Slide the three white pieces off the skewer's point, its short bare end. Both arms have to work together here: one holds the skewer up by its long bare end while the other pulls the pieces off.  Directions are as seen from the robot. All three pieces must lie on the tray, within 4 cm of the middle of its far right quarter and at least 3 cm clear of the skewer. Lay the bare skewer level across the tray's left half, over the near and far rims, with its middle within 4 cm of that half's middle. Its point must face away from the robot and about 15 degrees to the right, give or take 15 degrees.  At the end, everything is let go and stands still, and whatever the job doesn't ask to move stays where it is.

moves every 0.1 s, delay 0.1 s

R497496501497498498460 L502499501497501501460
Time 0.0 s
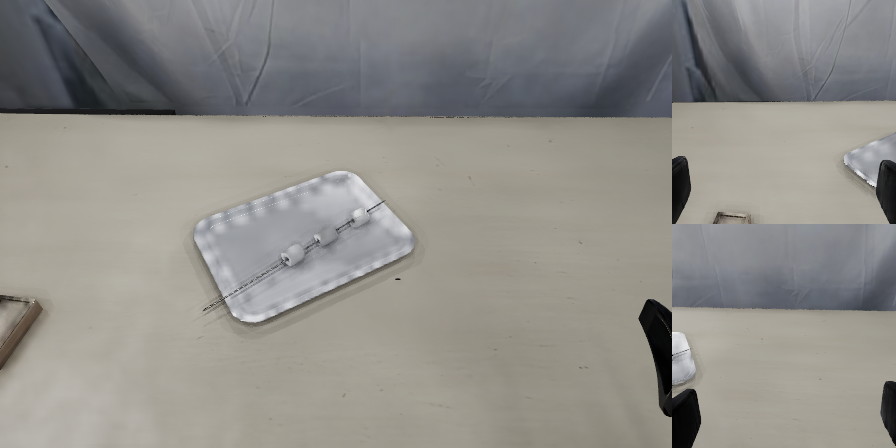C544 R571571300497520598600496504098 L424569303502510599600504498098

R495493503494497496460 L504499503494502502460
R489486507490493493460 L508497506488504504460
R485480510487490490479 L511496509484507506460
R480479515485487489491 L514496512482508506469
R478480517484486488500 L515498514482509506486
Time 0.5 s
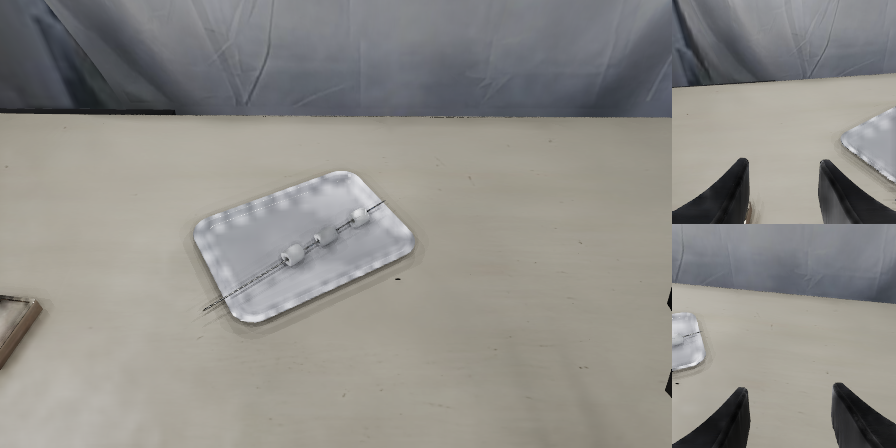C544 R569568302493530595599491510044 L425569304504522598600508494034

R476484521485485488500 L516500516482509507500
R475486522486484488500 L517501517482510508500
R472489525486483490500 L518503518482510508500
R470490526487482491500 L519505519482511508500
R468493528487481491500 L520508520482511507500
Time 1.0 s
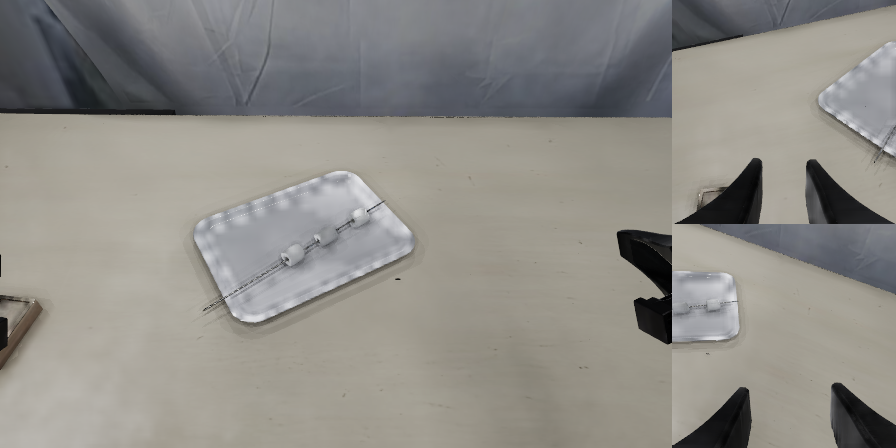C544 R559561310481552583592480534042 L432569311512547587597514479021

R467496529488481491500 L522510520483511506500
R465499529489480492500 L523512519483511505500
R464502528490480493500 L523514519484511505500
R473502519493486496500 L517510513488508504500
R473504519493486497500 L518512513489508504500
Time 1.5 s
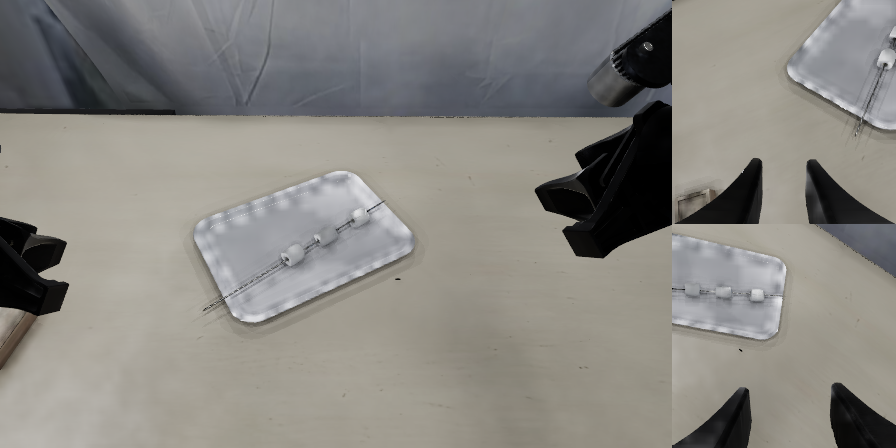C544 R545560323468569565576478561042 L440574320518570569590517460021

R470506521492484497500 L520515514487509504500
R473505518494486497500 L517513512489508503500
R471508518494485498500 L519515512489508503500
R468511519494484498500 L521518512488509503500
R471510517495485498500 L519516511489508503500
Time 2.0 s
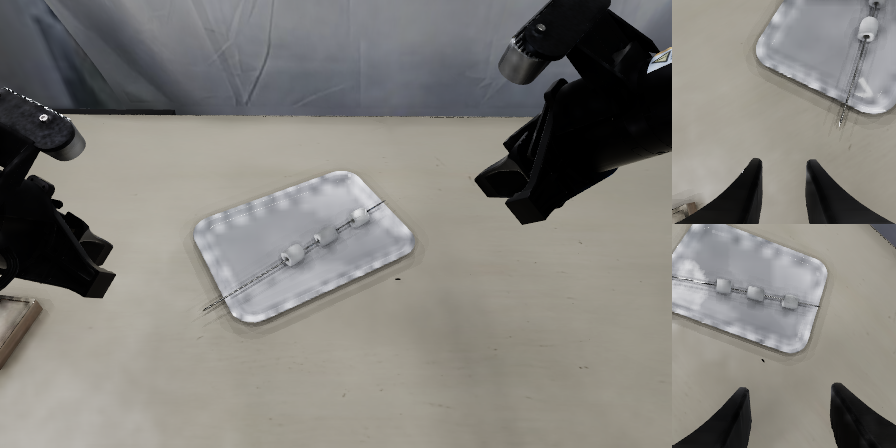C544 R536563331461576552564482575042 L446580324520580556584515449021

R469512517495484499500 L520518510489509503500
R467514517495483499500 L521521509488509503500
R470514515495485500500 L520520508489508503500
R468517514495484500500 L521523507489509503500
R468518513495484501500 L521524507489509502500
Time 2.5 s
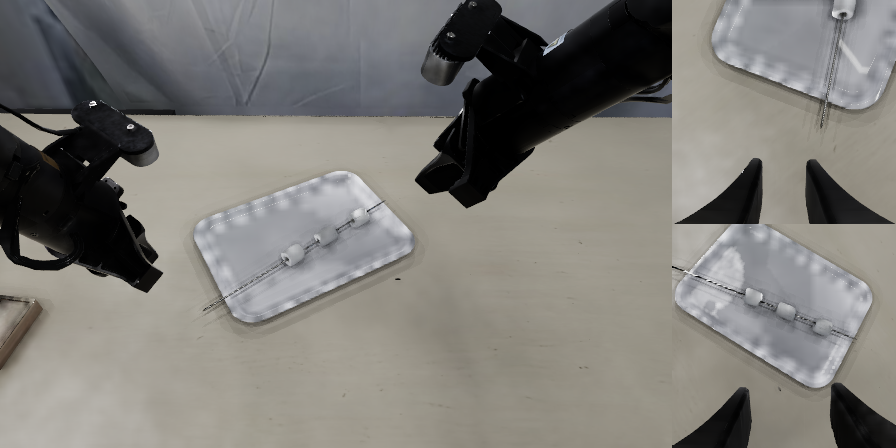C544 R525569339453580537546487588042 L453588329521589540577510437021

R469517512496484501500 L520524506489509502500
R478511507497489501500 L515516503492506501500
R482509505498491501500 L513513501493505501500
R483509504498492502500 L512512501494504501500
R483509504498492502500 L512512501494504500500
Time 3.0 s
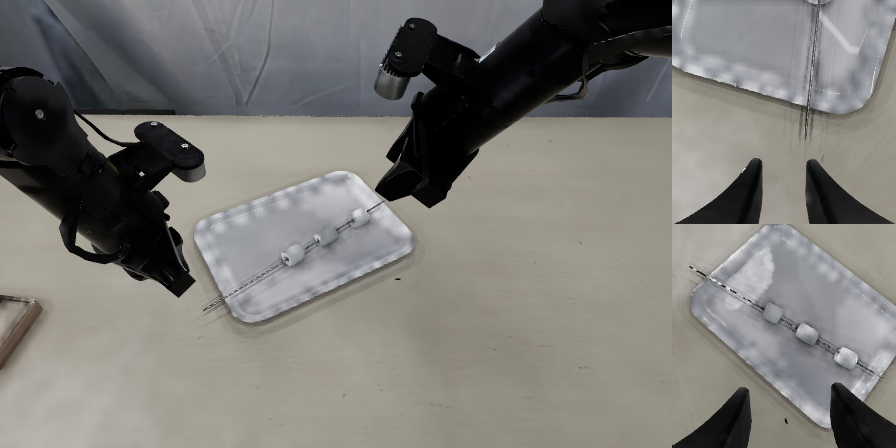C544 R515576344448582523530492595042 L459597332520595526570505428021

R484508503498492502500 L511511500495504500500
R486506502498493501500 L509509500495503500500
R488505501499494501500 L509508499496503500500
R489504500499495501500 L508507499496502500500
R489504500499495501500 L508507499496502500500
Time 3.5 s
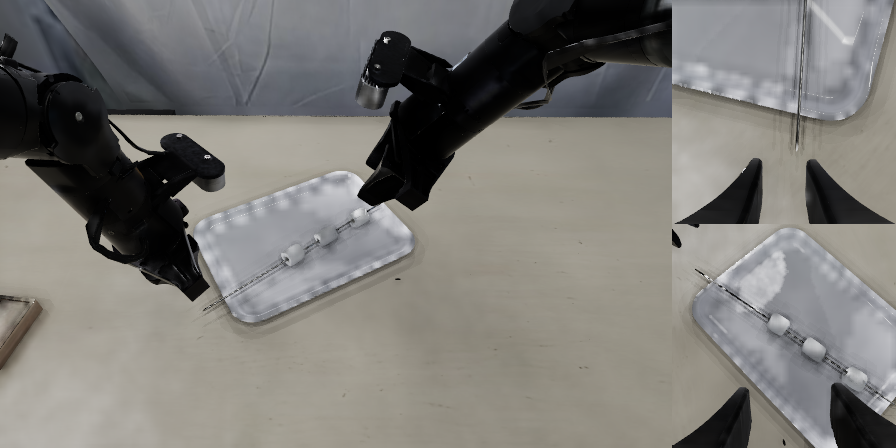C544 R510580346445582518523494597042 L461601332520596520567502425021

R489504501499495502500 L508507499496502500500
R491503500499496502500 L507506499497502500500
R493501499499497501500 L506504499
R495499499 L505502499
R496498499 L504500499
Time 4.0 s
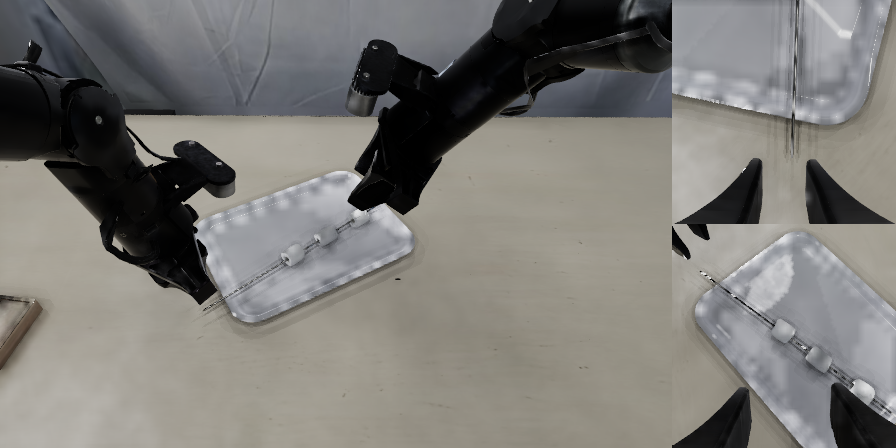C544 R508582347444582515519495598042 L463603332519597516565500424021

R496499498 L504500499
R497499498 L504500498
R498500499 L503501498
L502501499
hold
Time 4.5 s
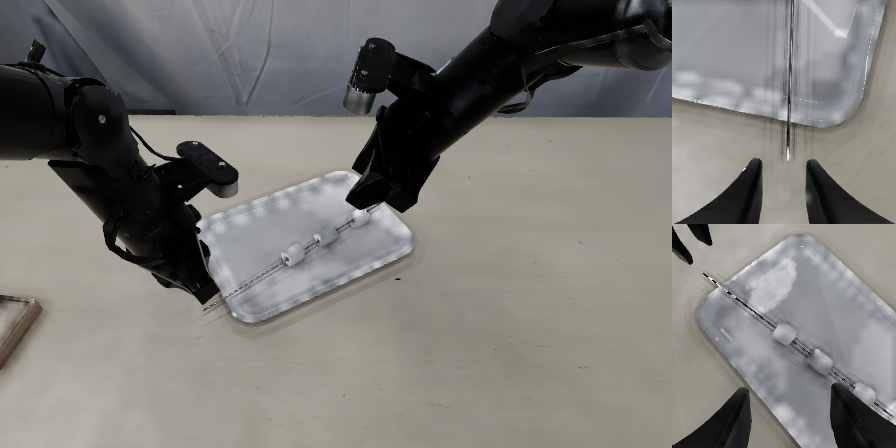C544 R507582347444582514518495598042 L463603332520597516565499424021

hold
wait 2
L501509500
L502519500
L501517500
L500519501
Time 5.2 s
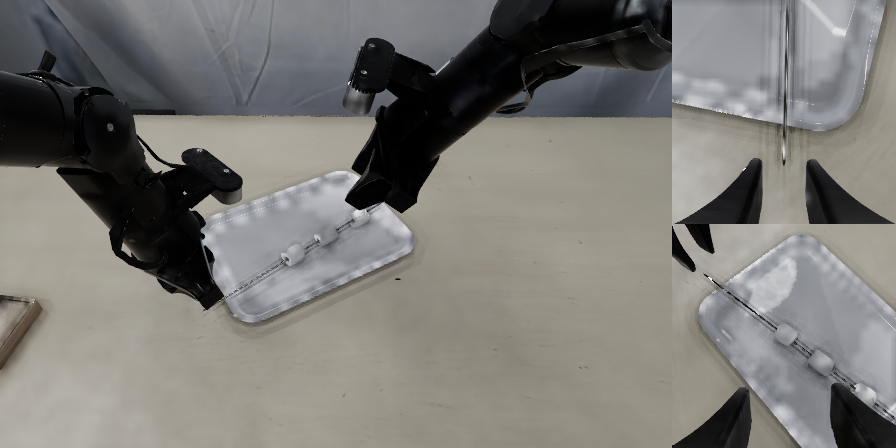C544 R507582346444581514518495598042 L464606332520597515565498424021

L500518501
L500518501
L500516501501500499500
L499513501
L499512501
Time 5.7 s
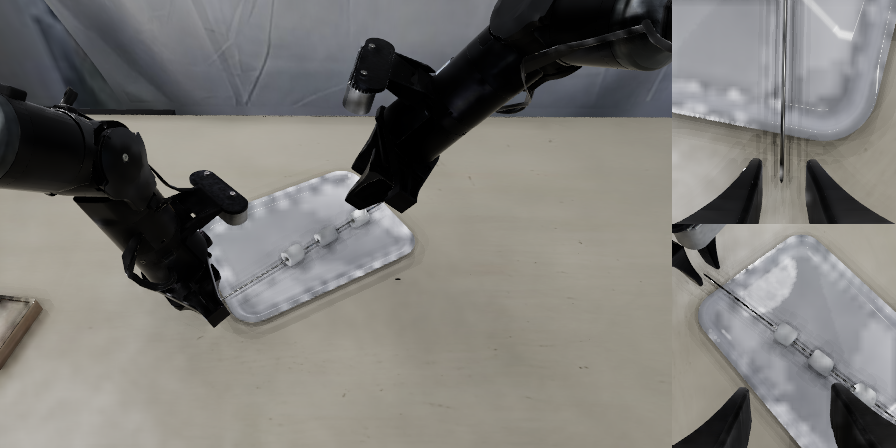C544 R507582346444581514518495598042 L465613332520597514564498423021

L498511501
L498511501
L497511501
L497508501
L497505501
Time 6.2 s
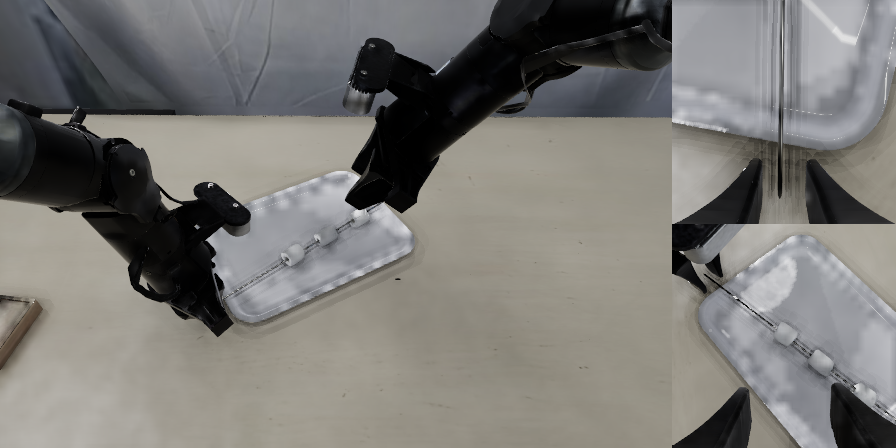C544 R507582346444581514518495598042 L465617332521597514564497423021

L497503501
L498502501
L498502500
hold
hold
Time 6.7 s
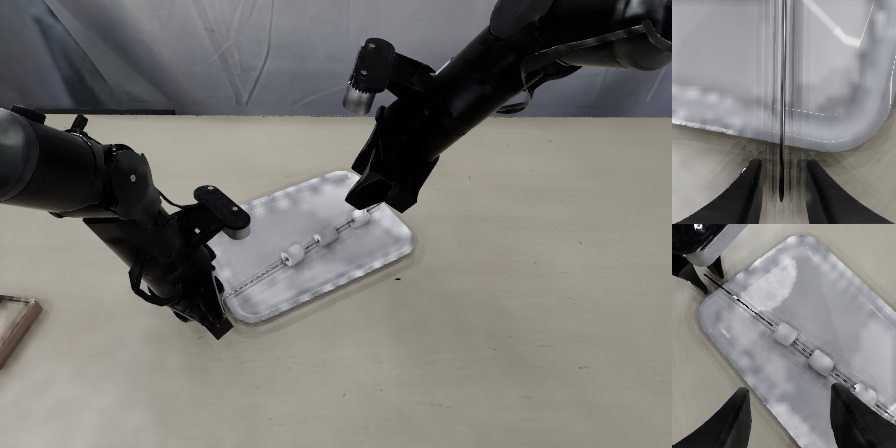C544 R507582346444581514518495598042 L465618332521597515564498423021

hold
hold
L499500501500500500479
L499500501500500500479
L499500501500500500493
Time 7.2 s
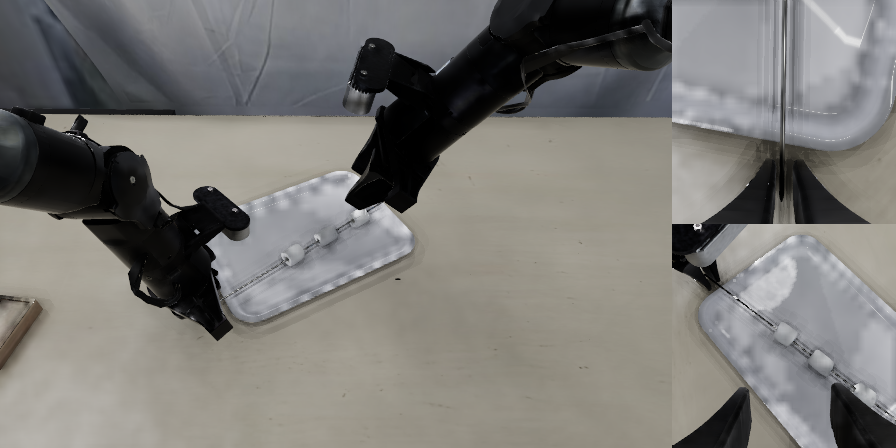C544 R507582346444581514518495598042 L465618332521597515564498423004

hold
L499492501
L499485501
R497502501499498501500 L494472503500506500499
R494505502499497501500 L488461506501512500499
R494505501499497501500 L489467505501512500499
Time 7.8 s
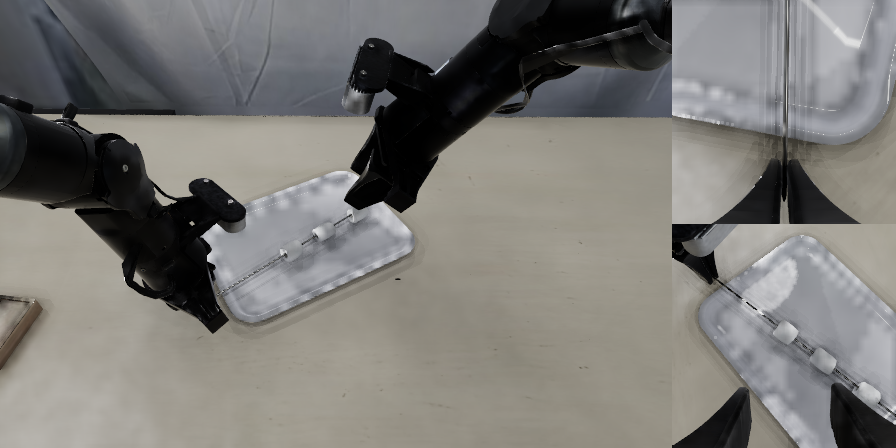C544 R507582347443581513517496598042 L463614333521597514563498422002

R491509502499495501500 L480478507501515501499
R488512503499494501500 L470488509501517501499
R489510502499494501500 L472492510501515500499
R489512501499494501500 L471494511501516500499
R487513502498493502500 L468496511500518499499
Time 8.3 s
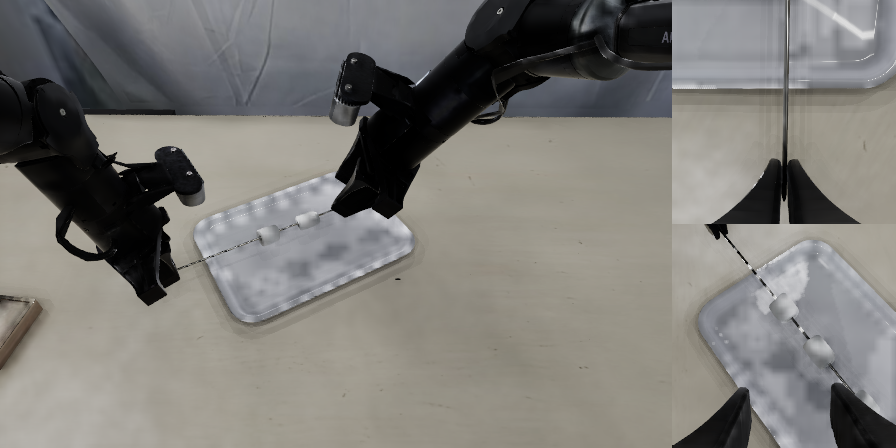C544 R503586348441581508510497599042 L453607337523597512546500411002

R489511502499494502500 L474497508499516500499
R489512501499494502500 L473497509499516499499
R489511501499494502500 L474498508499515499499
R489510501499493502500 L474498508499515499499
R493507500499495501500 L483498504499510500499
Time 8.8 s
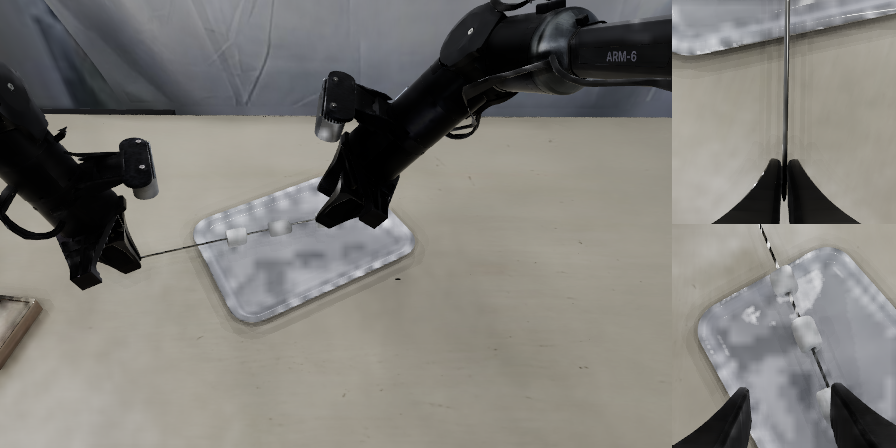C544 R498592349439579502502499600042 L441607342526596507527500404002

R494506499499496501500 L487497503499509500499
R495505499499497501500 L487497503499508500499
R495505499499497501500 L487497503499509500499
R496505499 L487498502499508500499
R496504499500498501500 L490498501499507500499
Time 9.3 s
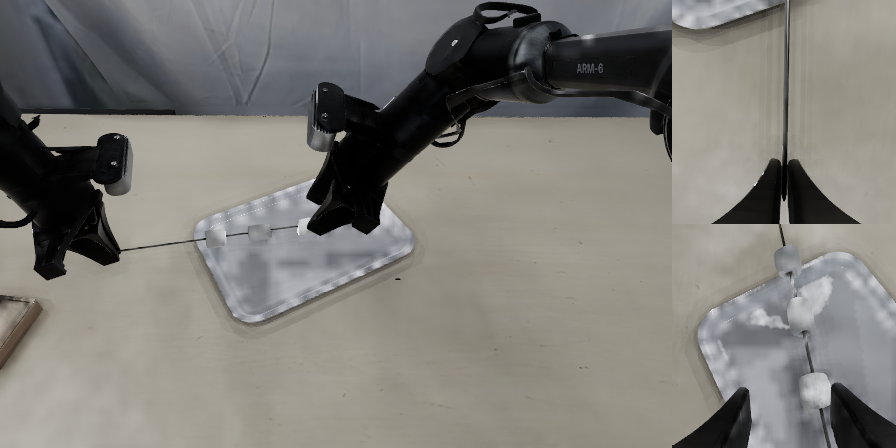C544 R495595349438578498497500600042 L435607344527596504517500401002

R496503499500498501500 L491498500499506500499
R496503500 L491498500499506500499
R497503500499498501500 L491498500499506500499
R498503500 L492498500499505500499
L496497499498504500499
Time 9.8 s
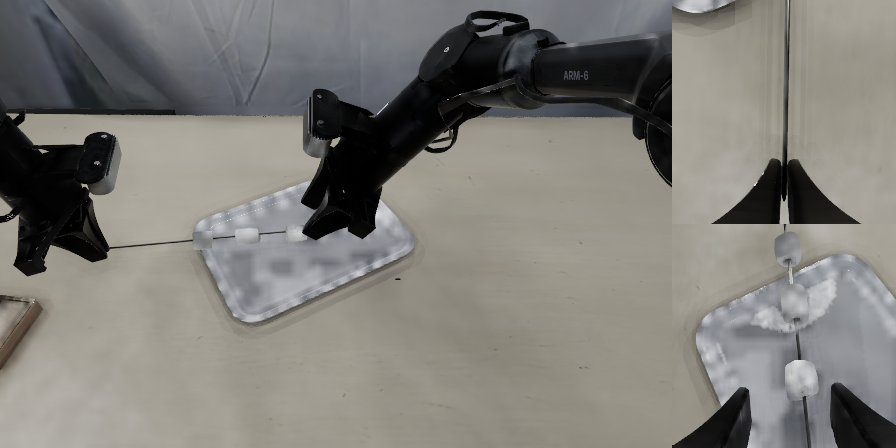C544 R494597349437578496494501600042 L431607345527596503510500401002

L498497498498503500499
L499497497
L500498497
L500498498
L500498498
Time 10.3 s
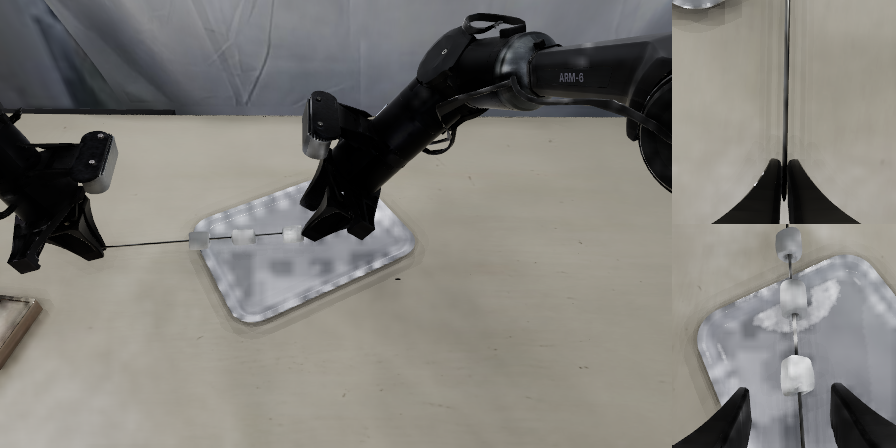C544 R494597349437578495493501600042 L430607346528596502508500400002

L500498498
hold
hold
hold
hold
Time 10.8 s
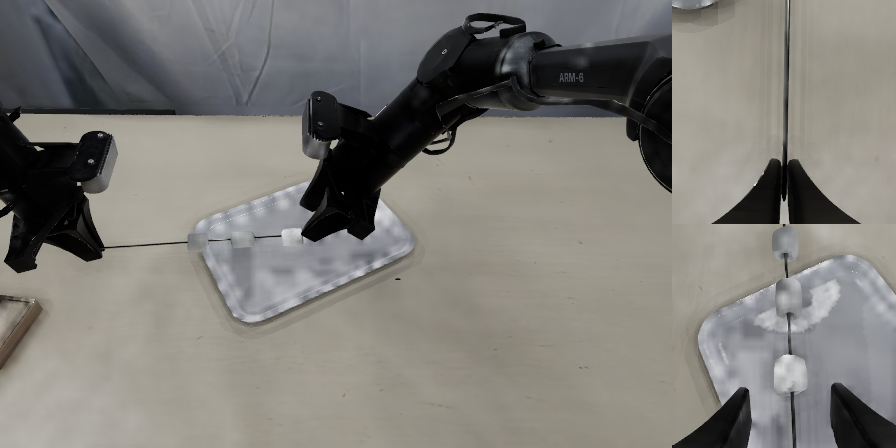C544 R494597349437578495493501600042 L430607345528596500507498400002

hold
R493504500
R488507500
R486509500
R487511500501500500500
R490511501
R491510502
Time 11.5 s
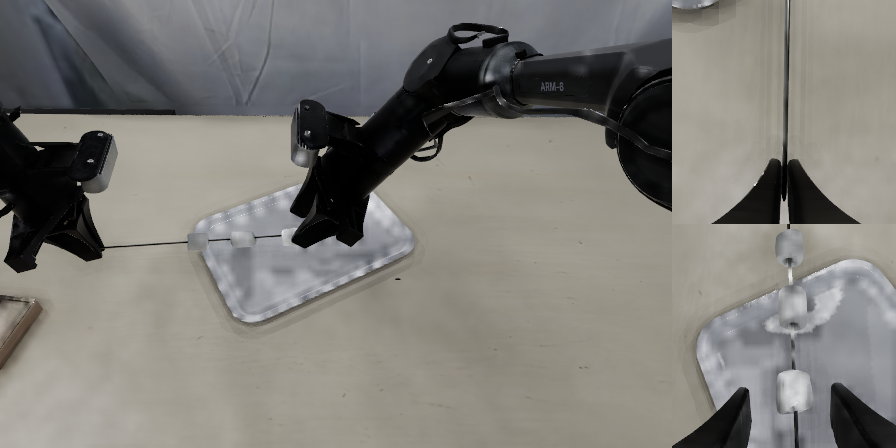C544 R490600348437577493492502600042 L430607345528596500507498400002

R494509503
R494509502
R493509502
R493509502
R495507502
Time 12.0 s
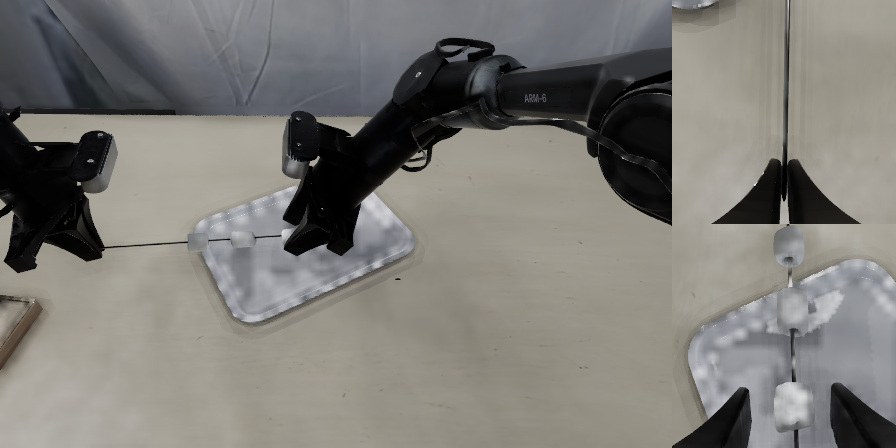C544 R488603348437577494492502600042 L430607345528596500507498400002

R497504502
R498501502
R498501502
R498501502
R498501502
R498501502
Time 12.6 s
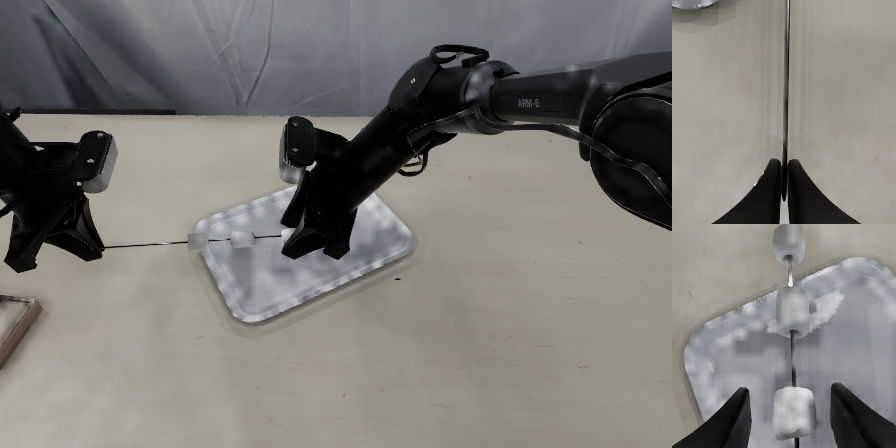C544 R487604348437577494492501600042 L430607345528596500507498400002

R499501501
hold
hold
hold
R500500500500500500470
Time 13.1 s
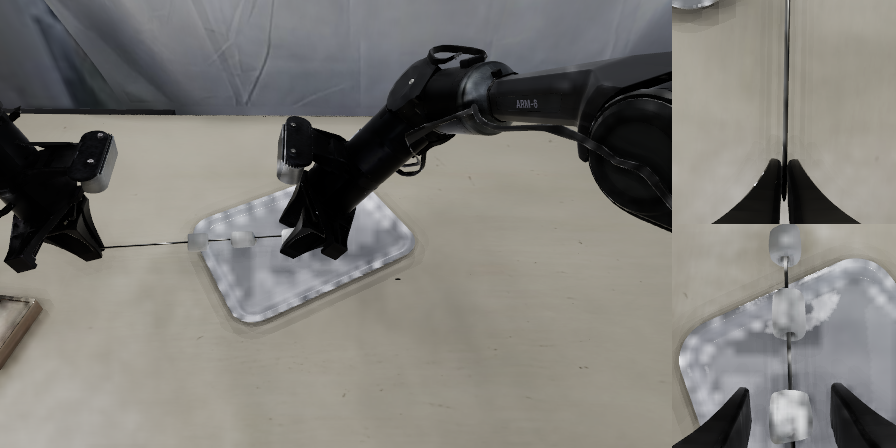C544 R487604349437577495493500600042 L430607345528596500507498400002

R500500500500500500470
R500500500500500500483
R500500500500500500491
R500500500500500500492
R500500500500500500492
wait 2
R509498500
R519497501
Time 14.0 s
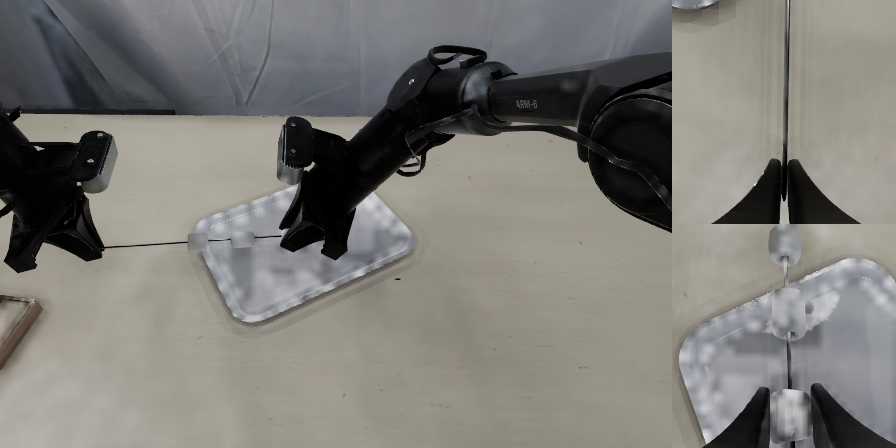C544 R487604349437577495493500600021 L430607345528596500507498400002

R532497502
R543497503
R537497502
R533497500
R530497499
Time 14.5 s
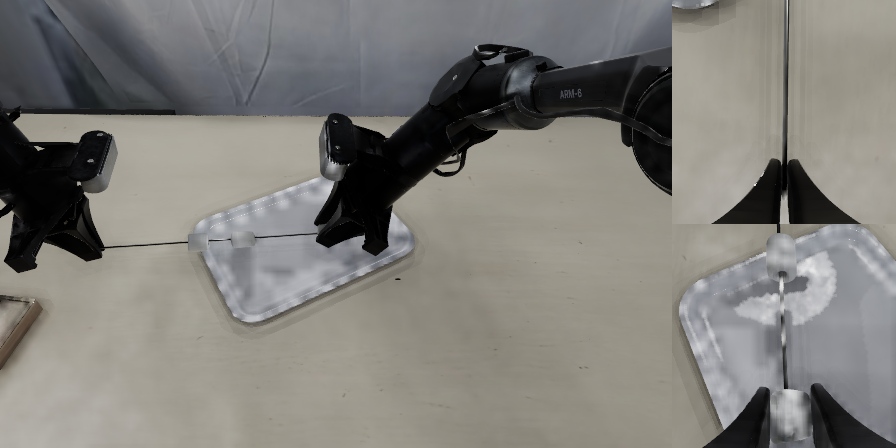C544 R499604351437578496494500600021 L430607345528596500507498400002

R531496500
R532496501499500500490
R523497513499505500490
R514498525499508500490
R503498535499511500490
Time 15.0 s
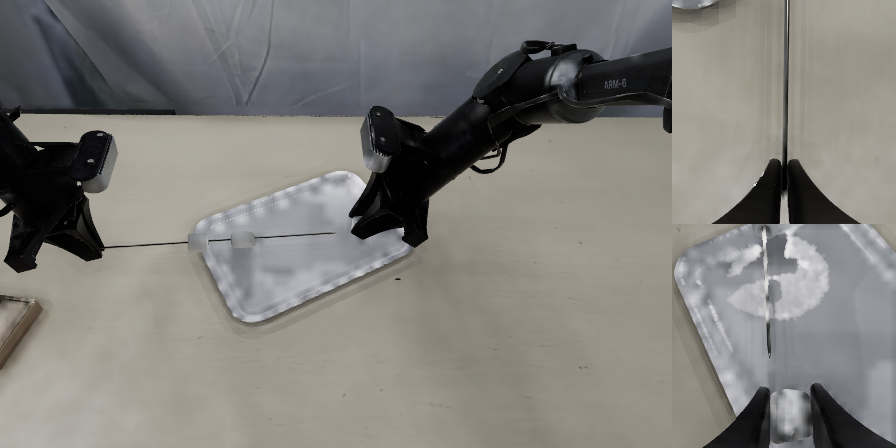C544 R509603354436577499497499600021 L430607345528596500507498400002

R497500540498512499490
R495502540498512499490
R494504541498513499490
R493506539498512499490
R494506534498511499490
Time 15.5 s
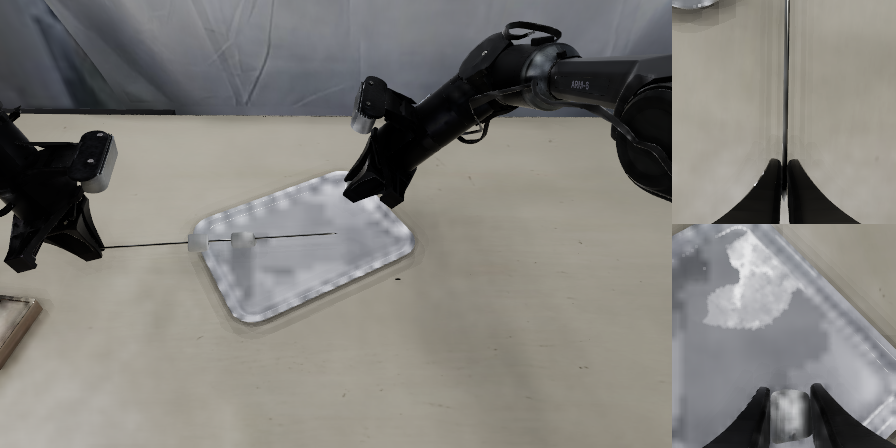C544 R506603372436576509513499599021 L430607345528596500507498400002

R496513523498510499490
R498517514499508499490
R500519509499507498490
R500515507500505498490
R501513504500503499490
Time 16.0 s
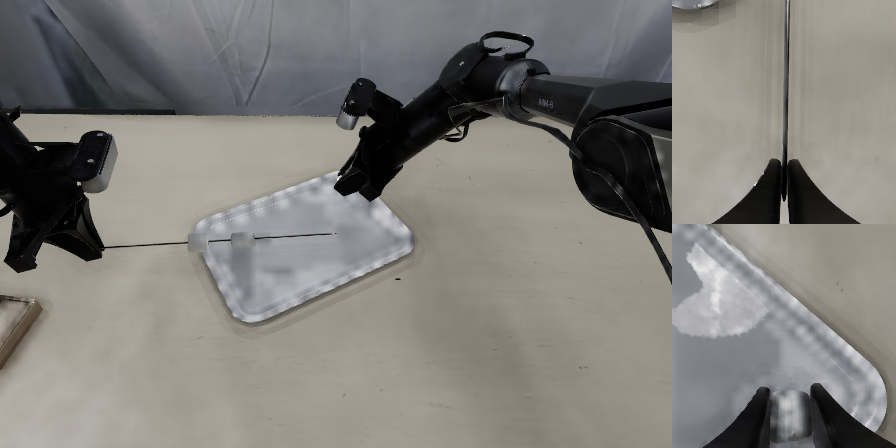C544 R504609379438577515524501597021 L430607345528596500507498400002

R502511502
R502511500
R502511499499502500490
R501511499
R501511499
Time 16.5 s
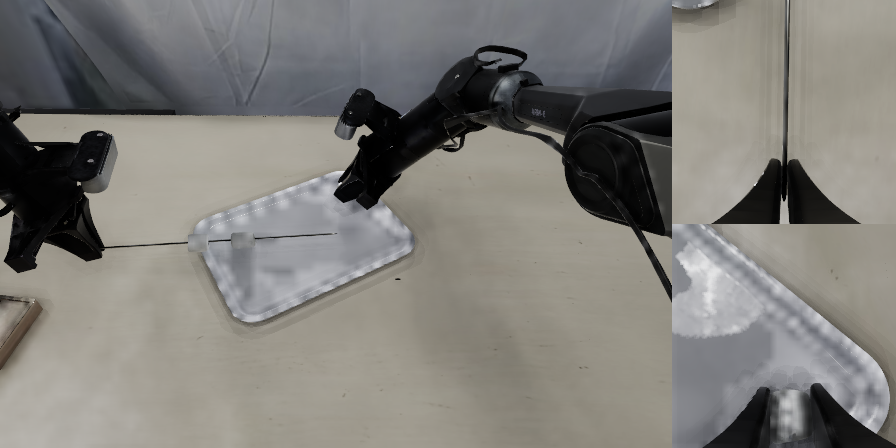C544 R504613380439577516527501596021 L430607345528596500507498400002

R501509499
R501506498
R501504498
R501502498
R501502498
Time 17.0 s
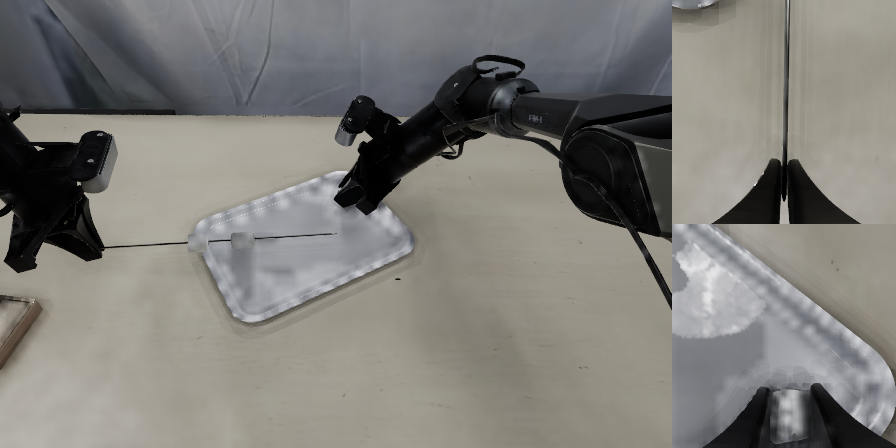C544 R504615380439577517527501596021 L430607345528596500507498400002

R501502498
hold
hold
hold
R500494500500500500522
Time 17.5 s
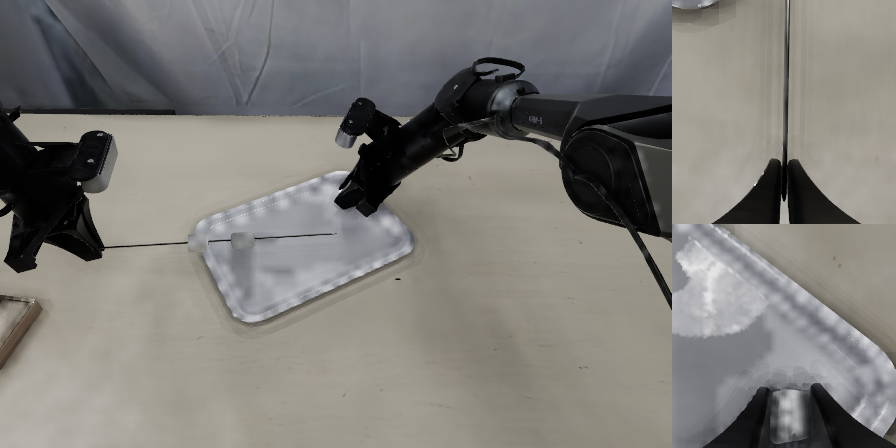C544 R505616380439577516527501596021 L430607345528596500507498400002

R500489500500500500522
R498469497500497500514
R497449495501495499500
R489450484501492499500
R483460474501490499500
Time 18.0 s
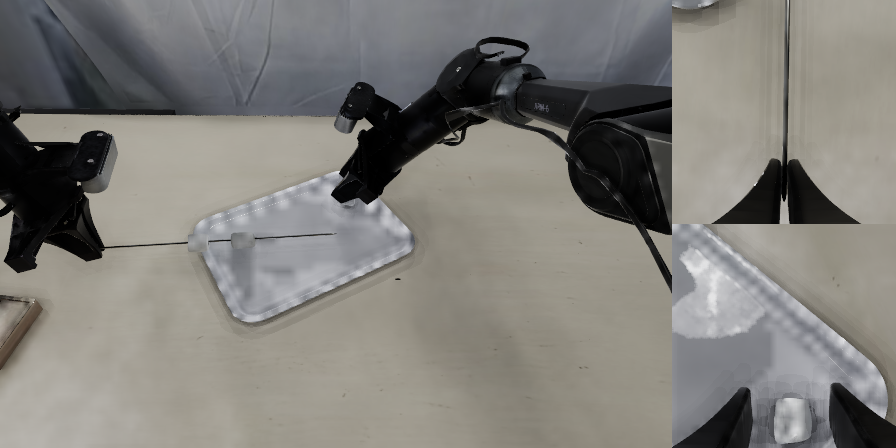C544 R504608379438577515525501597041 L430607345528596500507498400002

R480474470500490499500
R477489463499489499500
R477496461499488499500
R476499461499488499500
R475497463500489500500
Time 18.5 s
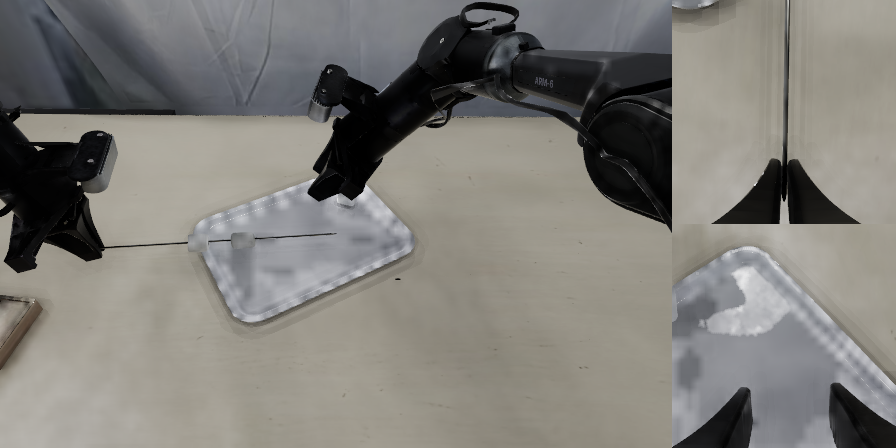C544 R495599367437578507511501599041 L430607345528596500507498400002

R474496463500490501500
R474495464501490501500
R472499471501492501500
R473503479501494501500
R475505485501495500500
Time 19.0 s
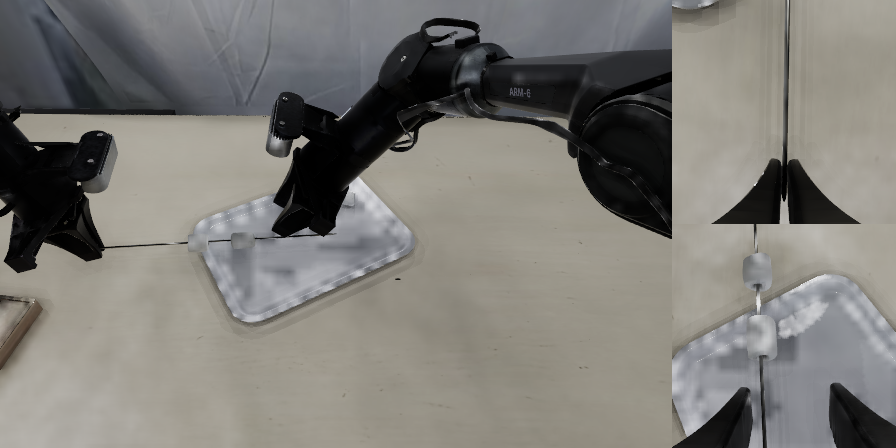C544 R484600352437578497497502600041 L430607345528596500507498400002

R480506489501496500500
R486506493
R488506498
R489505501
R490505502
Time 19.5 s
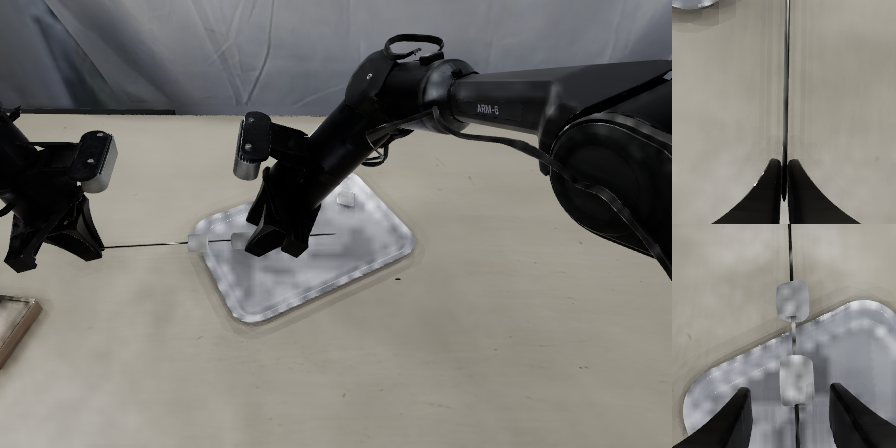C544 R477602347438578494492501600041 L430607345528596500507498400002

R490504502
R490503502
R490503502
R490503502
R493501503
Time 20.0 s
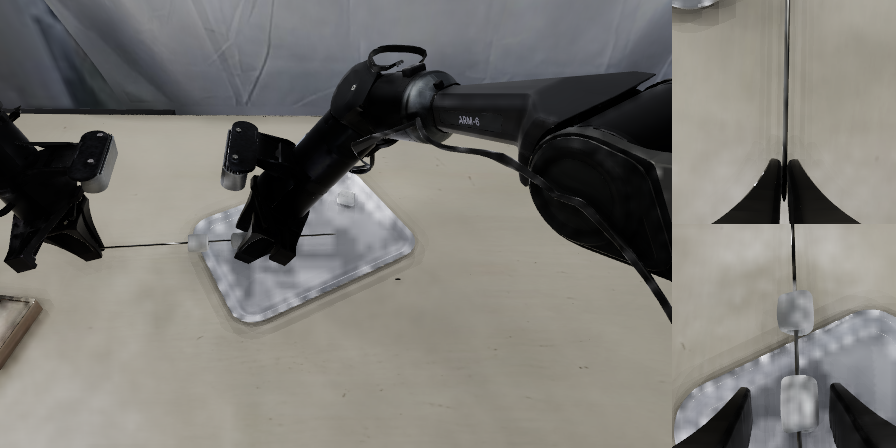C544 R474605347438578494491500600041 L430607345528596500507498400002

R496500503
R497499503
R498498503
R498499503
R498498503
R498499502
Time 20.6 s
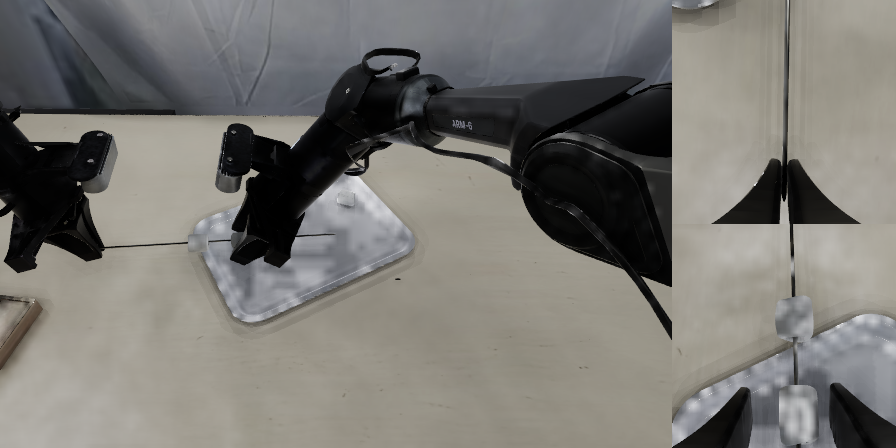C544 R473605347438578494491500600041 L430607345528596500507498400002

hold
hold
hold
hold
R500499501500500500471
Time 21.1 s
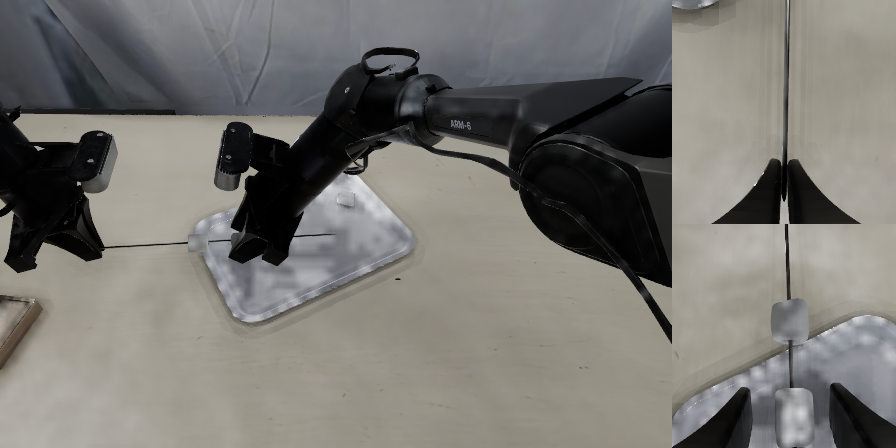C544 R472605347437578495492500600041 L430607345528596500507498400002

R500500501500500500471
R500500501500500500484
R501500500500500500493
R511499501500500500493
R521497502500500500493
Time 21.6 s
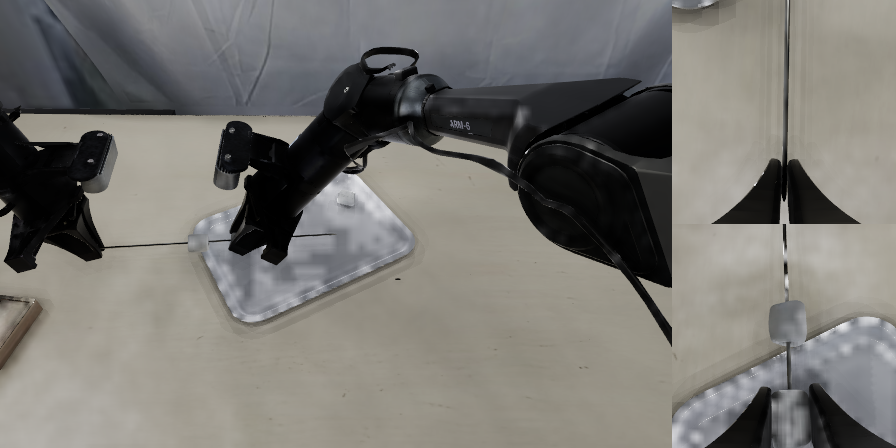C544 R472605348437578495492500600019 L430607345528596500507498400002

R535497503
R544498504
R544497505
R544498503
R545498502
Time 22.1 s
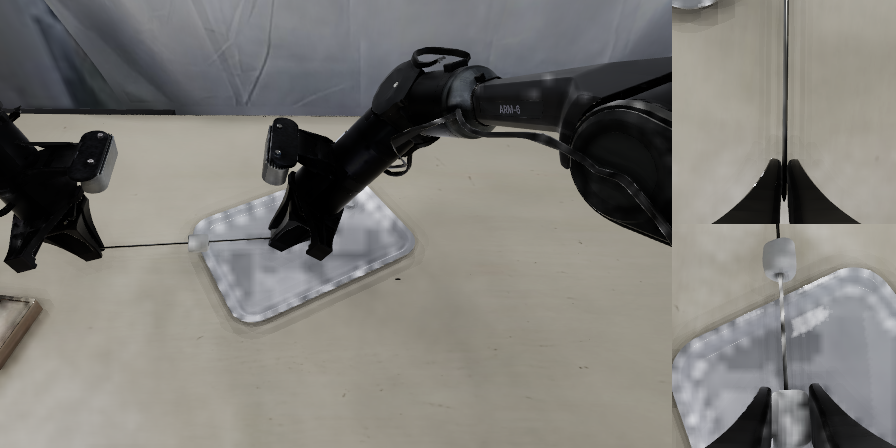C544 R485605349437578496494500600019 L430607345528596500507498400002

R542498500
R540497500
R540497499
R537497499
R535498499
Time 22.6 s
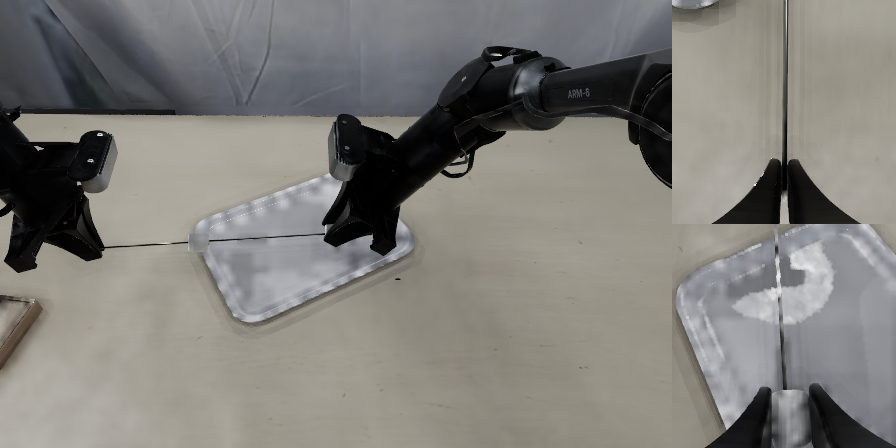C544 R502605351437578497495500600019 L430607345528596500507498400002

R522498512499503501490
R511498524499506501490
R497498533499509500504
R488500536498510500500
R484502536498510499490
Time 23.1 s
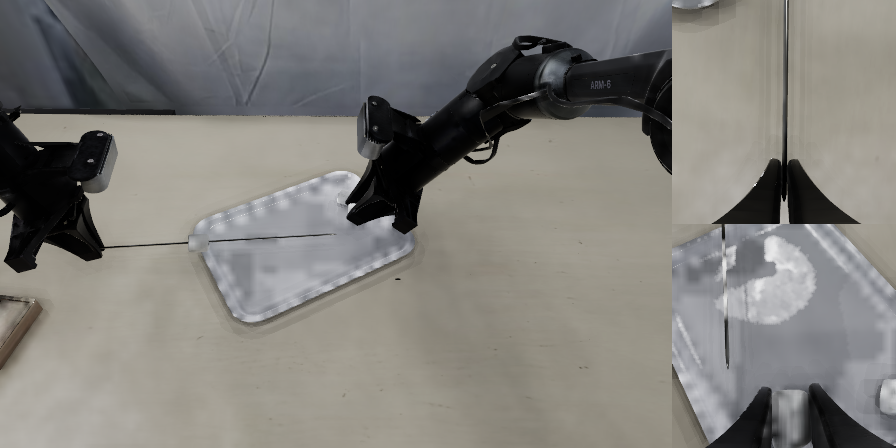C544 R507603361436576503503499600019 L430607345528596500507499400002

R489503524498507499490
R487503524499507499504
R486503529499508499500
R485503534499510499500
R490503523499507498500
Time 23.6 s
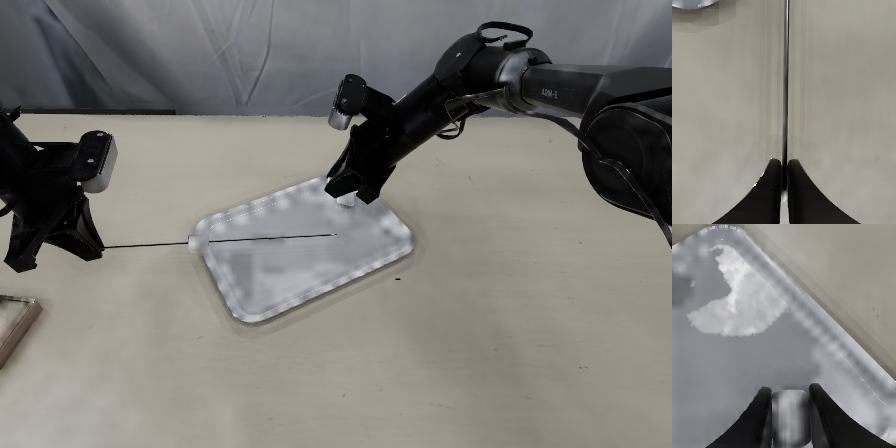C544 R500604375436576510516500599019 L430607345528596500507499400002

R493510515499506498490
R495515511499505498490
R495517512499505498504
R497514510500504499500
R499512507500503499500
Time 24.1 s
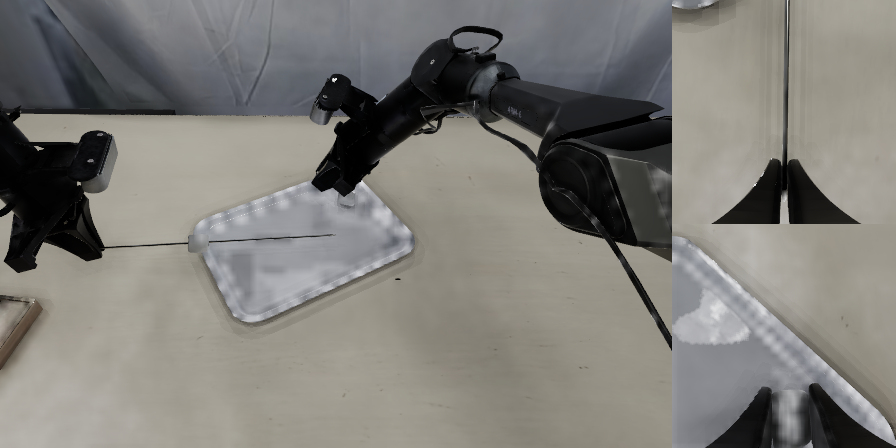C544 R496609381438577514524502597019 L430607345528596500507499400002

R501511504501502499490
R501510503
R501510502501501499504
R501511500
R501512499
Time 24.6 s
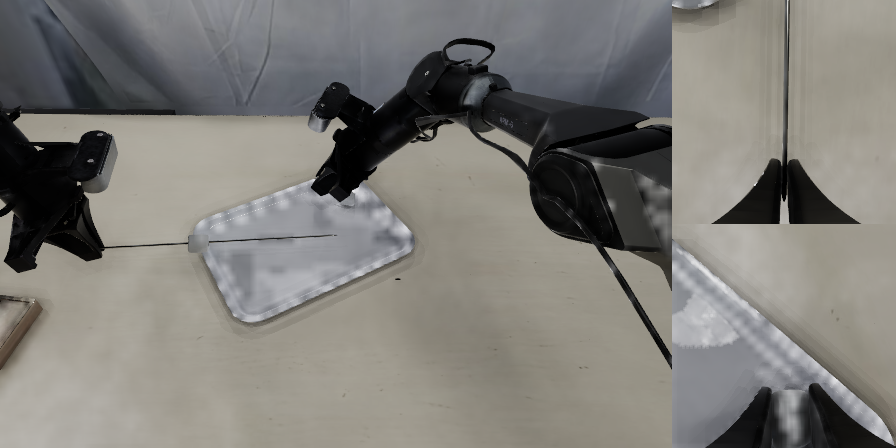C544 R496612383439577517528501596019 L430607345528596500507499400002

R500511498
R500508498500500499490
R500505499
R500503499501499500504
R501502499
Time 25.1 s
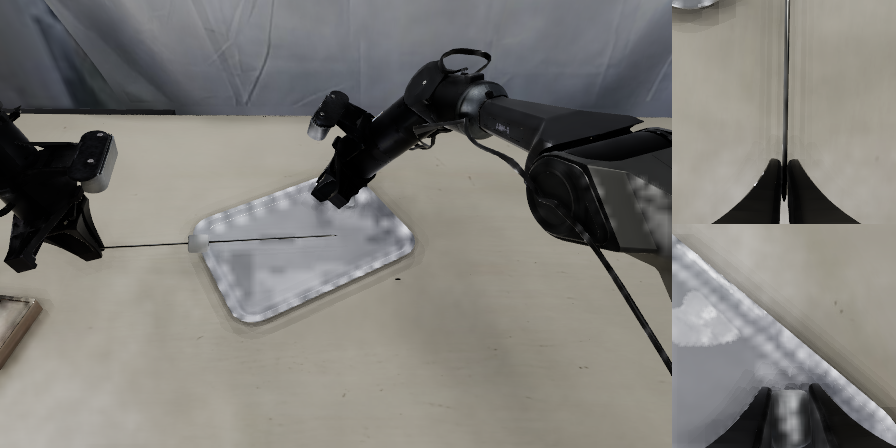C544 R496615383439578517528501596019 L430607345528596500507499400002

R501503499
R501502499
hold
R501499500500500500490
hold
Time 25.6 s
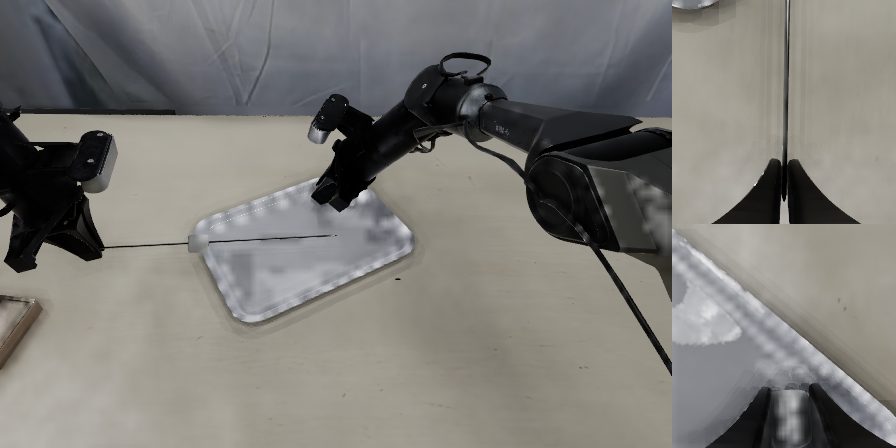C544 R496616382439577517527501596019 L430607345528596500507499400002

R501499500500500500504
R501494500500500500524
R501488500500500500524
R497467496500497500514
R495447492500495499500
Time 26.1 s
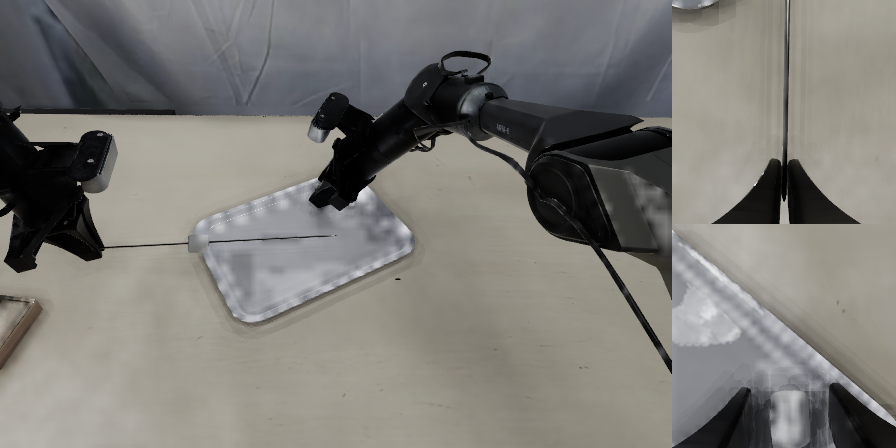C544 R496615383439577517527500596040 L430607345528596500507499400002

R487451481500492499500
R480464471500491499500
R475480465499490499500
R480494471499492499500
R480499471499492499500
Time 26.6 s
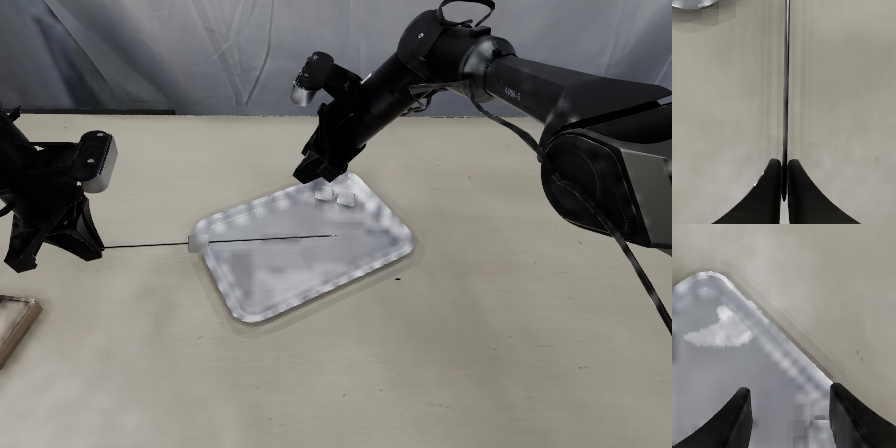C544 R490599375437577512519500598041 L430607345528596500507499400002

R478499469499492499500
R475498466500491500500
R480497475501493500500
R478496474501493501500
R475497471501492501500
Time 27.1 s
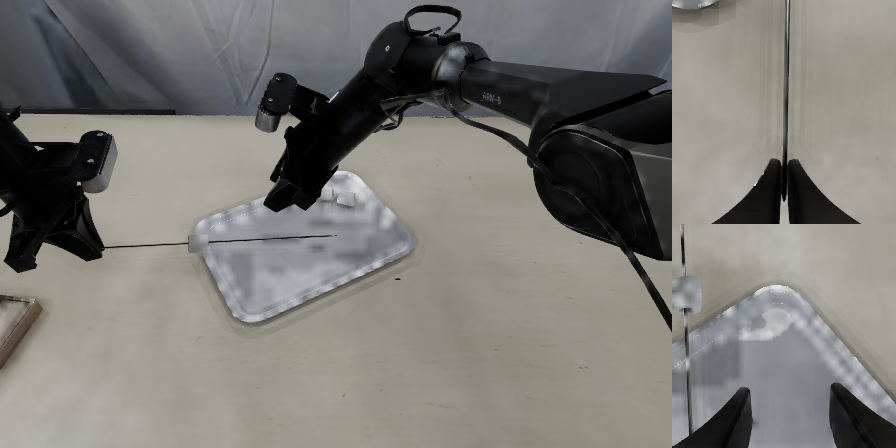C544 R482600364437578504508502600041 L430607345528596500507499400002

R473497467501492501500
R479497475501494500500
R476500478501494500500
R474503481501495500500
R475505483501495500500
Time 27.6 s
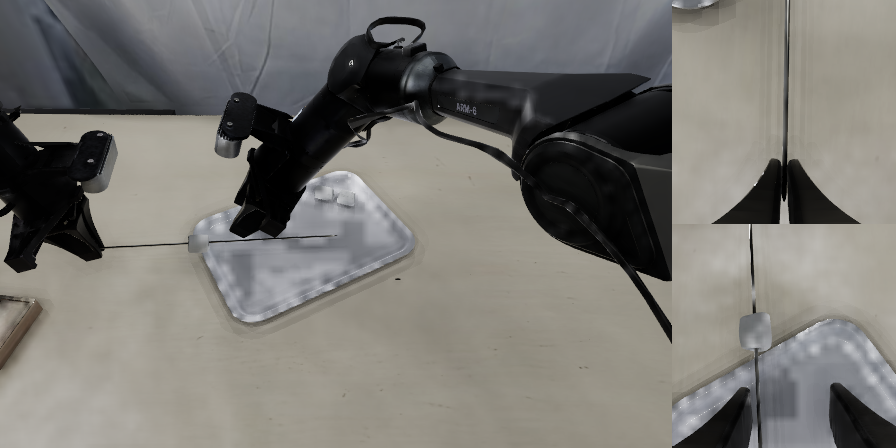C544 R472600352437578497497501600041 L430607345528596500507499400002

R477507486500496501500
R483506491
R486506496
R487506499
R487506501
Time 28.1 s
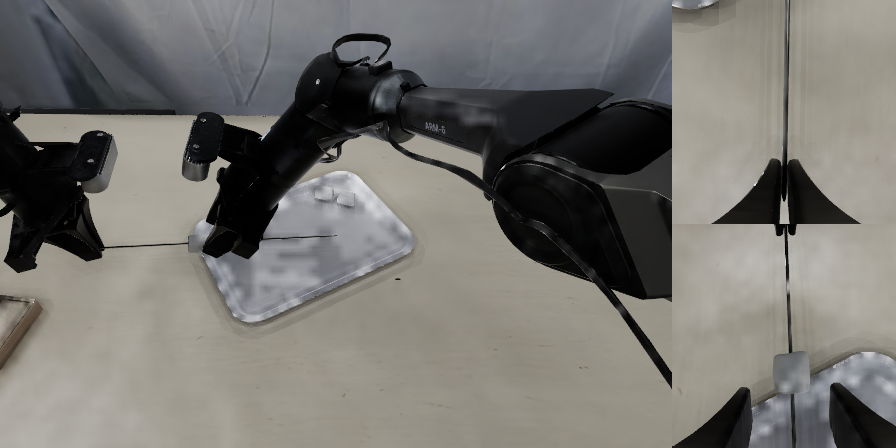C544 R465602347437578495492501600041 L430607345528596500507499400002

R488506500
R489505500
R490505500
R490505500
R492504501
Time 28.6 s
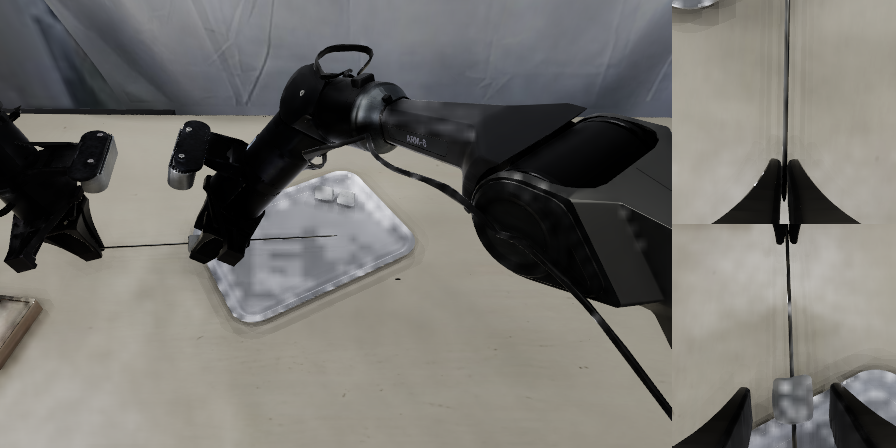C544 R461604346437577495492501600041 L430607345528596500507499400002

R494503501
R496502501
R498501501
R498501501
R499501501
hold
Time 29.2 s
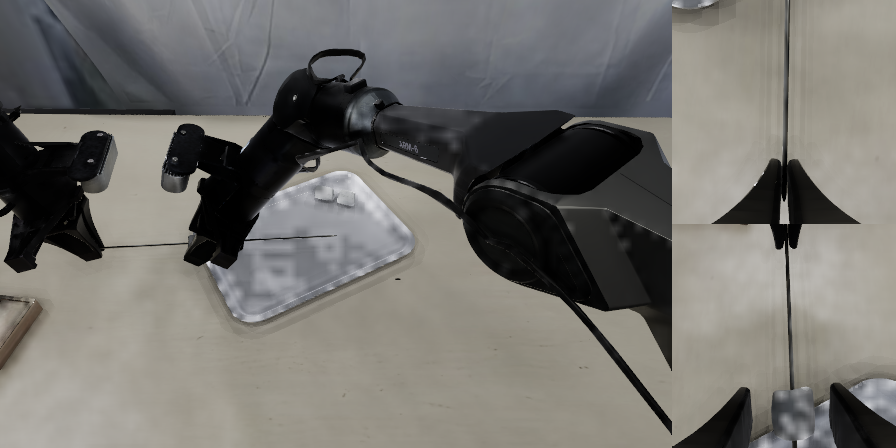C544 R459605346436577495493501600041 L430607345528596500507499400002

hold
hold
hold
hold
hold
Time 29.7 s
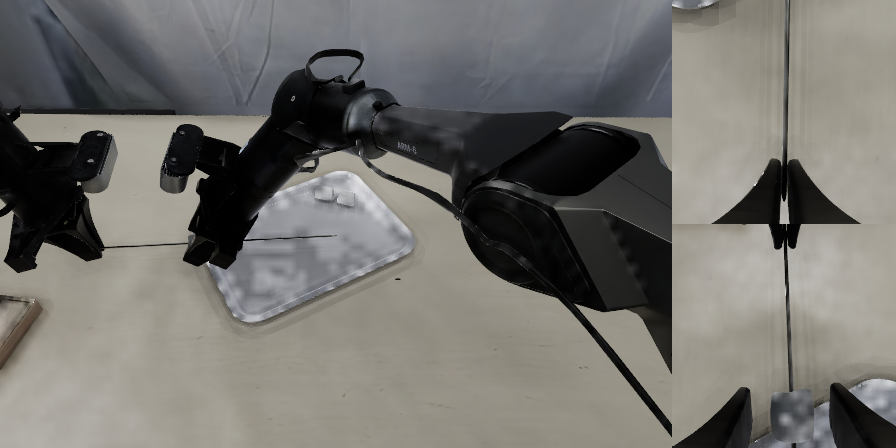C544 R459605346437577495493501600041 L430607345528596500507499400002

R500500500500500500470
R500500500500500500470
R500500500500500500483
R500500500500500500491
R500500500500500500491
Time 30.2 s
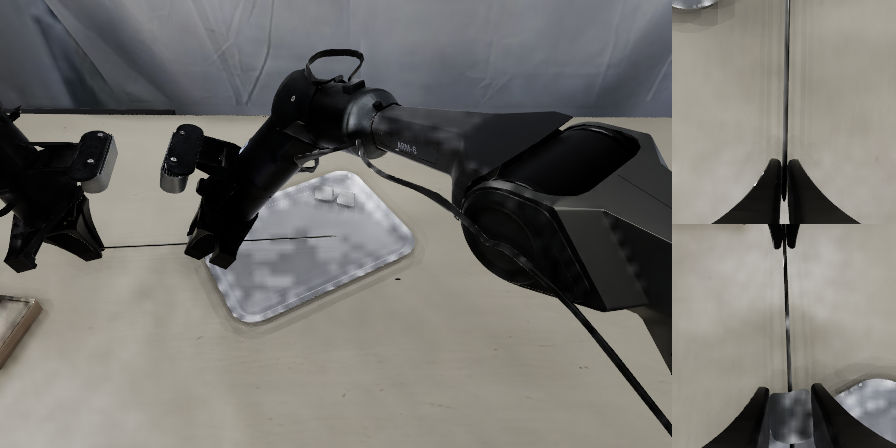C544 R459605347437577495493501600021 L430607345528596500507498400002

R500500500500500500491
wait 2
R510498501
R519497502
R533498503
R542497504
R540497504
R541496504
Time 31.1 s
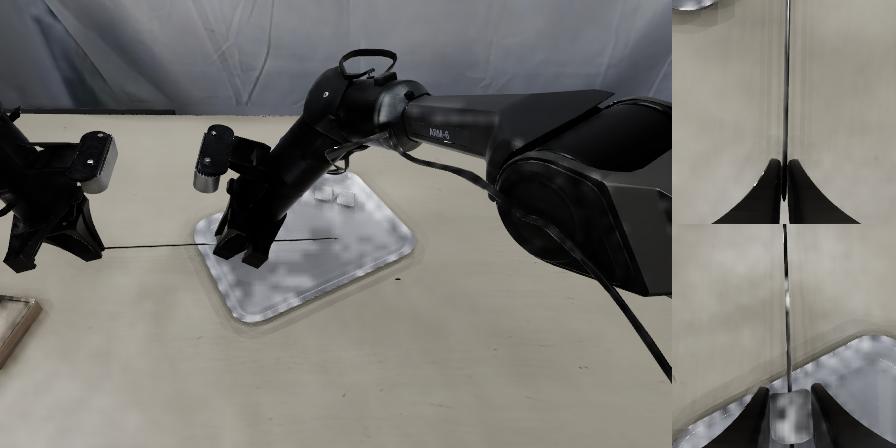C544 R469606347438578495493501600021 L430607345528596500506498400002

R541496504
R539496504
R540496504
R542496503
R539496502
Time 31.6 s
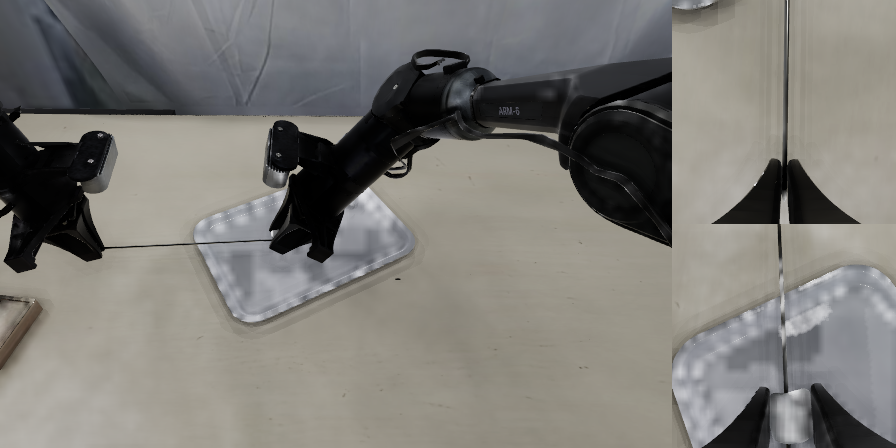C544 R486606349438578496494500600021 L430607345528596500507498400002

R540496501
R541496500
R531495498
R527495497
R525495497
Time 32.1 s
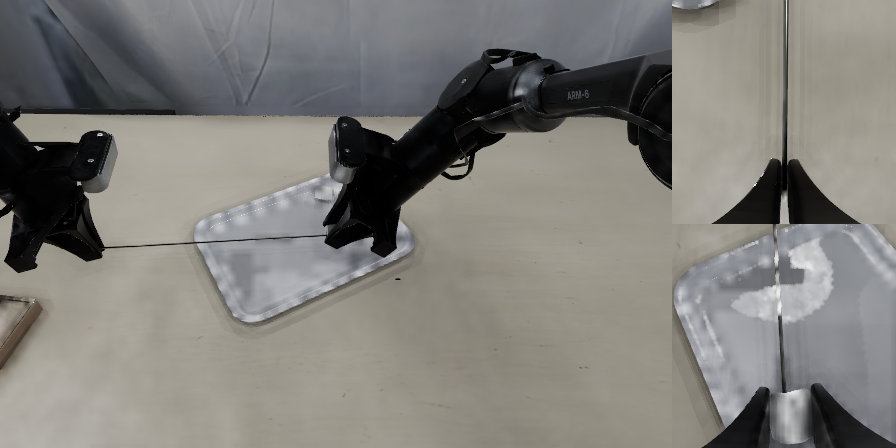C544 R501605351437578497495499600021 L430607345528596500507498400002

R525496501499501502490
R524497507499503501490
R507497517499507501490
R491496525498510502490
R482497529498512501490
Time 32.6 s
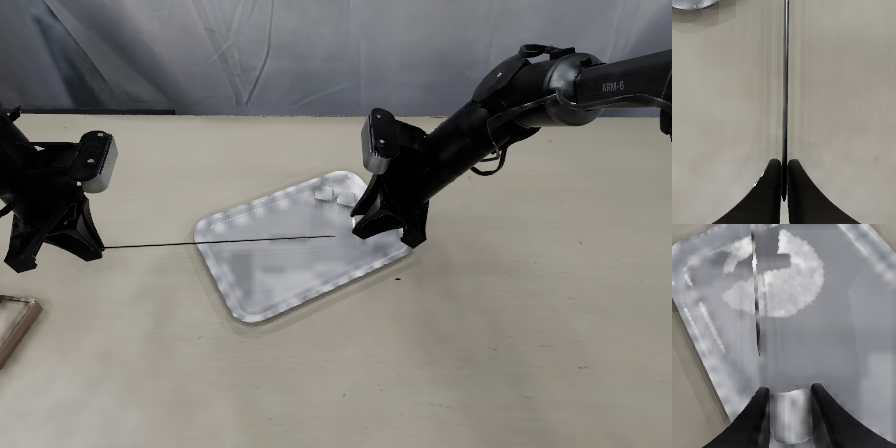C544 R508604356437577501500499600021 L430607345528596500507498400002

R479500532498513501490
R476502532499513500490
R478503531499512500490
R486503520499509500490
R490508514499508500490
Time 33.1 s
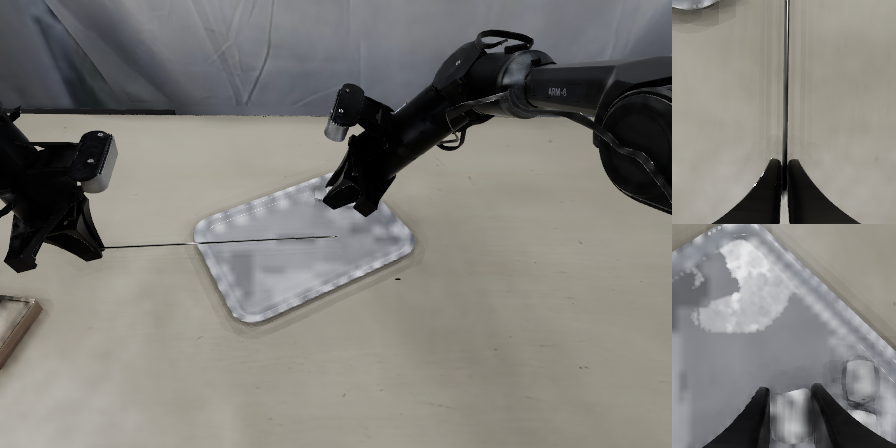C544 R499605369437577511517500599021 L430607345528596500507498400002

R493513512499507500490
R493515512499507500490
R494513509499506500490
R497511505500504500490
R499509502
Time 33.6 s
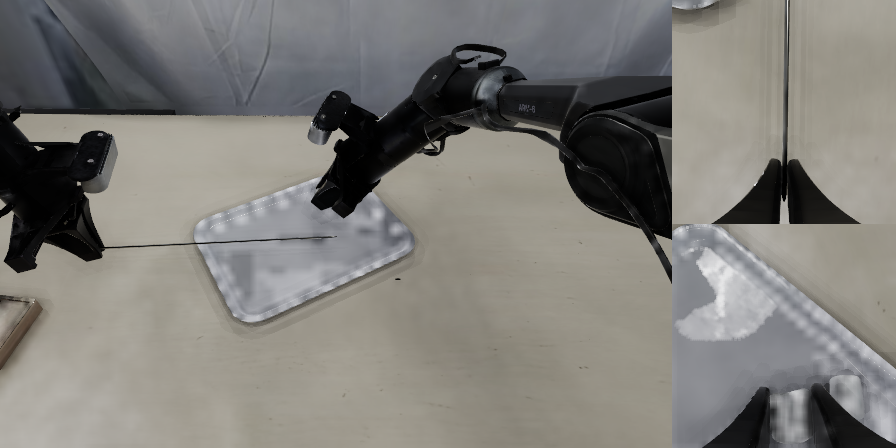C544 R496609373439578515525501597021 L430607345528596500507498400002

R500509501
R500510499
R499512498
R499512497
R499510497499501501490
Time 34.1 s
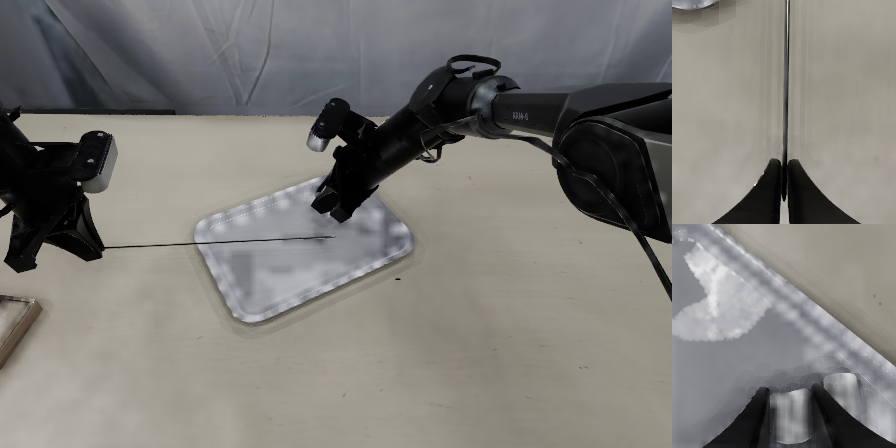C544 R496613374440578517527499596021 L430607345528596500507498400002

R499506497
R499503497
R499502497
R499502497
R499502497
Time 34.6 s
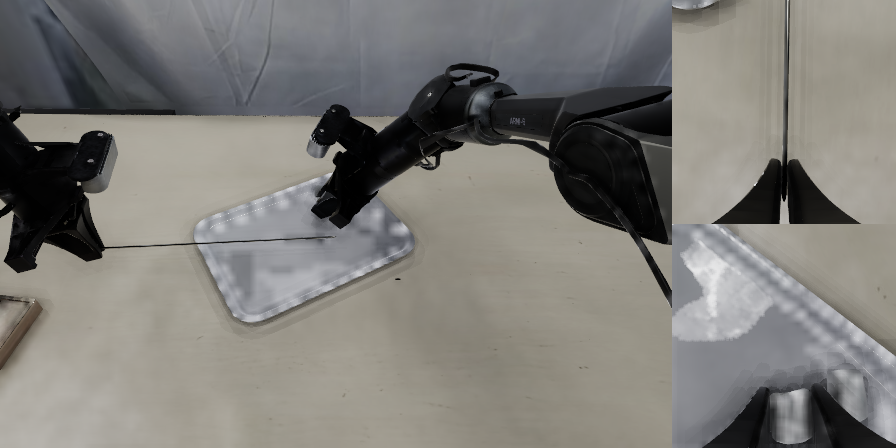C544 R496615374440578518528500596021 L430607345528596500507498400002

R499501498
hold
hold
hold
hold
R500495500500500500514
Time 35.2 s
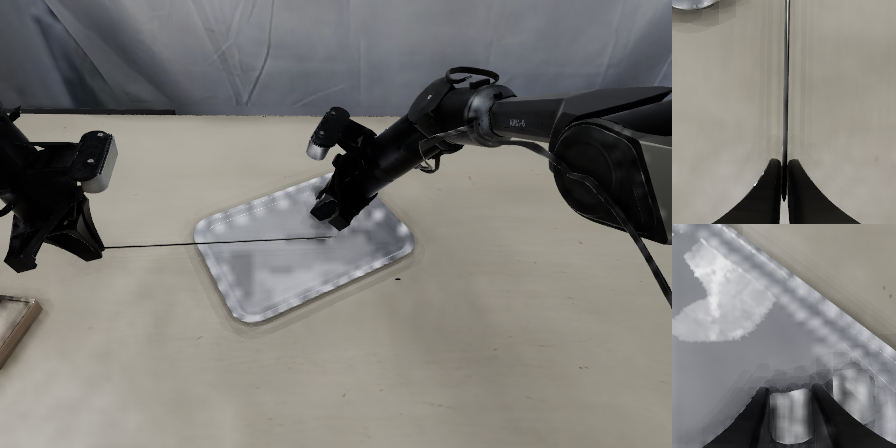C544 R496615373439577517528501596021 L430607345528596500507498400002

R500491500500500500507
R502477498 L504500498500496500499
R504463497 L508501496500493500499
R505462497 L509501496500492500499
R514464491 L516501493500488500499
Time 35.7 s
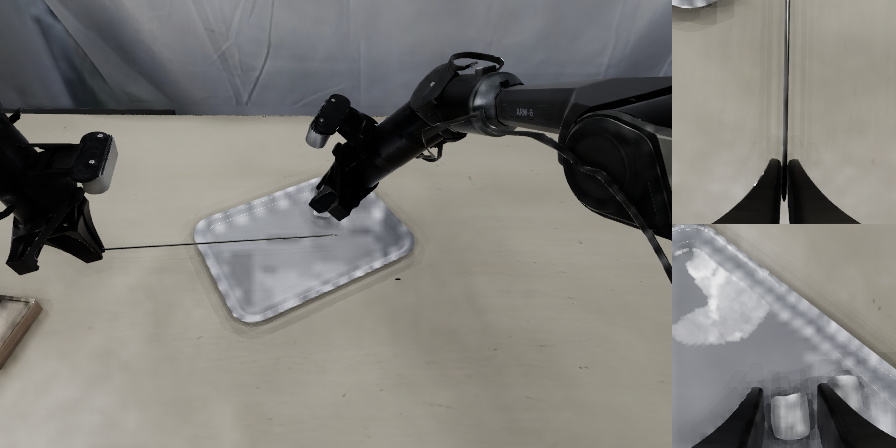C544 R496609373439577518528500596028 L431607344527596501510498401002

R523468486 L522500491500484499499
R526474485 L522500491500484499499
R531479482 L523500492500483499499
R534484478 L524500492500481499499
R532488478 L522500492500482499499
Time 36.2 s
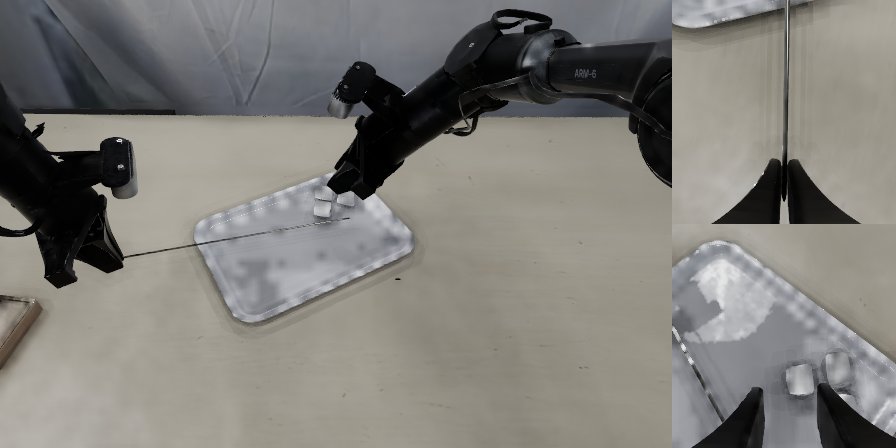C544 R504598368439577519529500596028 L438607341526596506528499404002

R528488481 L524500490500480498499
R524488483 L527501489500478498499
R516491488 L531501487500475499499
R508494493 L533501487500474499499
R503496497 L531501487500474499499
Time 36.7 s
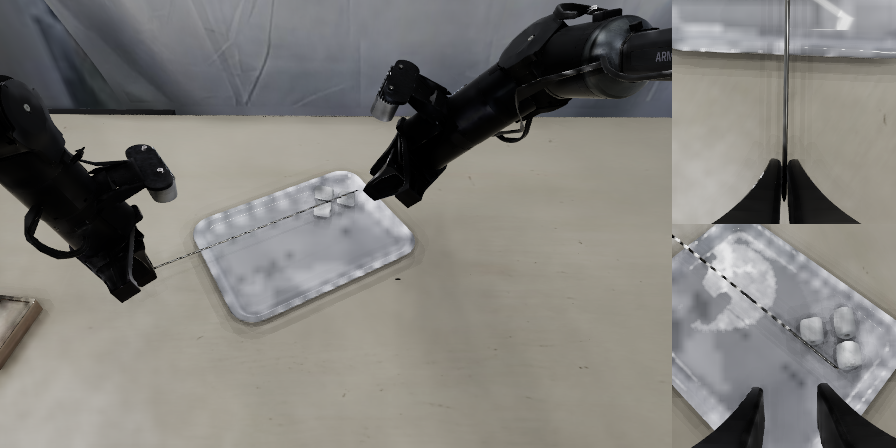C544 R513594362440577519529499596028 L449607336523596513554498416002

R502497497 L530501488500474499499
R502497498 L529501488500474499499
R502497498 L529500488501474500499
R502497499 L529500487501474500499
R501498499 L529500488501474500499
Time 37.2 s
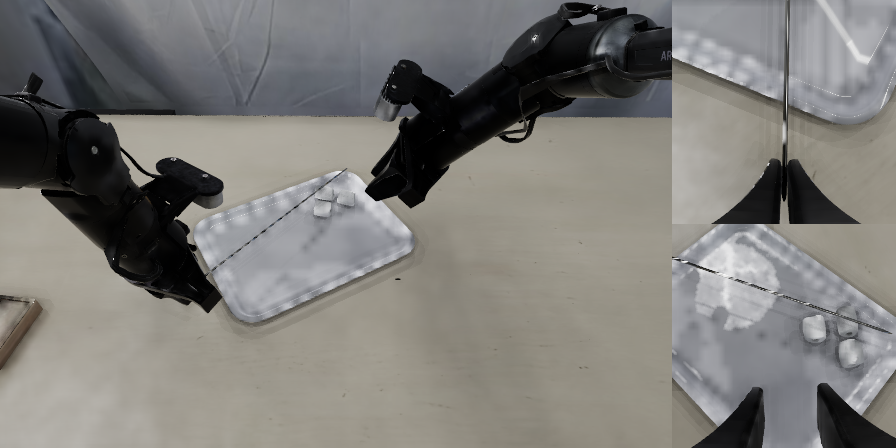C544 R514593361439577518528500596028 L461608330517597520579498439002

L529501488501474499499
L530501488501474499499
L530501489501475499499
L530502489501475499499
L519503492500482500499
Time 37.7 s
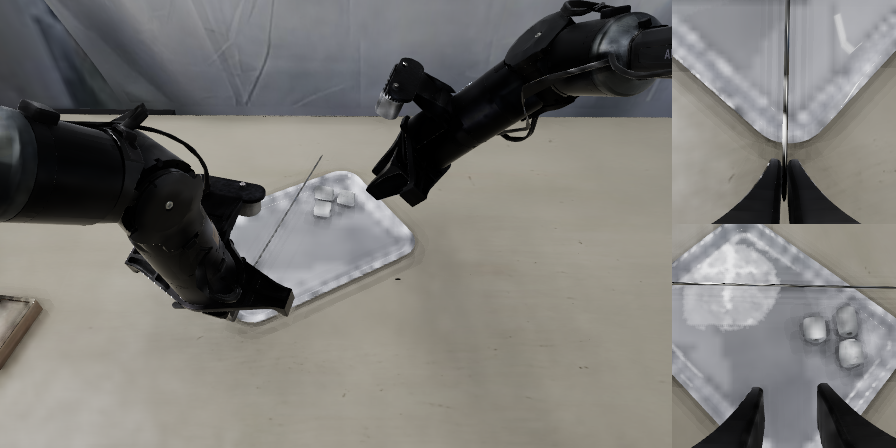C544 R514593361439577518528500596028 L474608325509596526595499470002

L513509493499484501499
L510514495499485501499
L510516495499484501499
L507512496500489501499
L504511499500494501499
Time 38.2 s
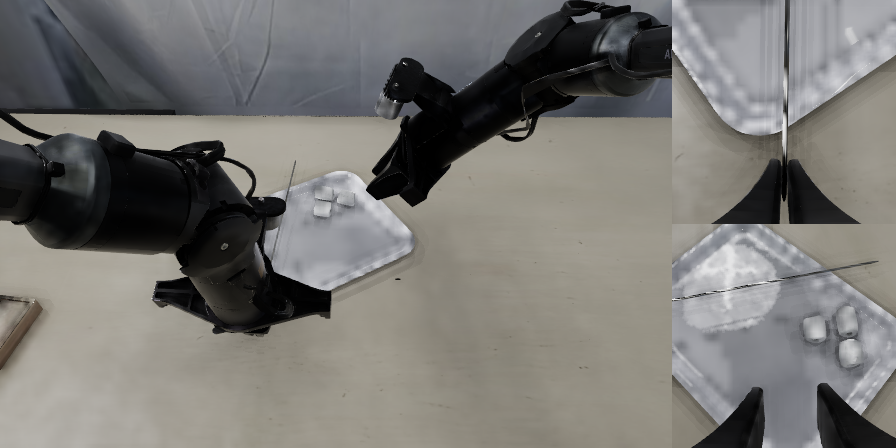C544 R514593361439577518528500596028 L480611322503596527600499492002

L501511500
L501511501
L502511501
L501512500
L501513499
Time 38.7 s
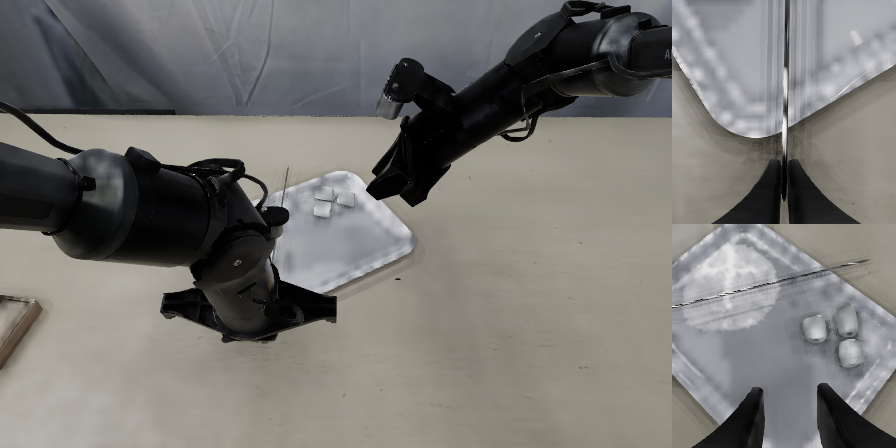C544 R514593361439577518528500596028 L480614322502596528600499496002

L500512498
L500509498
L500507499
L499505499
L499505498
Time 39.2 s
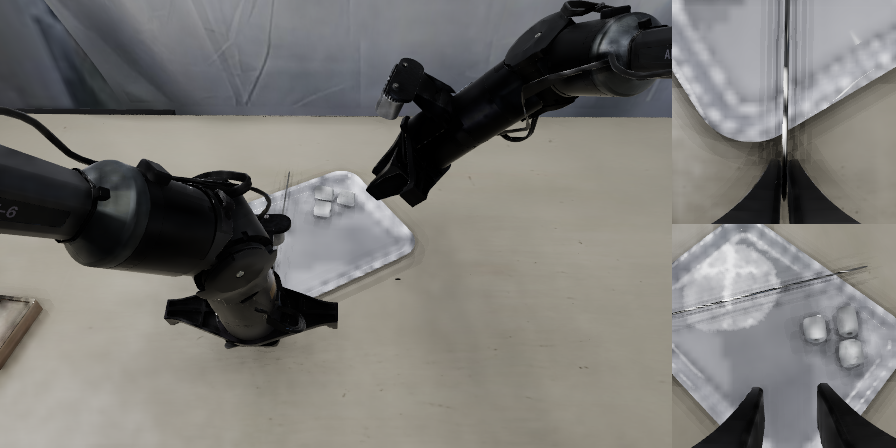C544 R514593361439577518528500596028 L480617322502596528600499496002

L499504498
L499504499
L500503499
L500502499
L500502499
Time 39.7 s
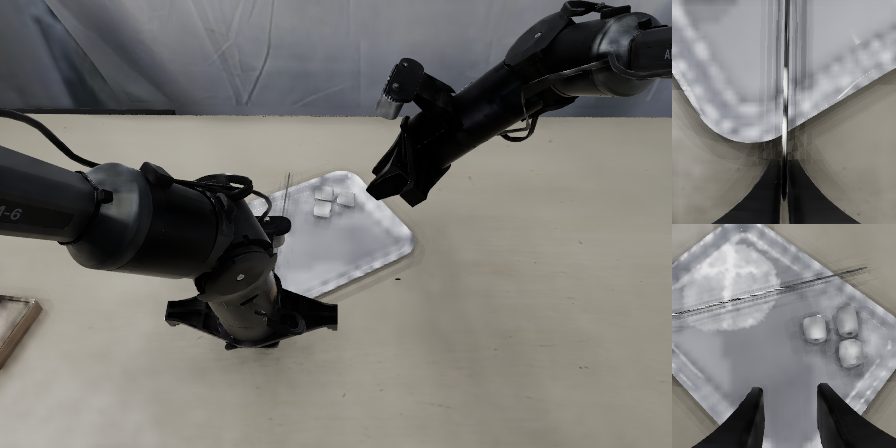C544 R514593361439577518528500596028 L480617322502596528600499496002

L499502499
hold
L499501499
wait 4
L499501499500499500522
L499501499500499500522
L500500500500499500514
L501498502
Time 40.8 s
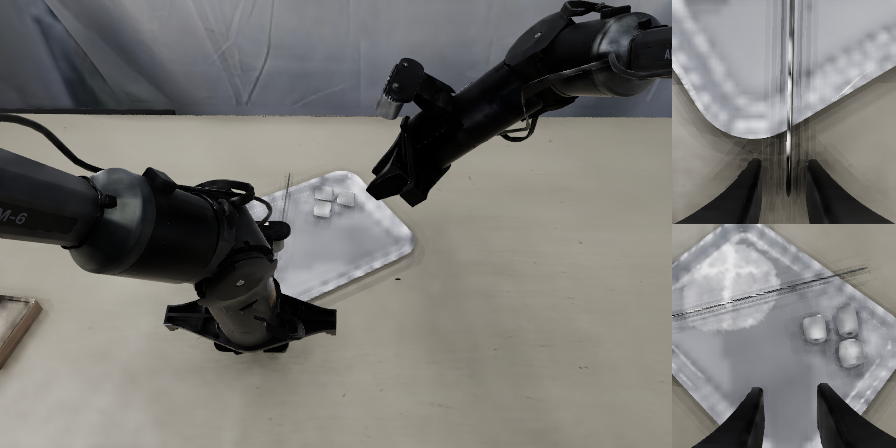C544 R514593361439577518528500596028 L480618321501596527600500496021

L502497502
L502497502
L502497502
L501492502
L501488501
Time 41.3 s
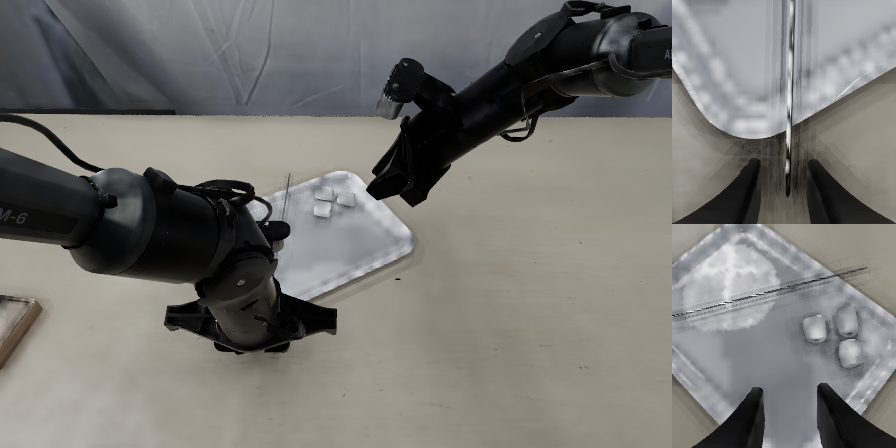C544 R514593361439577518528500596028 L480618321501596527600500496022

L493469501
L484452501
L470446501
L458448501
L467467500
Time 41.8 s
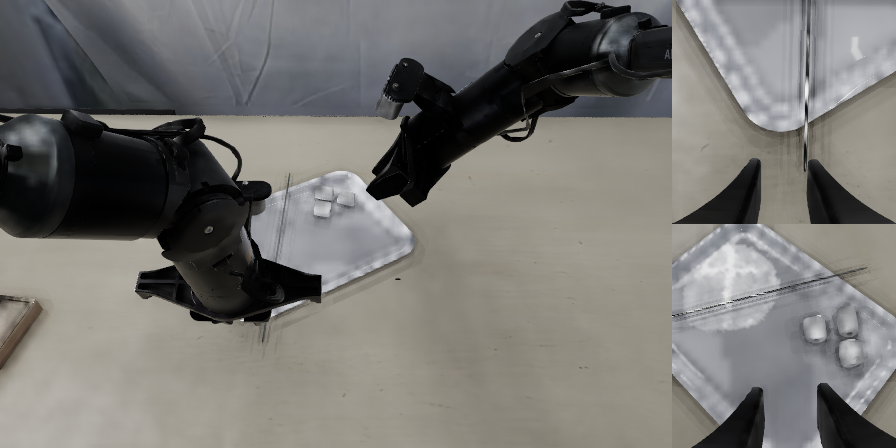C544 R514593361439577518528500596028 L477606322502596529600499496022

L481485497
L492497496
L497500497
L498500497
L498500497
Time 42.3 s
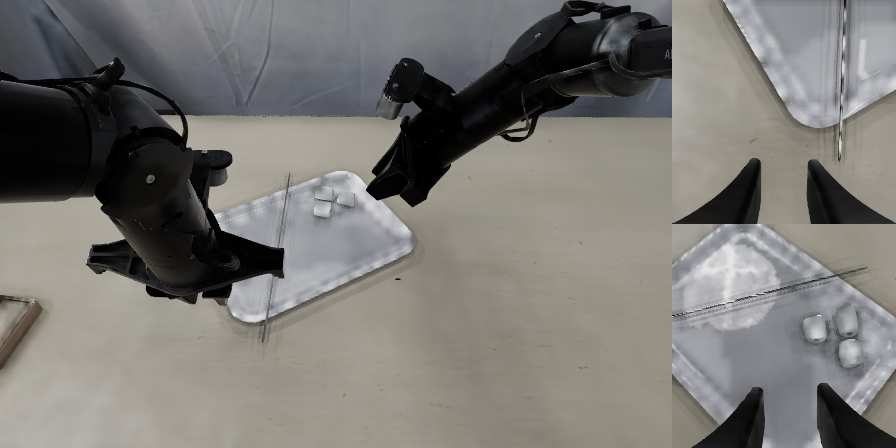C544 R514593361439577518528500596028 L469598323501596528600500496022

L498500498
L499499499
hold
hold
hold
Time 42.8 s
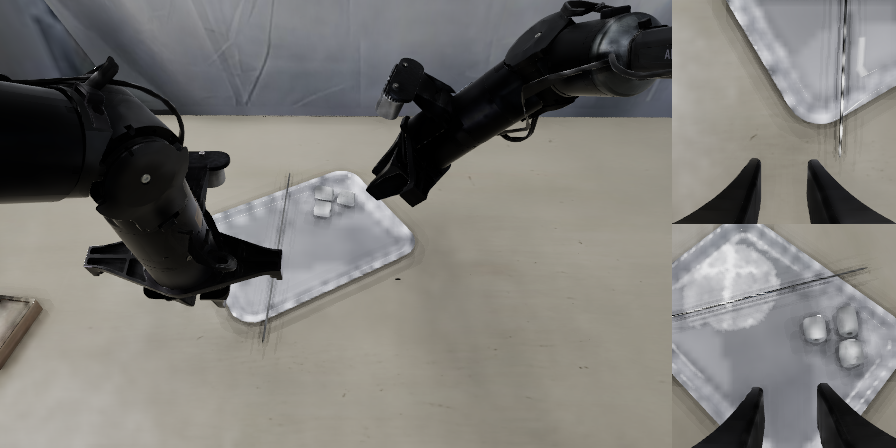C544 R514593361439577518528500596028 L468598322502596528600499496022

hold
hold
hold
hold
hold
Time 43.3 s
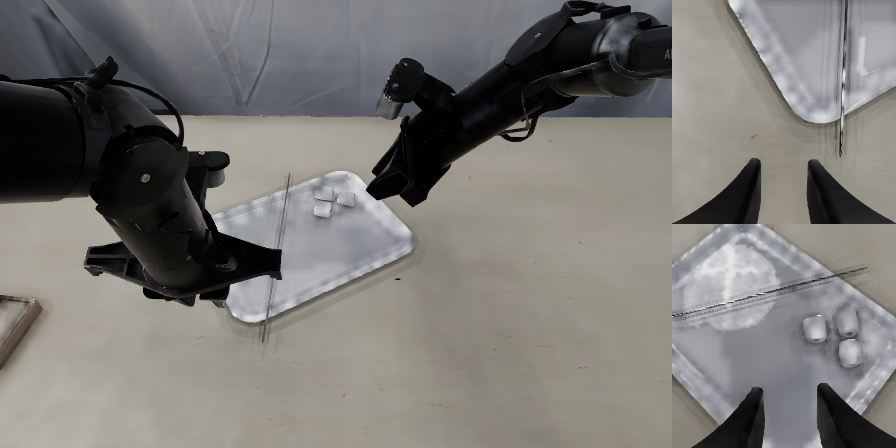C544 R514593361439577518528500596028 L468598322502596528600499496022

hold
hold
hold
hold
hold
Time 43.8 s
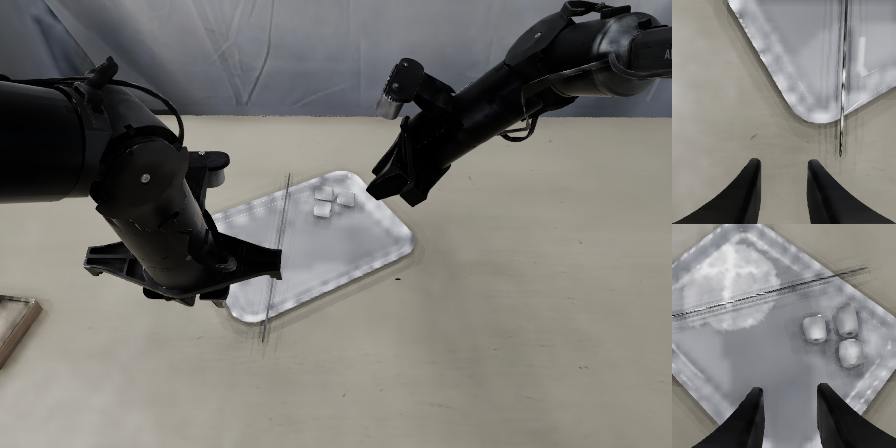C544 R514593361439577518528500596028 L468598322502596528600499496022

done
